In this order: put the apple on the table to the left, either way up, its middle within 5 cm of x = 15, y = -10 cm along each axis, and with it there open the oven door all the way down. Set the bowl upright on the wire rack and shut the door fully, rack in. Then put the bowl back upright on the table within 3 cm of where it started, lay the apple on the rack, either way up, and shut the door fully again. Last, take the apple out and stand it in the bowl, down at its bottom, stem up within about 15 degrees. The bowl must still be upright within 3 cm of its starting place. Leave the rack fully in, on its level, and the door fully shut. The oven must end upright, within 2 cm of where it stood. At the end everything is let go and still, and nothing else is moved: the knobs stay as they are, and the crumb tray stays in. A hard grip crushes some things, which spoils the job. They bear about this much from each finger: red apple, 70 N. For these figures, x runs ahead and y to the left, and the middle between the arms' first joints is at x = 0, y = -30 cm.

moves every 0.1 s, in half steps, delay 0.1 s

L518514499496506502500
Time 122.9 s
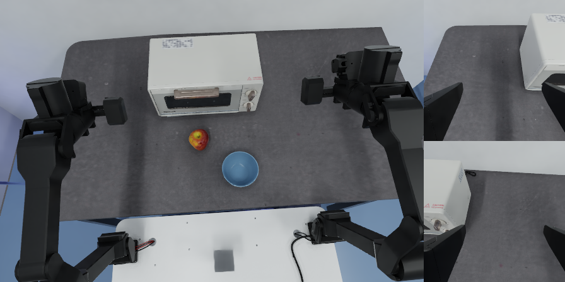C567 R572640352493565576600500509085 L423644337495565576600500507087

L536528501494510502500
L566552499488518503500
L586570498482524503500
L600582497480528505500
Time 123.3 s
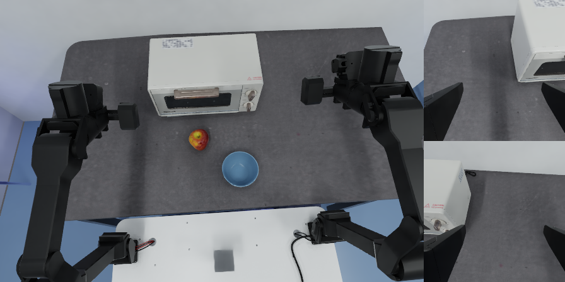C567 R572640352493565576600500509085 L433651337501570572600501497086

L606584500480530505500
L608586500478530504500
L608586498478530504500
L608586498480530505500
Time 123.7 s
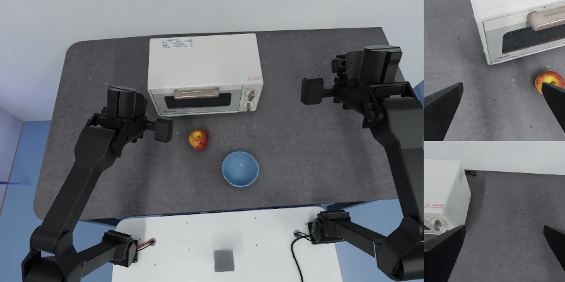C567 R572640352493565576600500509085 L454669336513580559597503476086

L608586498480530505500
L598578497482528505500
L590570499482526503500
L562546501488518503500
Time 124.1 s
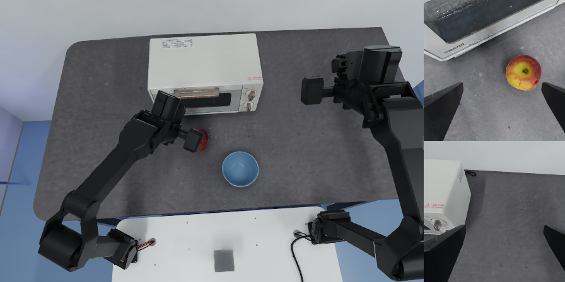C567 R572640352493565576600500509085 L474686335520588543590501457086

L540530501492510501500
L516510501
L506502502
hold
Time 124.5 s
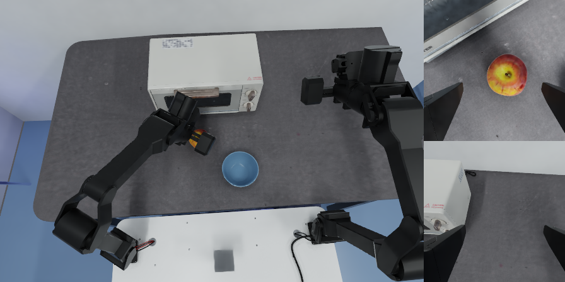C567 R572640352493565576600500509085 L481691335522590537587499451086

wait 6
L506516500
L514532503
L522554506
L523566510
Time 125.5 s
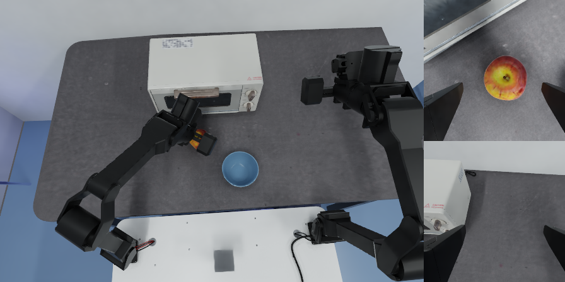C567 R572640352493565576600500509085 L483695335522590537587499451086

L519562511
L513552513
L507540511
L503532510
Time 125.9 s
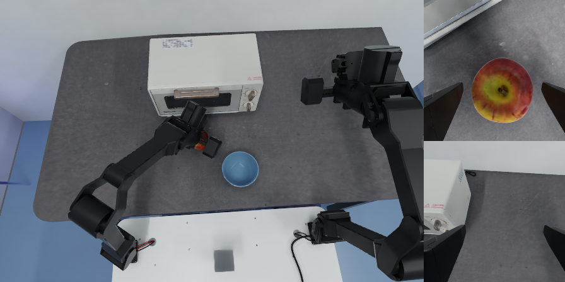C567 R572640352493565576600500509085 L487706338522590537587499450086

L502514504500500500472
L500502500500500500472
L498498498500500500486
L500500498500500500495
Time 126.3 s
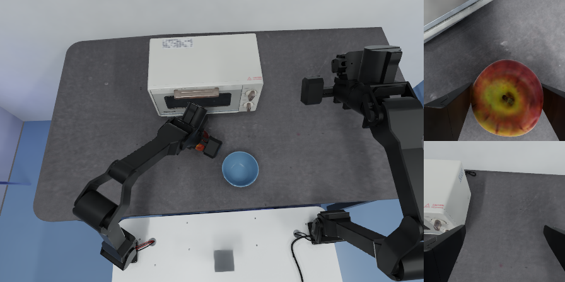C567 R572640352493565576600500509085 L487709338522590537587499451064

L500500500500500500494
L498500502500500500494
L495480492500500500504
L492462479
L476458448500502500500
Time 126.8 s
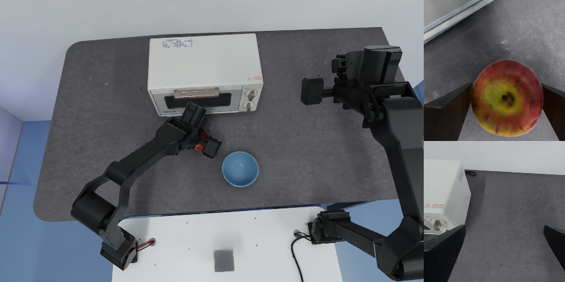C567 R572640352493565576600500509085 L486707337522590537587499451065

L462464423500506500500
L449484398500508500500
L442496385500510500500
L441506379500510500500
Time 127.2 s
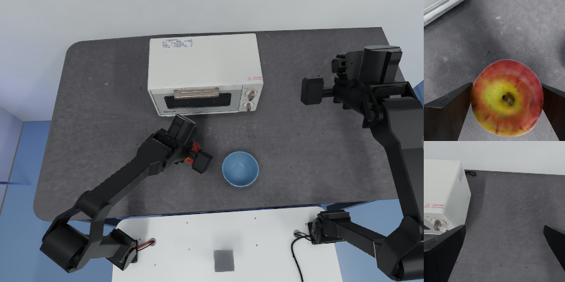C567 R572640352493565576600500509085 L477701318524590536585499447065

L441506379500510500500
L441506381500510500500
L443506381500510500500
L453518402500508500500
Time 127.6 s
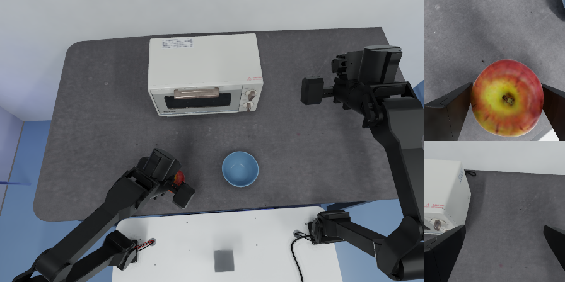C567 R572640352493565576600500509085 L465701294527590535581499441065

L462534421498506500500
L475536454
L488534477
L496522494
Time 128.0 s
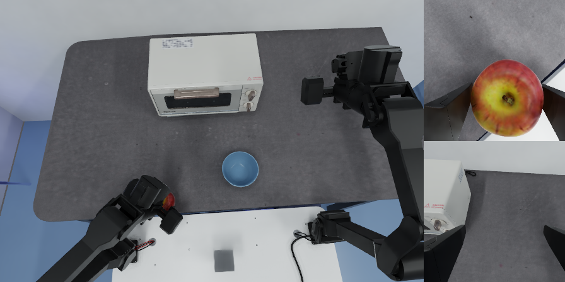C567 R572640352493565576600500509085 L460707283528590534579499438065

L498516498
L500510500500500500522
L500508500500500500522
L500504500500500500514
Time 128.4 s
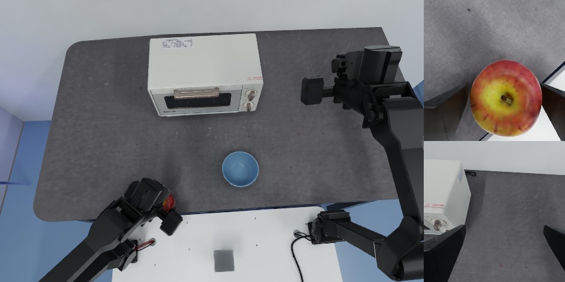C567 R572640352493565576600500509085 L460709283528590534579499438081

hold
hold
hold
R487510487500494498500 L500482500
R476520474500488498500 L500462500
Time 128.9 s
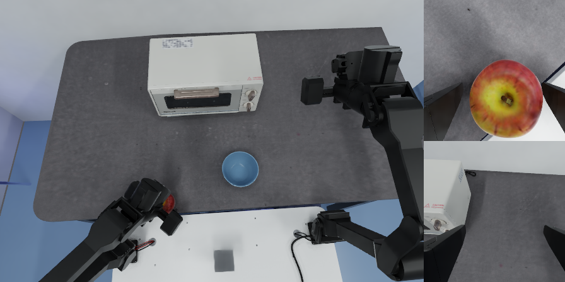C567 R572641352492565576600500510085 L460709283528590534579499438086

R453538452500478496492 L501426516502498500500
R440550437502472496492 L502406530
R427562426502466494492 L503408566508490495475
R424564422502464494500 L503422592515482491475
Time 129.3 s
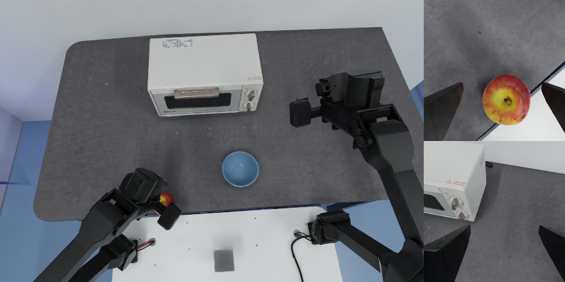C567 R562649341482565574597497526075 L460695288527589536580500440079

R422566420500462494490 L504434611517478491468
R424564422502462494500 L506438615517480491489
R422564420502462494489 L503442617515480491469
R422564420502464494500 L503440617515482491488
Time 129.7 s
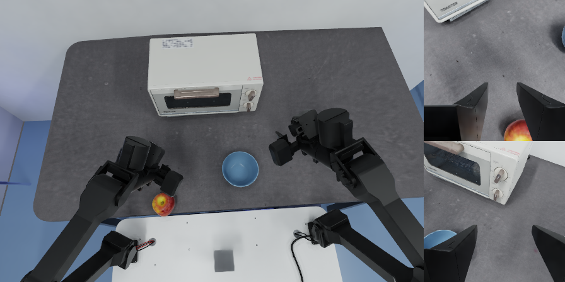C567 R546662325465565568586493551061 L461682309526583549588500452030

R424564420502464494489 L505444619515482491478
R424566420502464494500 L507448621515482491500
R424564420502462494489 L506458609513486493493
R422564418500462494500 L503464596510490497505
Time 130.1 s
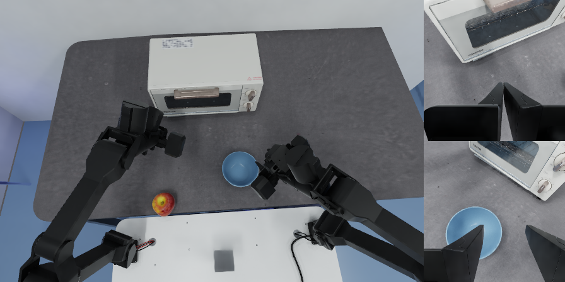C567 R530675308452566558569488571047 L462672333525577559593499463002

R431558429500468494490 L501478566506492498496
R438552437502472496500 L501484542504496498500
R459534457502482498495 L501492518
R474522472500488498500 L499496508
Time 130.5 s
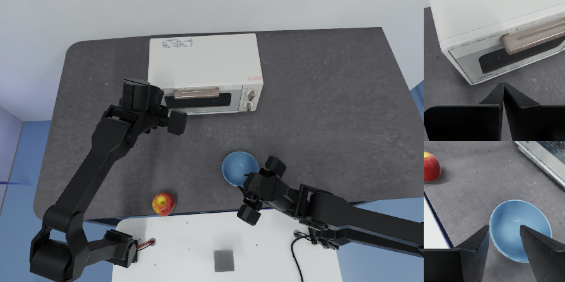C567 R516687292442567546550485585037 L462668346522574564595499467000

R489508489
R496502498
hold
hold
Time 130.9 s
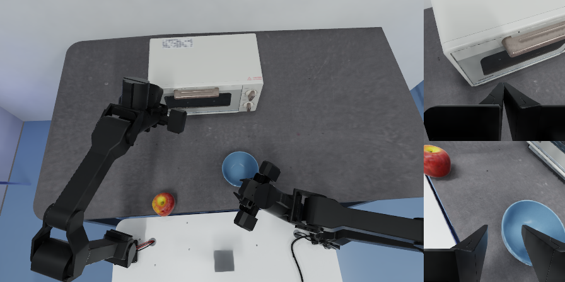C567 R514688291442568545548485586037 L462668346522574564595499467000

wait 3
R493522508
R487542519
R482560527 L506508521496500502500
R480562527 L513518545492500503500
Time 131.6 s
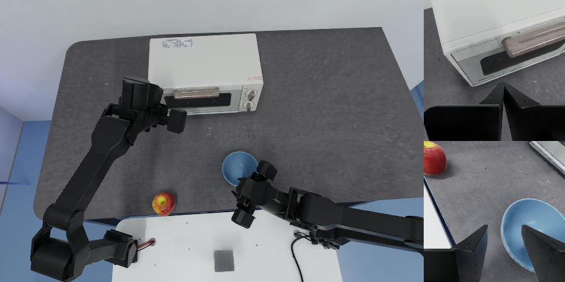C567 R513694294442568545549485586037 L462668347523574563595499467000

R482552521 L518524561490500503500
R485538515 L519526568488500505500
R491522507500500500464 L525516544492502503500
R496510504500500500464 L529504518
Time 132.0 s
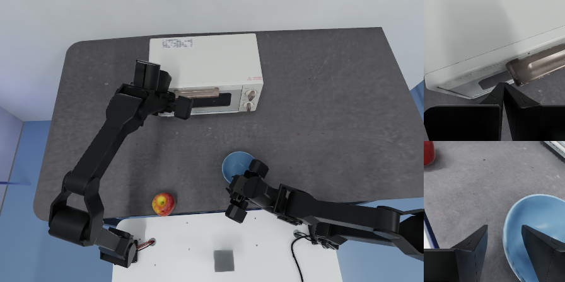C567 R509703298442568545549485586021 L467673359521580557594499467000

R500504502500500500479 L520500503
L510502501
L510502501
L510502499
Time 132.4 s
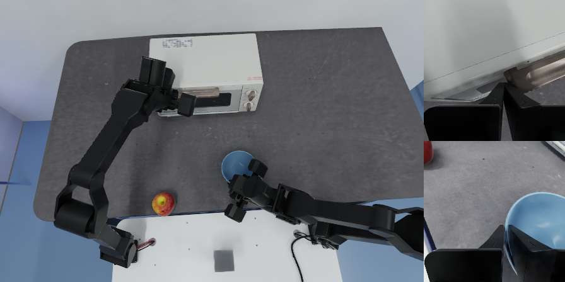C567 R509704298442568545549485586003 L467673359518580557595501468000

L510502501
L508502501
L510500499
L508502501
R500482500 L508506479504502496500
R498462500 L507510458506504496500
R495428508502504500497 L509524434508506495500
R495406514502508500497 L508532420510506495500
R493400520504512502497 L510544421513506493500
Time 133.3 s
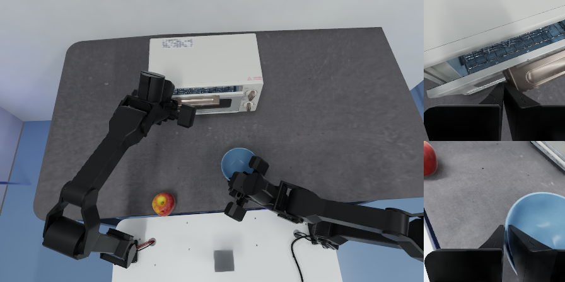C567 R509694299443568546549485586003 L468675351522575562594501466000

R492408521504514502497 L508554422510506495500
R495436516504512500497 L501562430510506495500
R497458512502508500497 L497570436510506495500
R498484506 L492574445512506495500
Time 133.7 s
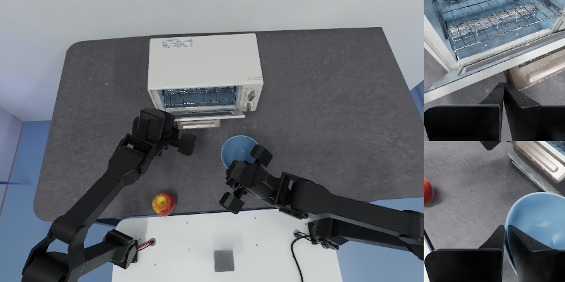C567 R507679302446567552556483581003 L469685336527569567593500462000

R500492502 L488578451512506495500
L489578461512506495500
L490582469512504495500
L493572481510502495500
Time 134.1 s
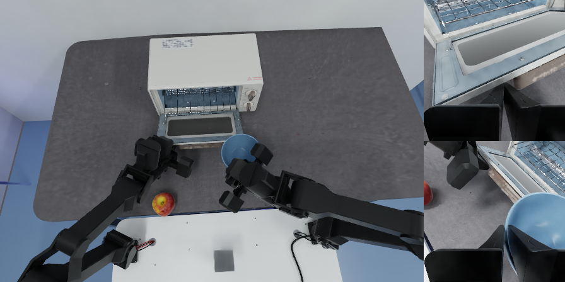C567 R507678303447567552557483580003 L467700326533562571591499458000

L497564490508502497500
L500548496506502496500
L500534500506502496500
L500516502
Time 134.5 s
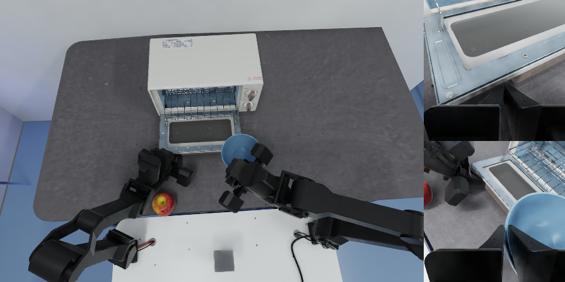C567 R507678303447567552557483580003 L467712324536557574590499457000

L498506500
L498502498
hold
hold
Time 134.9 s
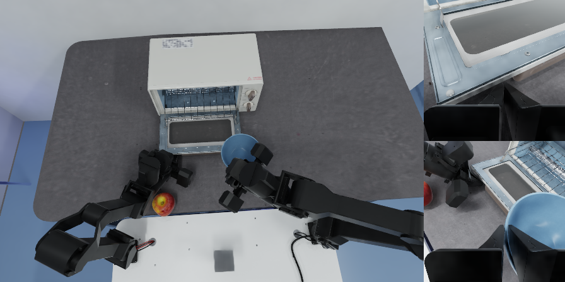C567 R507677303447567552557483580003 L466713324536556575590499457000

hold
R487502517500504500497
R475502534502506500497
R453502563504510502497
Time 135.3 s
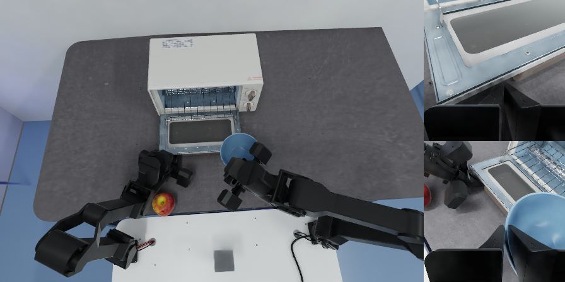C567 R506678305447567553558483580003 L466713324536556575590499457000

R438502582504514500497
R429502597504516500497
R424502601504518500497
R426502605506518502497
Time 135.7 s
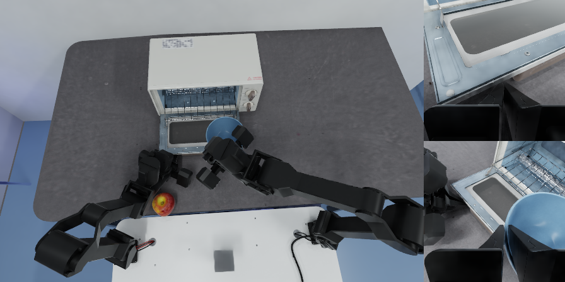C567 R494679321453565560566481573003 L466713324536556575590499457000

R430504605506518502497
R446506602502518502497
R460506601500518502497
R474508584500514500497
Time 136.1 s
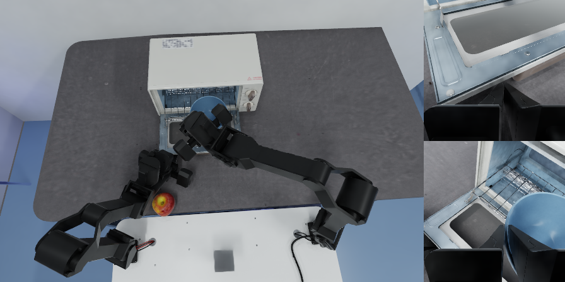C567 R481680342460563567575480564003 L466713324536556575590499457000

R481508571500512500497
R489514539500506500497
R495520518
R500518504500500500525
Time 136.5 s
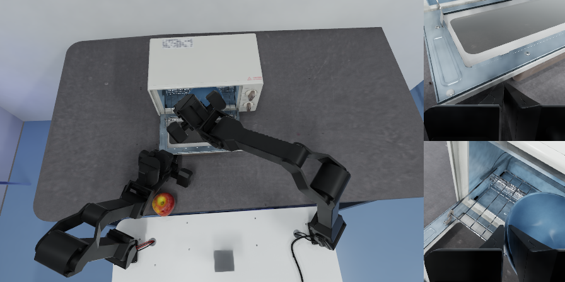C567 R478683355465563569579480558003 L466713324536556575590499457000

R498510502500500500525
R498504500500500500521
hold
hold
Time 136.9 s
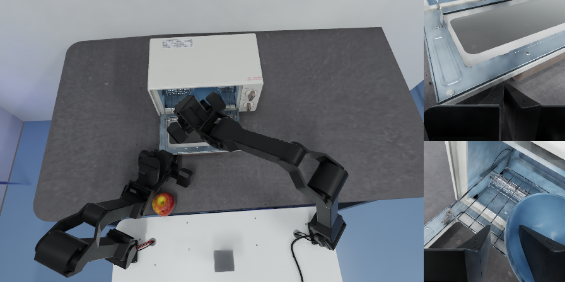C567 R478684355465563569579480558029 L466713324536556575590499457000

hold
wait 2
R511486485
R522468470
R556456448500496500500
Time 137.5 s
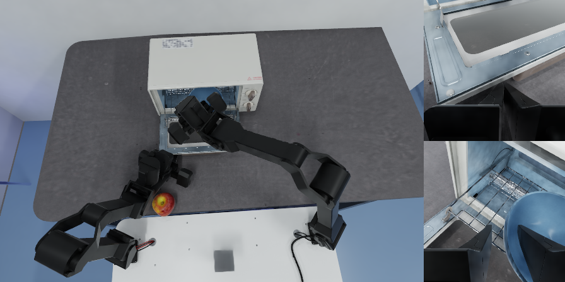C567 R480682352465563569579480558028 L466713324536556575590499457000

R585454434498492500500
R609464430496488500500 L498478500496498502500
R616468428496486500500 L498456500494498504500
R611472434496486500506 L499428508492496503500
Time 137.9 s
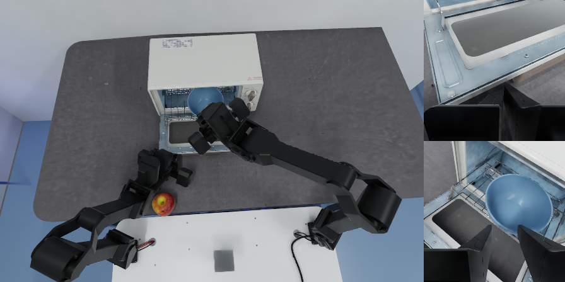C567 R500673339460564566575482563028 L466710324535559573590499457000

R603476439496488498506 L499412514492496505500
R571482457496492498500 L500402526490496505500
R544488471498494500500 L499406534490494503500
R519494487 L497414546490494503500
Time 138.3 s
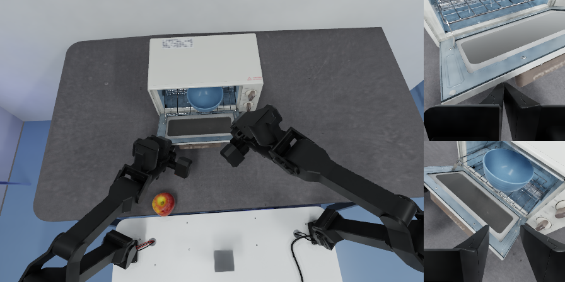C567 R515669331458566562572482568033 L466695327531565570591500460000

R506498496 L496420554490496505500
L497430562488496505500
L497438566488496505500
L497452568490496503500
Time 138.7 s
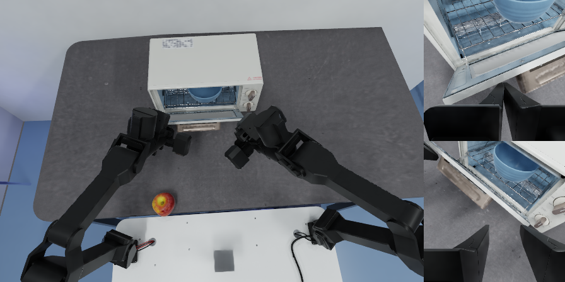C567 R516668330456566562571483568033 L465679340526572564593499464000

L497460568490496503500
L497472566490496503500
L497478566490496505500
L494488554492498503500
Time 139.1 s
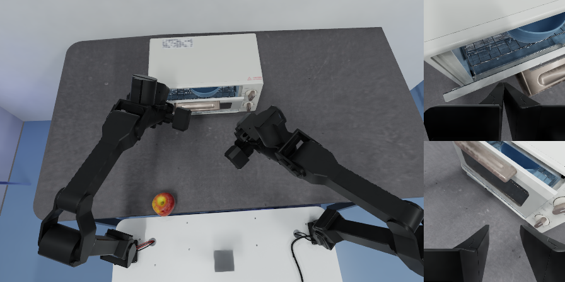C567 R516668330456566562571483568033 L465673353522578559594499466000

L493492542496498502500
L496498522
L502500506
hold
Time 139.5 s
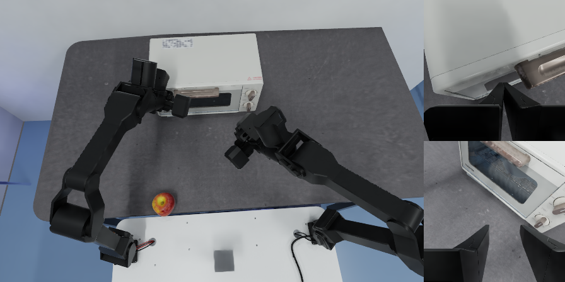C567 R516668330456566562571483568033 L464673359521579558594499467000

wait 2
L512498503
L522498504
L524498504
L522500504
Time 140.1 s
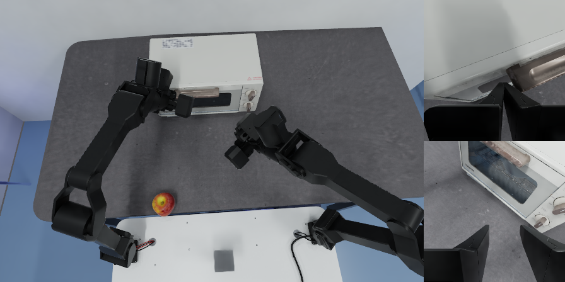C567 R516668330456566562571483568033 L466673359521579558594499466000

L515504481502502498500
L509510461504502498500
L509524434508504497500
L510532421512506495500
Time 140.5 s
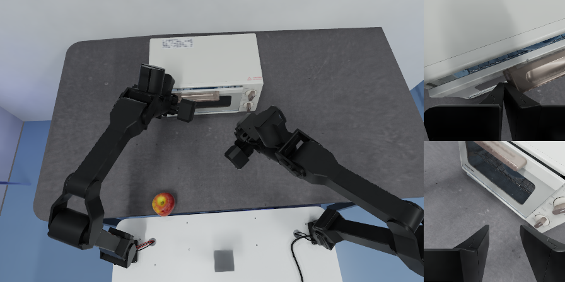C567 R516668330456566562571483568033 L467674354520577560594501467000

L510544419512508495500
L508552424511508493500
L503562432513506493500
L497568438512506495500
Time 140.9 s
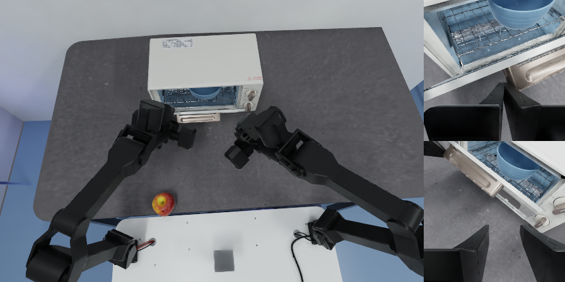C567 R516668330456566562571483568033 L469683337527569567593500463000

R481500507 L492574445510506495500
R463502513502502500500 L488576451510504495500
R428506527504504500500 L491578461512504495500
R405508535504506500500 L492580469512504495500
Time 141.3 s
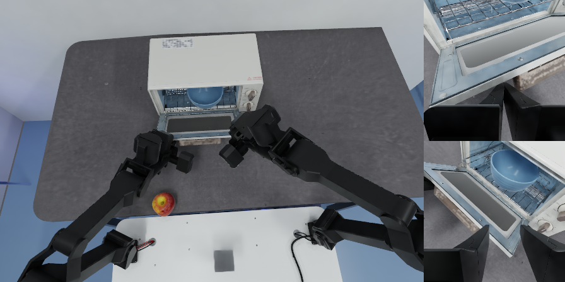C567 R511669331457565562571482568033 L467696328531564570592499460000

R401510539504506500500 L495572482510504495500
R407508535504504500500 L499562490510504495500
R434508525 L500546498508502497500
R459506515502502500500 L498534500
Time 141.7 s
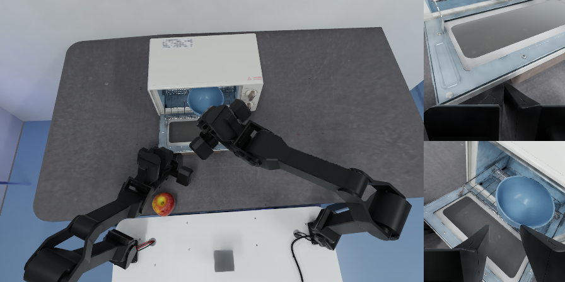C567 R492671338459564565573480566033 L467710324536558573590499457000

R481504507 L500516502
R494500504 L500504502
hold
hold
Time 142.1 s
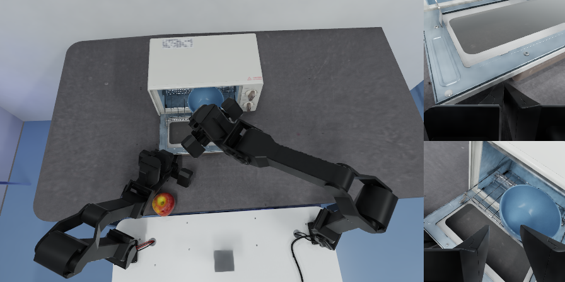C567 R489671339459563566573479565033 L467713324536557574590499457000

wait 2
R491512513500504500500
R482520527500506502500
R471534546500510500500
R462540559500512502500
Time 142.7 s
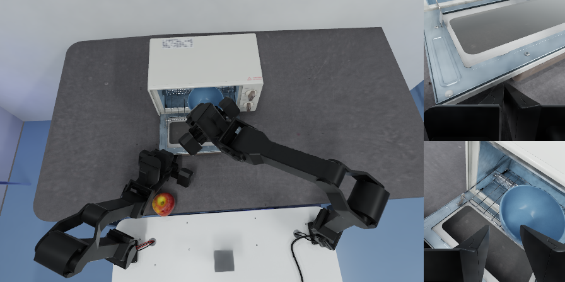C567 R486674343461563567575480563033 L467713324536557574590499457000

R464540553500510502500
R471536542500506500500
R480526529
R486520521
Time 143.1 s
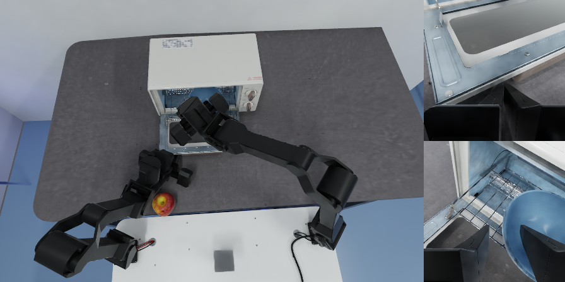C567 R480682353465563569579480558033 L467713324536557574590499457000

R493512512500500500467
R496506506500500500467
R498500502500500502481
hold
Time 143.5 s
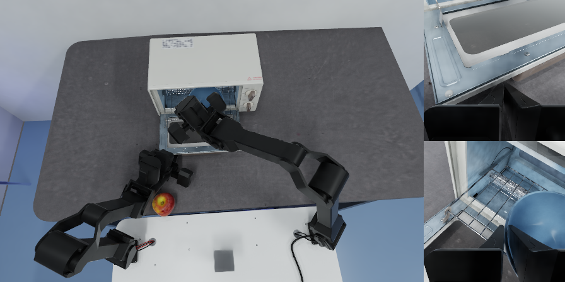C567 R478685355465563569579480558003 L467713324536557574590499457000

hold
hold
hold
R503486484500498500497
R506472470500494498497
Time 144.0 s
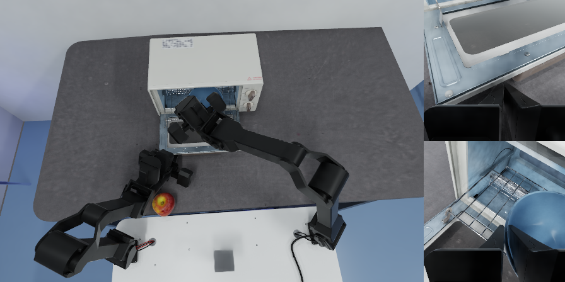C567 R478685354465563569579481558003 L467713324536557574590499457000

R515474433500488498497
R525488404500484500497
R551502385498474498497
R571506385494466498497
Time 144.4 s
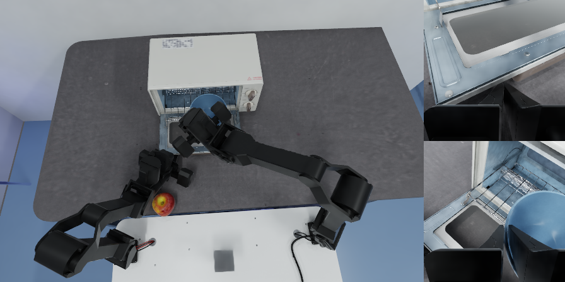C567 R483681340459564565573480565003 L467713324536557574590499457000

R583514388492462497497 L495490484
R581522386492464497497 L492478467
R575534385494474500497 L488454443490502505527
R567542383496484500497 L483434429479504510527
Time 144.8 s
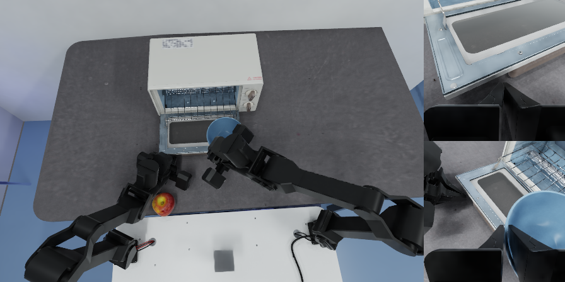C567 R498683316446567551555483582003 L466709321536556574590500457003

R553550402496490500497 L478426414467506516540
R542550421498492500497 L477420408465508517539
R525558458 L474442392464514519540
R509566485 L471470380466520522518
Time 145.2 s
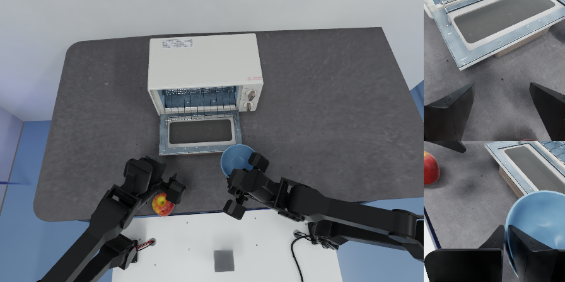C567 R508693298442568545548485586003 L462695303532575558588499452068

R502556500 L472494386470522520508
R500542502 L477502398475520518506
R500524502500500500523 L485506431483514511506
R500510502500500500523 L489502457489508507500
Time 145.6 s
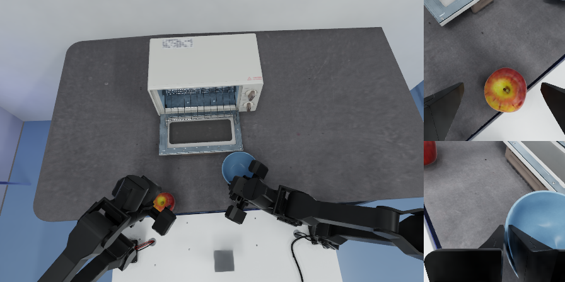C567 R509704297442568545549485586007 L457693280528589537580499440085

R500502500500500500519 L493502481494502504500
L498502494
hold
hold
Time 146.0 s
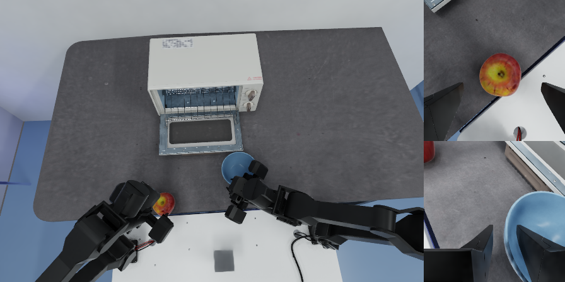C567 R509704297442568545549485586025 L456693278528590534579499438085

hold
hold
R508482495 L504514504
R517462487 L505530508
R547438493498510502500 L511550513
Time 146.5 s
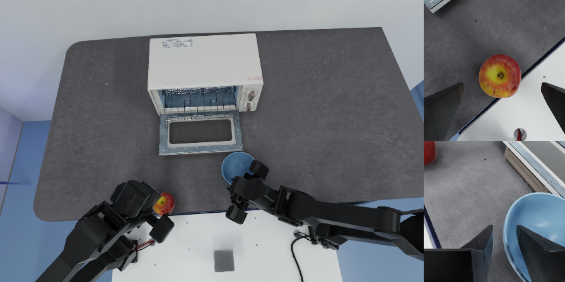C567 R511700296442568545548485586025 L457695279528589535579499439085

R570422505496522504500 L513558515
R594426533494538504505 L513556515
R606436552494548506505 L511548515
R612442562491552507507 L507536511
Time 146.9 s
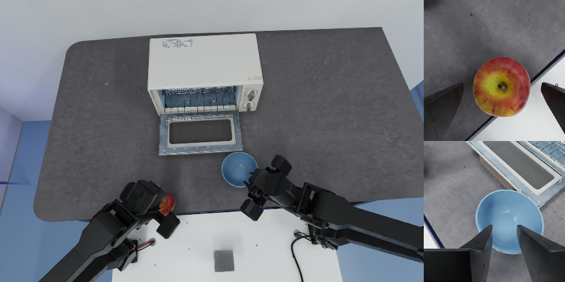C567 R525688300449568553564488576028 L459705281528590534579499438085

R612442562491552507500 L506530506
R566466535496530504500 L502514502500500500473
R521490510498510500500 L500502500500500500473
L500498500500500500486
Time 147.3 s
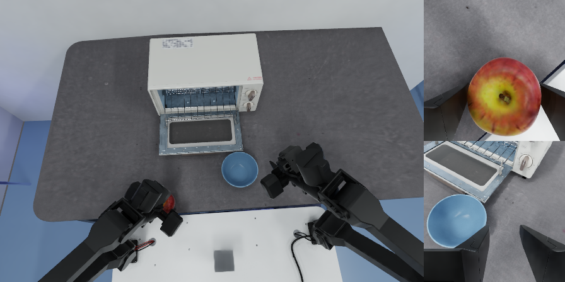C567 R542679310463569562583494556032 L460710282527590534579499439068

L500498500502500500494
L500498500500500500494
L500500500500500500494
L500500502500500500504
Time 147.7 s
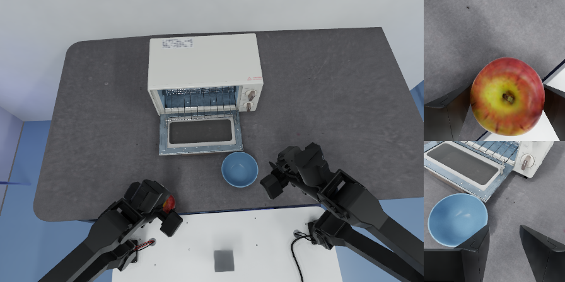C567 R542679310463569562582494556032 L460709282527590534579499439065

hold
R544476525498522504505 L501478510
R591454549494542506505 L505458518
R602446556494548506505 L512434549502494498500
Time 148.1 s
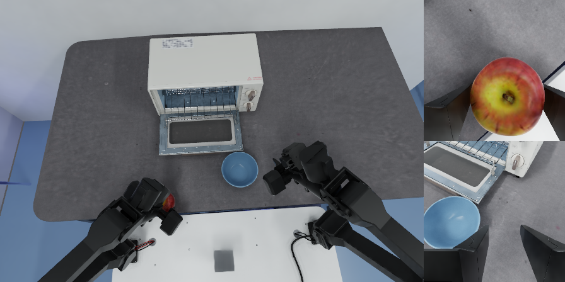C567 R551675315471570565590497543036 L460706284527590534579500439065

R591452549494542506500 L518422576502488498500
R564466535496528504500 L526430606504476498500
R541478521496518502500 L529446622504468498500
R515492509498506500500 L529458628504464498500
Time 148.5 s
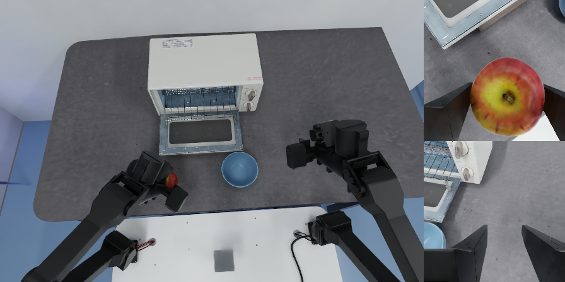C567 R565668322484572568597500523037 L464694300524589538585499448065

R504498502 L530458631506464496500
L530458631506464498500
L530458631506464498500
L526470634506468498500
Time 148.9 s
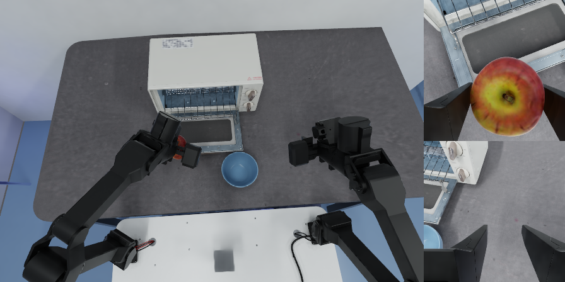C567 R566667323485572568598500522037 L470686326514588546596500470065

L524484634504470498500
L517500622502474498500
L510512609500478500500
L505522573500488500500
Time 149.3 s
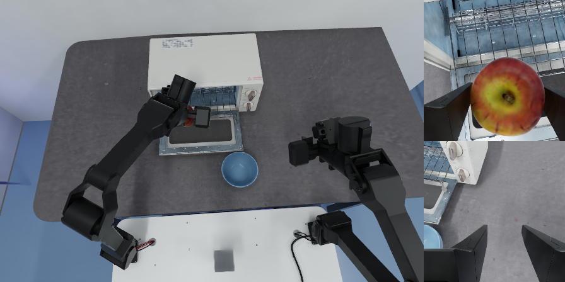C567 R566667323485572568598500522037 L475685354504587550600500492065

L501524540
L499520514
L500514506
L498510500500500500522
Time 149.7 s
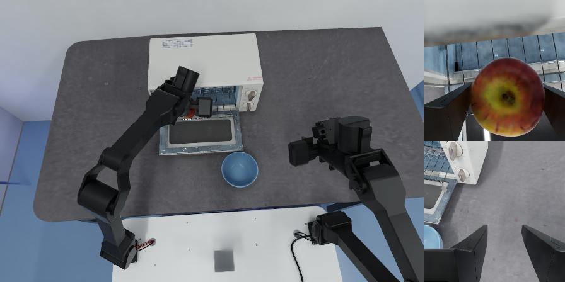C567 R566667323485572568598500522037 L475689359503586550600500494065

L500508500500500500522
L498506500500500500514
L498504500
hold
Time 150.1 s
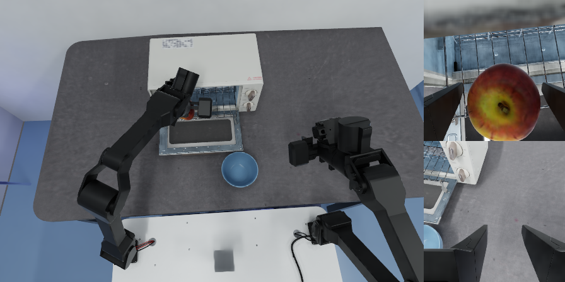C567 R566667323485572568598500522037 L475690359503586551600500494086

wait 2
L497490484
L499482466
L493478433504504500493
L489480409508506499493
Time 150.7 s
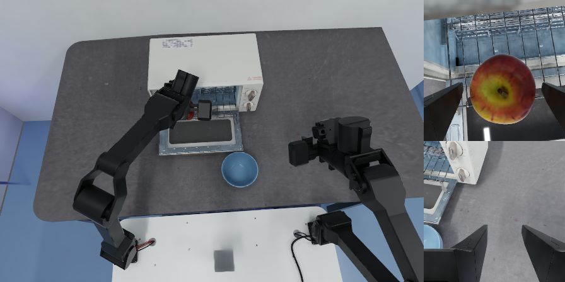C567 R566667323485572568598500522037 L474687354503586551600500493083

L478504394525522494471
L472528392539534489472
L466544393547540489460
L468544393547540487476
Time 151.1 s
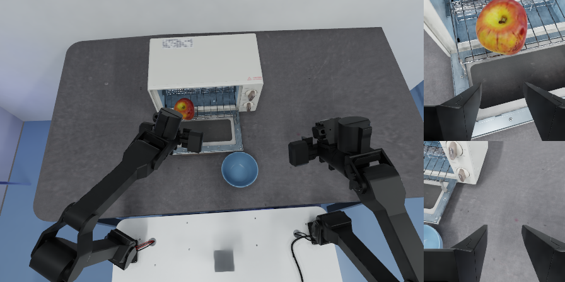C567 R566667323485572568598500522037 L470689334517574565597498477039

L472560416535532491475
L480572440525522494493
L492578473512510497488
L498584494504504500500
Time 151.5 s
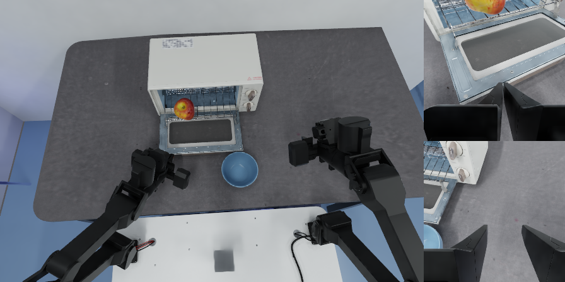C567 R566667323485572568598500522037 L465701319535557574591499458001

L505562518
L508544533
L508522533
L504512524
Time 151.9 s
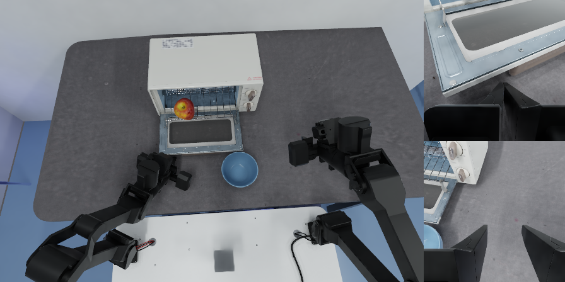C567 R566667323485572568598500522037 L466712323536556575590500457000

L501506510
L502502504
L500478500498500502500
L498454500496498502500
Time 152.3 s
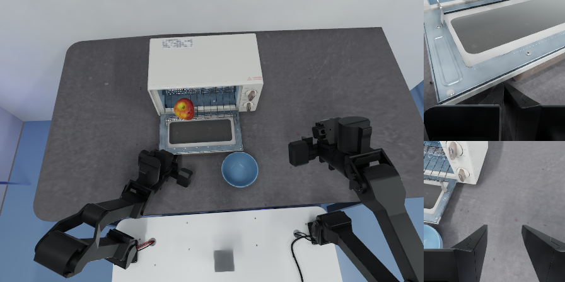C567 R566667323485572568598500522037 L466713324536556574590499457000

L498428506492496503500
L499412512490496505500
L500406526490496505500
L498410532490496505500
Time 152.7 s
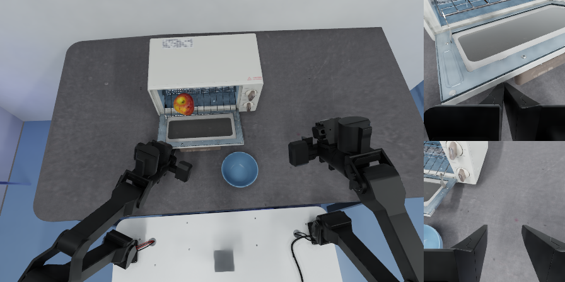C567 R566667323485572568598500522037 L466699326532563571591500459000

L497414544490496505500
L496420554488494505500
L497432562488494505500
L497442566488496505500
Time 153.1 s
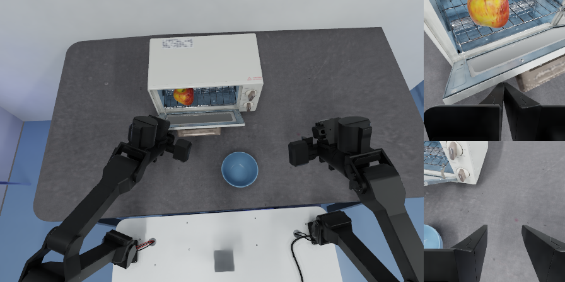C567 R566667323485572568598500522037 L466683335527570567593500462000

L497456566488496503500
L497464566490496503500
L497474566490496503500
L495480566490498505500
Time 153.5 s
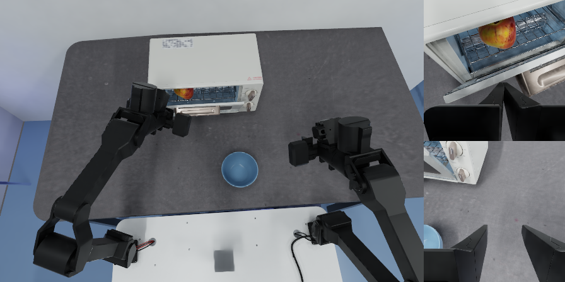C567 R566667323485572568598500522037 L465674350523576561594499466000

L492490554492498503500
L493494540494498504500
L497500520
L500500506
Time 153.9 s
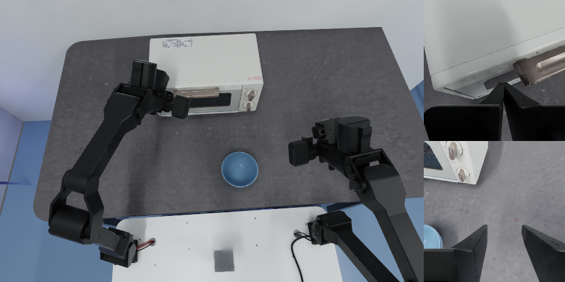C567 R566667323485572568598500522037 L464673358521579558594499467000

hold
hold
L512502503
L524502504
L526502504
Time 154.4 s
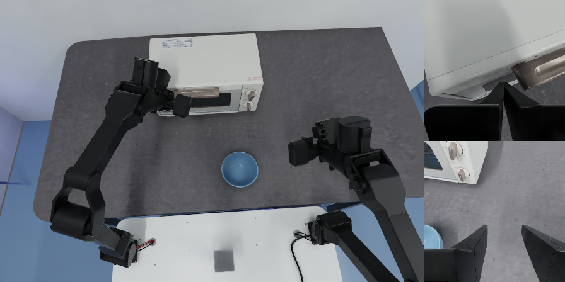C567 R566667323485572568598500522037 L465673359521579557594500466000

L522500504
L513504481502502498500
L509510459506504496500
L509524434508506495500
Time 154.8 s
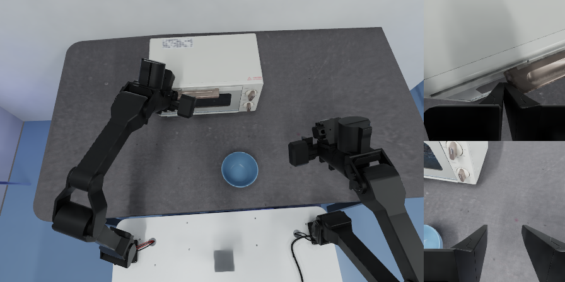C567 R566667323485572568598500522037 L467673357520578559595501467000

L510532421510506495500
L508546418512506495500
L508554422512506495500
L503562432513506493500
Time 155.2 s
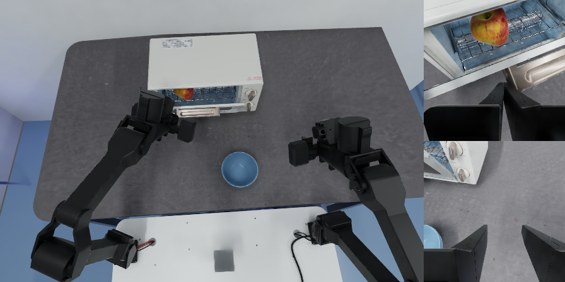C567 R566667323485572568598500522037 L468680341525571566593501464000

L497568438511506493500
L492574445510506495500
L488576451510504497500
L489578461512504495500
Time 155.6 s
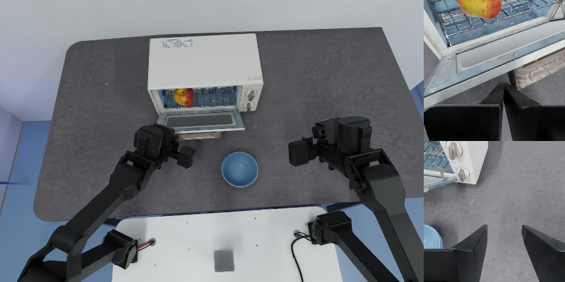C567 R566667323485572568598500522037 L468694329531565570592499460000

L490582469512504495500
L493572481512504495500
L499562490510504497500
L500546498506502496500
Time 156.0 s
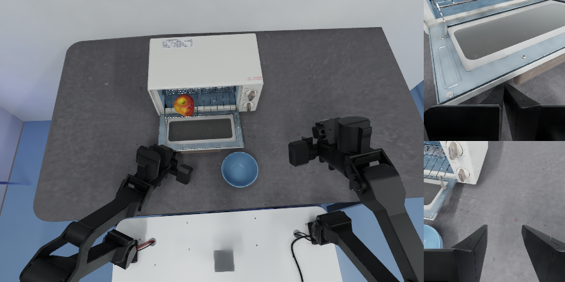C567 R566667323485572568598500522037 L467708324535559573590499457000

L500534500
L500516502
L500504502
hold
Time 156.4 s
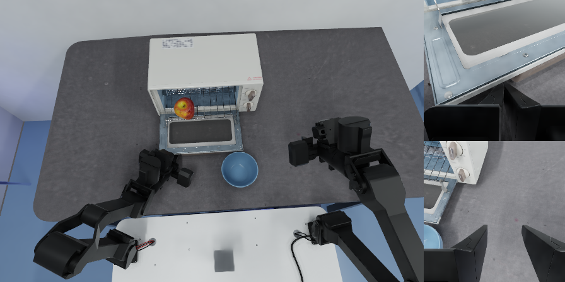C567 R566667323485572568598500522037 L467713324536557574590499457000

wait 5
L495490482
L491476463
L492454469494494504518
L497432488488488505518
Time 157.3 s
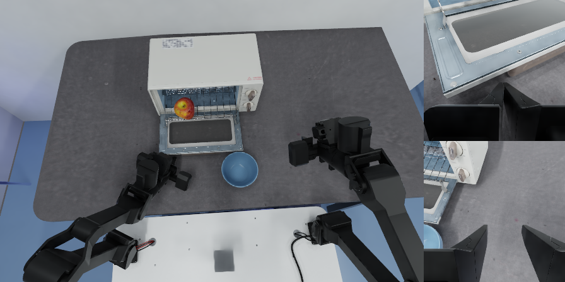C567 R566667323485572568598500522037 L466710321535557574590499457002

L505402518477480508540
L509384539471472510529
L521392574467468510537
L531414597467468508517
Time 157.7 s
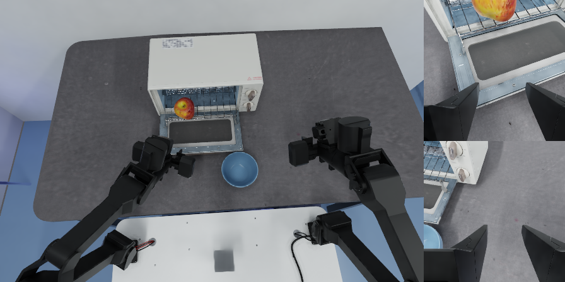C567 R566667323485572568598500522037 L468688327518573566597500474060

L533434601469472506521
L531442593474474504512
L521462564482482503511
L513474541488488503500
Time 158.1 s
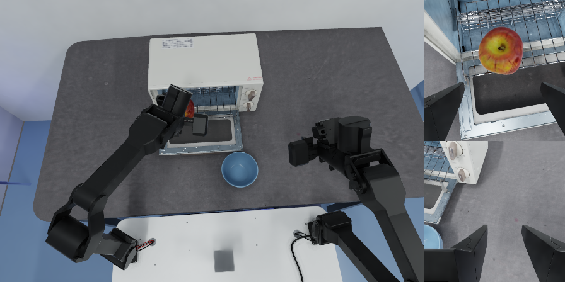C567 R566667323485572568598500522037 L473678344506584554599500490083

L505492518494494502500
L502496506
hold
hold
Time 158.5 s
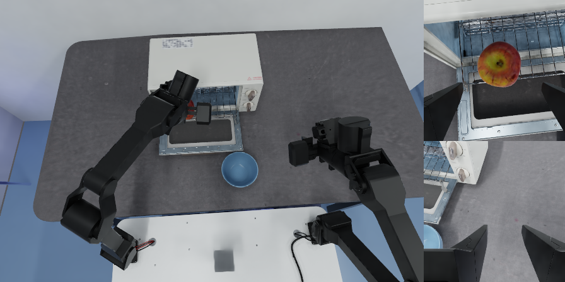C567 R566667323485572568598500522037 L474676348503586551600501494087

hold
L498514522495500490500
L499528542492500479500
L502542548492500479500
L505550544493502483500
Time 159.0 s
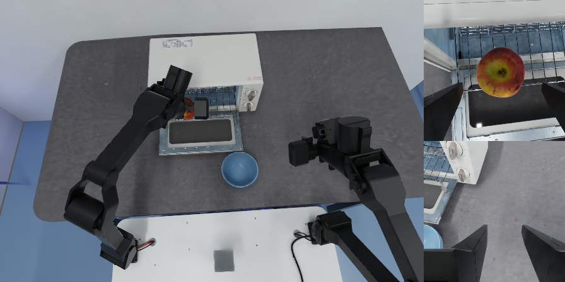C567 R566667323485572568598500522037 L474680353510587548600492495087

L506546533497502492500
L505540520
L503518508500500500472
L500504502500500500472
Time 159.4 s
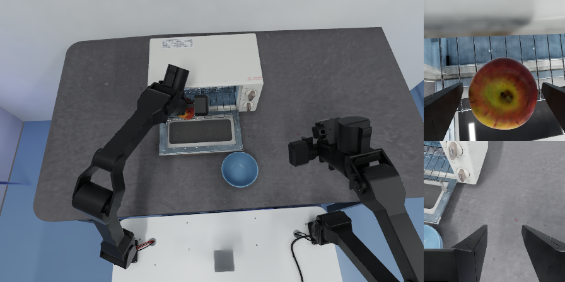C567 R566667323485572568598500522037 L475689358515588546599486494079

L500494500500500500487
L500496500500500500494
L502496500500500500494
L502498500500500500494
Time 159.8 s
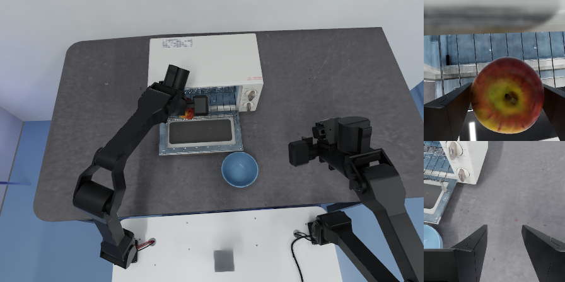C567 R566667323485572568598500522037 L475689358514588545599487495065

L500498500502500500504
L501480486
L500466472
L511464437501516508500
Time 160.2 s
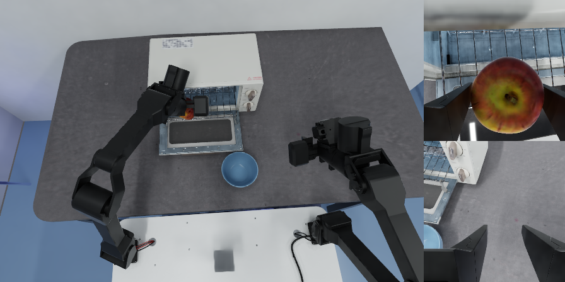C567 R566667323485572568598500522037 L475687356514588546599487494065

L519474407503530518500
L540488387502544522500
L555494384503548520500
L576508391499552512500
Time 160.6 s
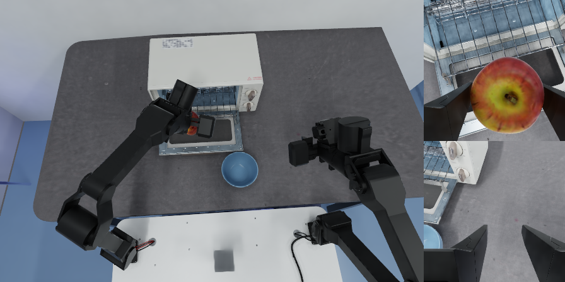C567 R566667323485572568598500522037 L481682338515589544596497472065

L590516400498552506500
L595520405496552504500
L597520405496552504500
L589518412496548504500
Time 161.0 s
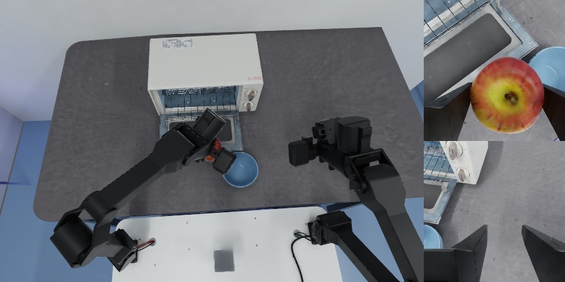C567 R566667323485572568598500522037 L499685318526590535580500440065

L580518422496542504500
L556510448496530502500
L537506467498518500500
L515502487500508500500
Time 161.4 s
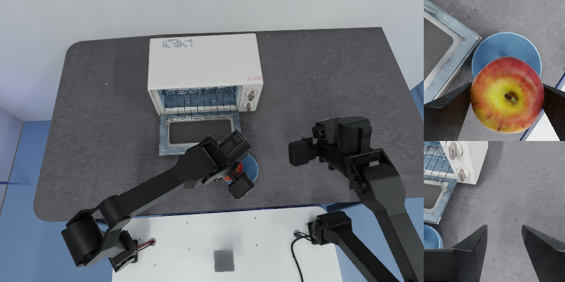C567 R566667323485572568598500522037 L513687304532592524562499421065

L504502494
hold
hold
hold
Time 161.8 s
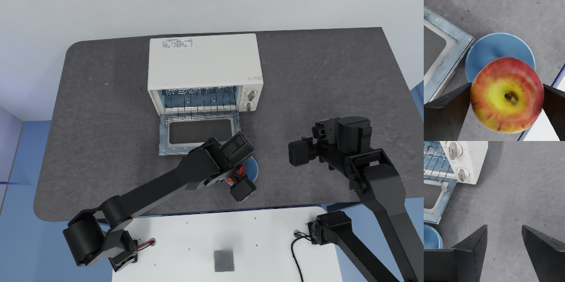C567 R566667323485572568598500522037 L514688303533592524560499420065

hold
L510514507
L519528515
L526546524
L532558526
L525560520
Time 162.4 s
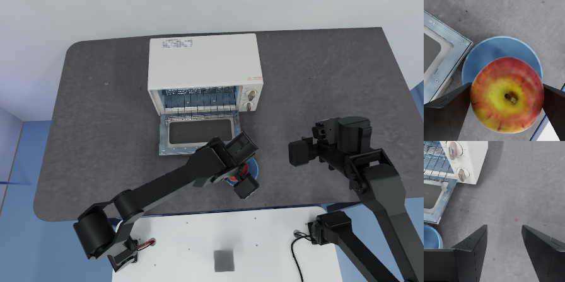C567 R566667323485572568598500522037 L518694306532592524560499420065

L517554513
L510540507
L506530504
L502522500
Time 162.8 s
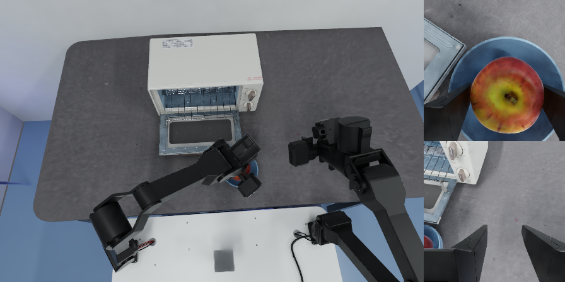C567 R566667323485572568598500522037 L520705309532592524560500420065

L500514500
L500510500500500500514
L500506500500500500508
hold
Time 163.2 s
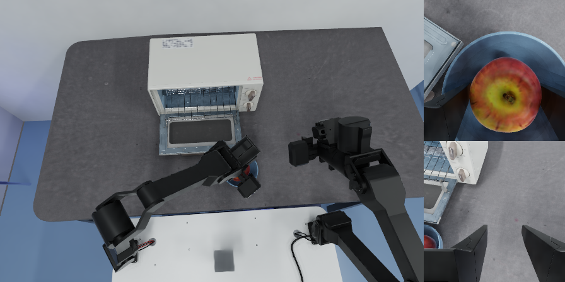C567 R566667323485572568598500522037 L521707309533591524560500420078

L500502500500500500495
hold
hold
hold
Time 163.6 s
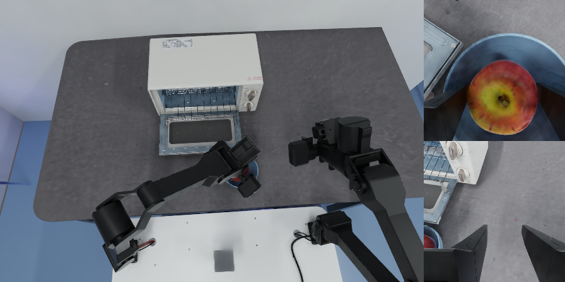C567 R566667323485572568598500522037 L521707309533591524560500420072

hold
L496478496
L492456493
L482432495
L472420496502498498500
L437442507511486489481
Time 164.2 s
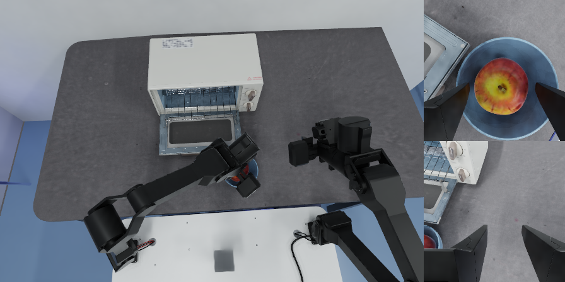C567 R566667323485572568598500522037 L518698308532592524560500420072

L410470517519478481481
L384494525524472478474
L374498529526470476488
L367504530526468476469
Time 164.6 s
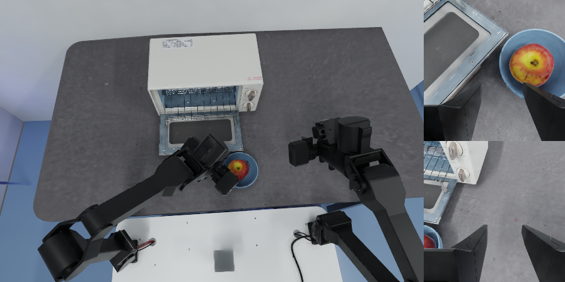C567 R566667323485572568598500522037 L500692311539583540571501430034

L367506530528468476489
L384530523528470478483
L400556517526474480500
L429574509523480486492
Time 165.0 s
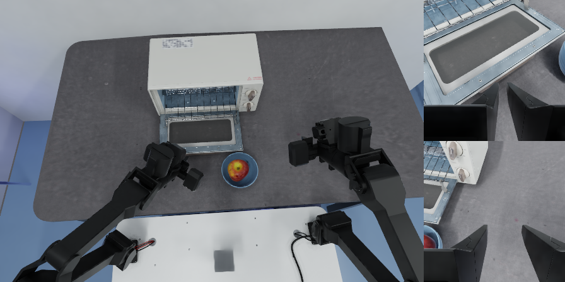C567 R566667323485572568598500522037 L472699317538565565586500449000

L447580508521482488500
L474564520513488493500
L493546534506494496500
L505522536
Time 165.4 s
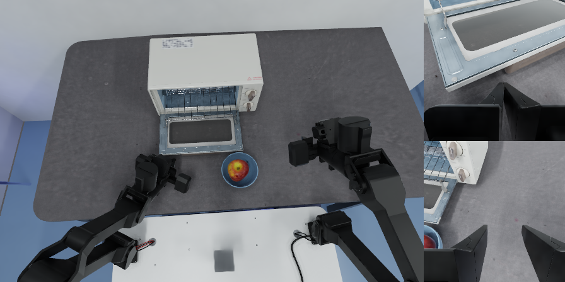C567 R566667323485572568598500522037 L466711320536557574590500457000

L504512528
L503504514
L504500506
L500476502498500502500
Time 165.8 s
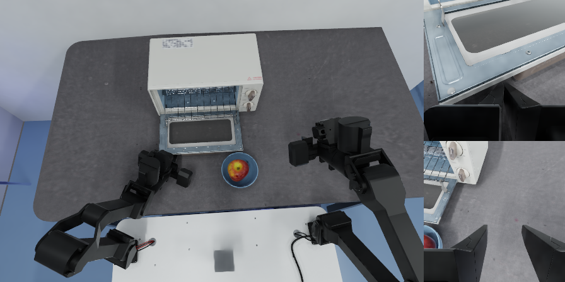C567 R566667323485572568598500522037 L466713324536556575590499457000

L498452502494498504500
L499424508492496503500
L501408514490496503500
L500400526490496505500
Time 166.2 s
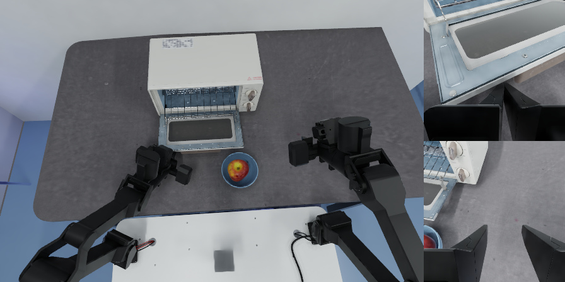C567 R566667323485572568598500522037 L466702325533562571591499459000

L497404534490496505500
L496412548490496505500
L498420556488494505500
L497432564488494505500
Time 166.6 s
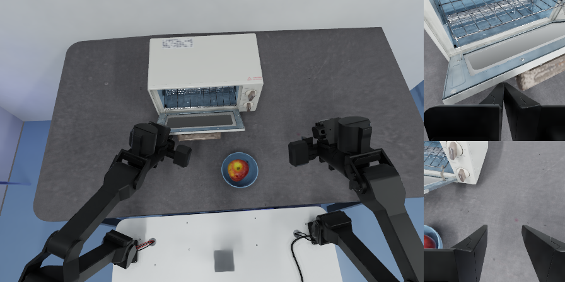C567 R566667323485572568598500522037 L466686333529568567592499461000

L497440568490496503500
L497452570490496503500
L497462568490496505500
L497474568490496503500
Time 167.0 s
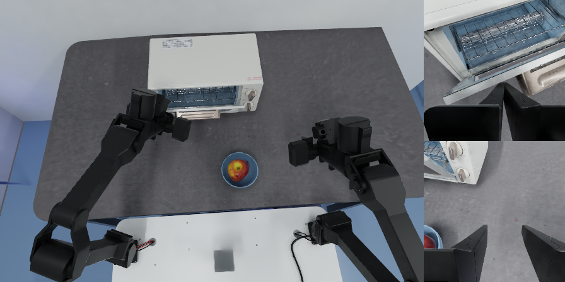C567 R566667323485572568598500522037 L465675348524575561594499465000

L495480568490496503500
L491484537492498503514
L491482507496498502509
L491476463498500500531
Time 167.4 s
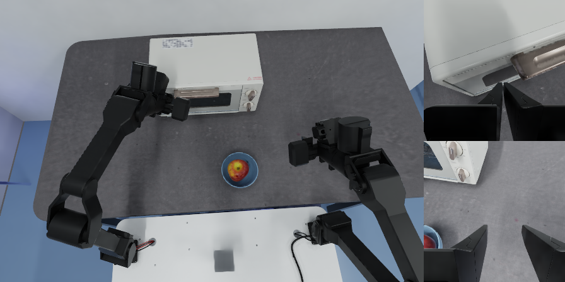C567 R566667323485572568598500522037 L463672356521579558594499467008

L487468435500500500519
L491470437500500500525
L493482455500500500507
L495490480500500500505
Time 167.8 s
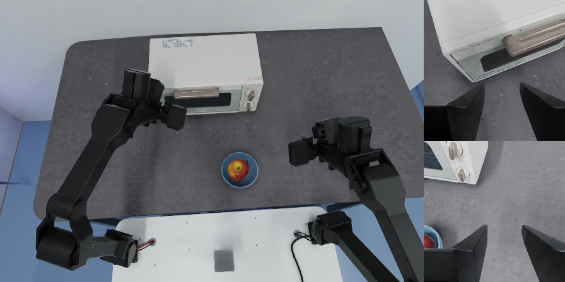C567 R566667323485572568598500522037 L462667345521579557594499466045

L498496494
hold
hold
hold
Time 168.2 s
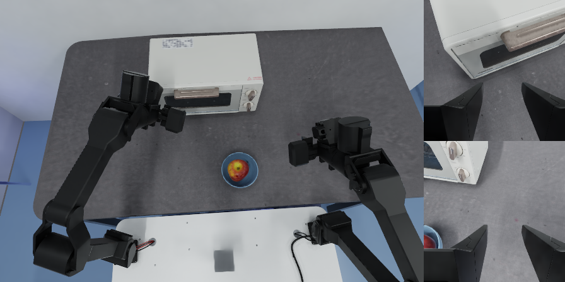C567 R566667323485572568598500522037 L462666344521579557594499466042

hold
hold
hold
hold
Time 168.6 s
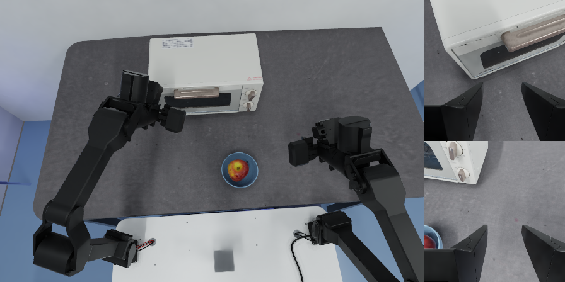C567 R566667323485572568598500522037 L462666344521579557594499466042

hold
hold
hold
hold
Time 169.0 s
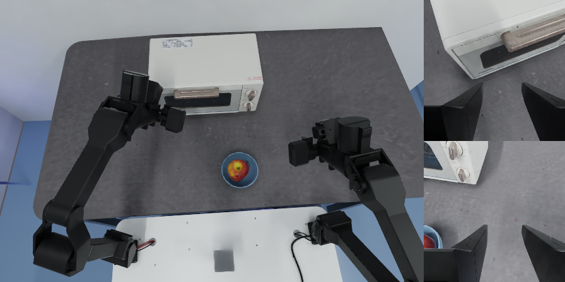C567 R566667323485572568598500522037 L462666344521579557594499466042

hold
hold
hold
hold
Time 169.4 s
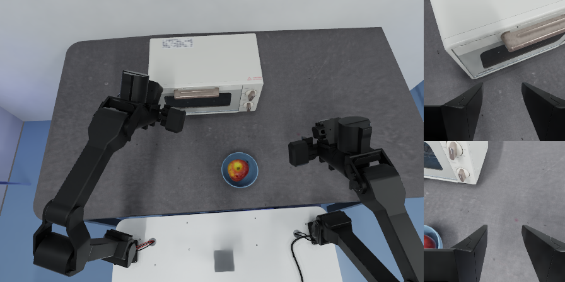C567 R566667323485572568598500522037 L461666344521579557594499466042

done
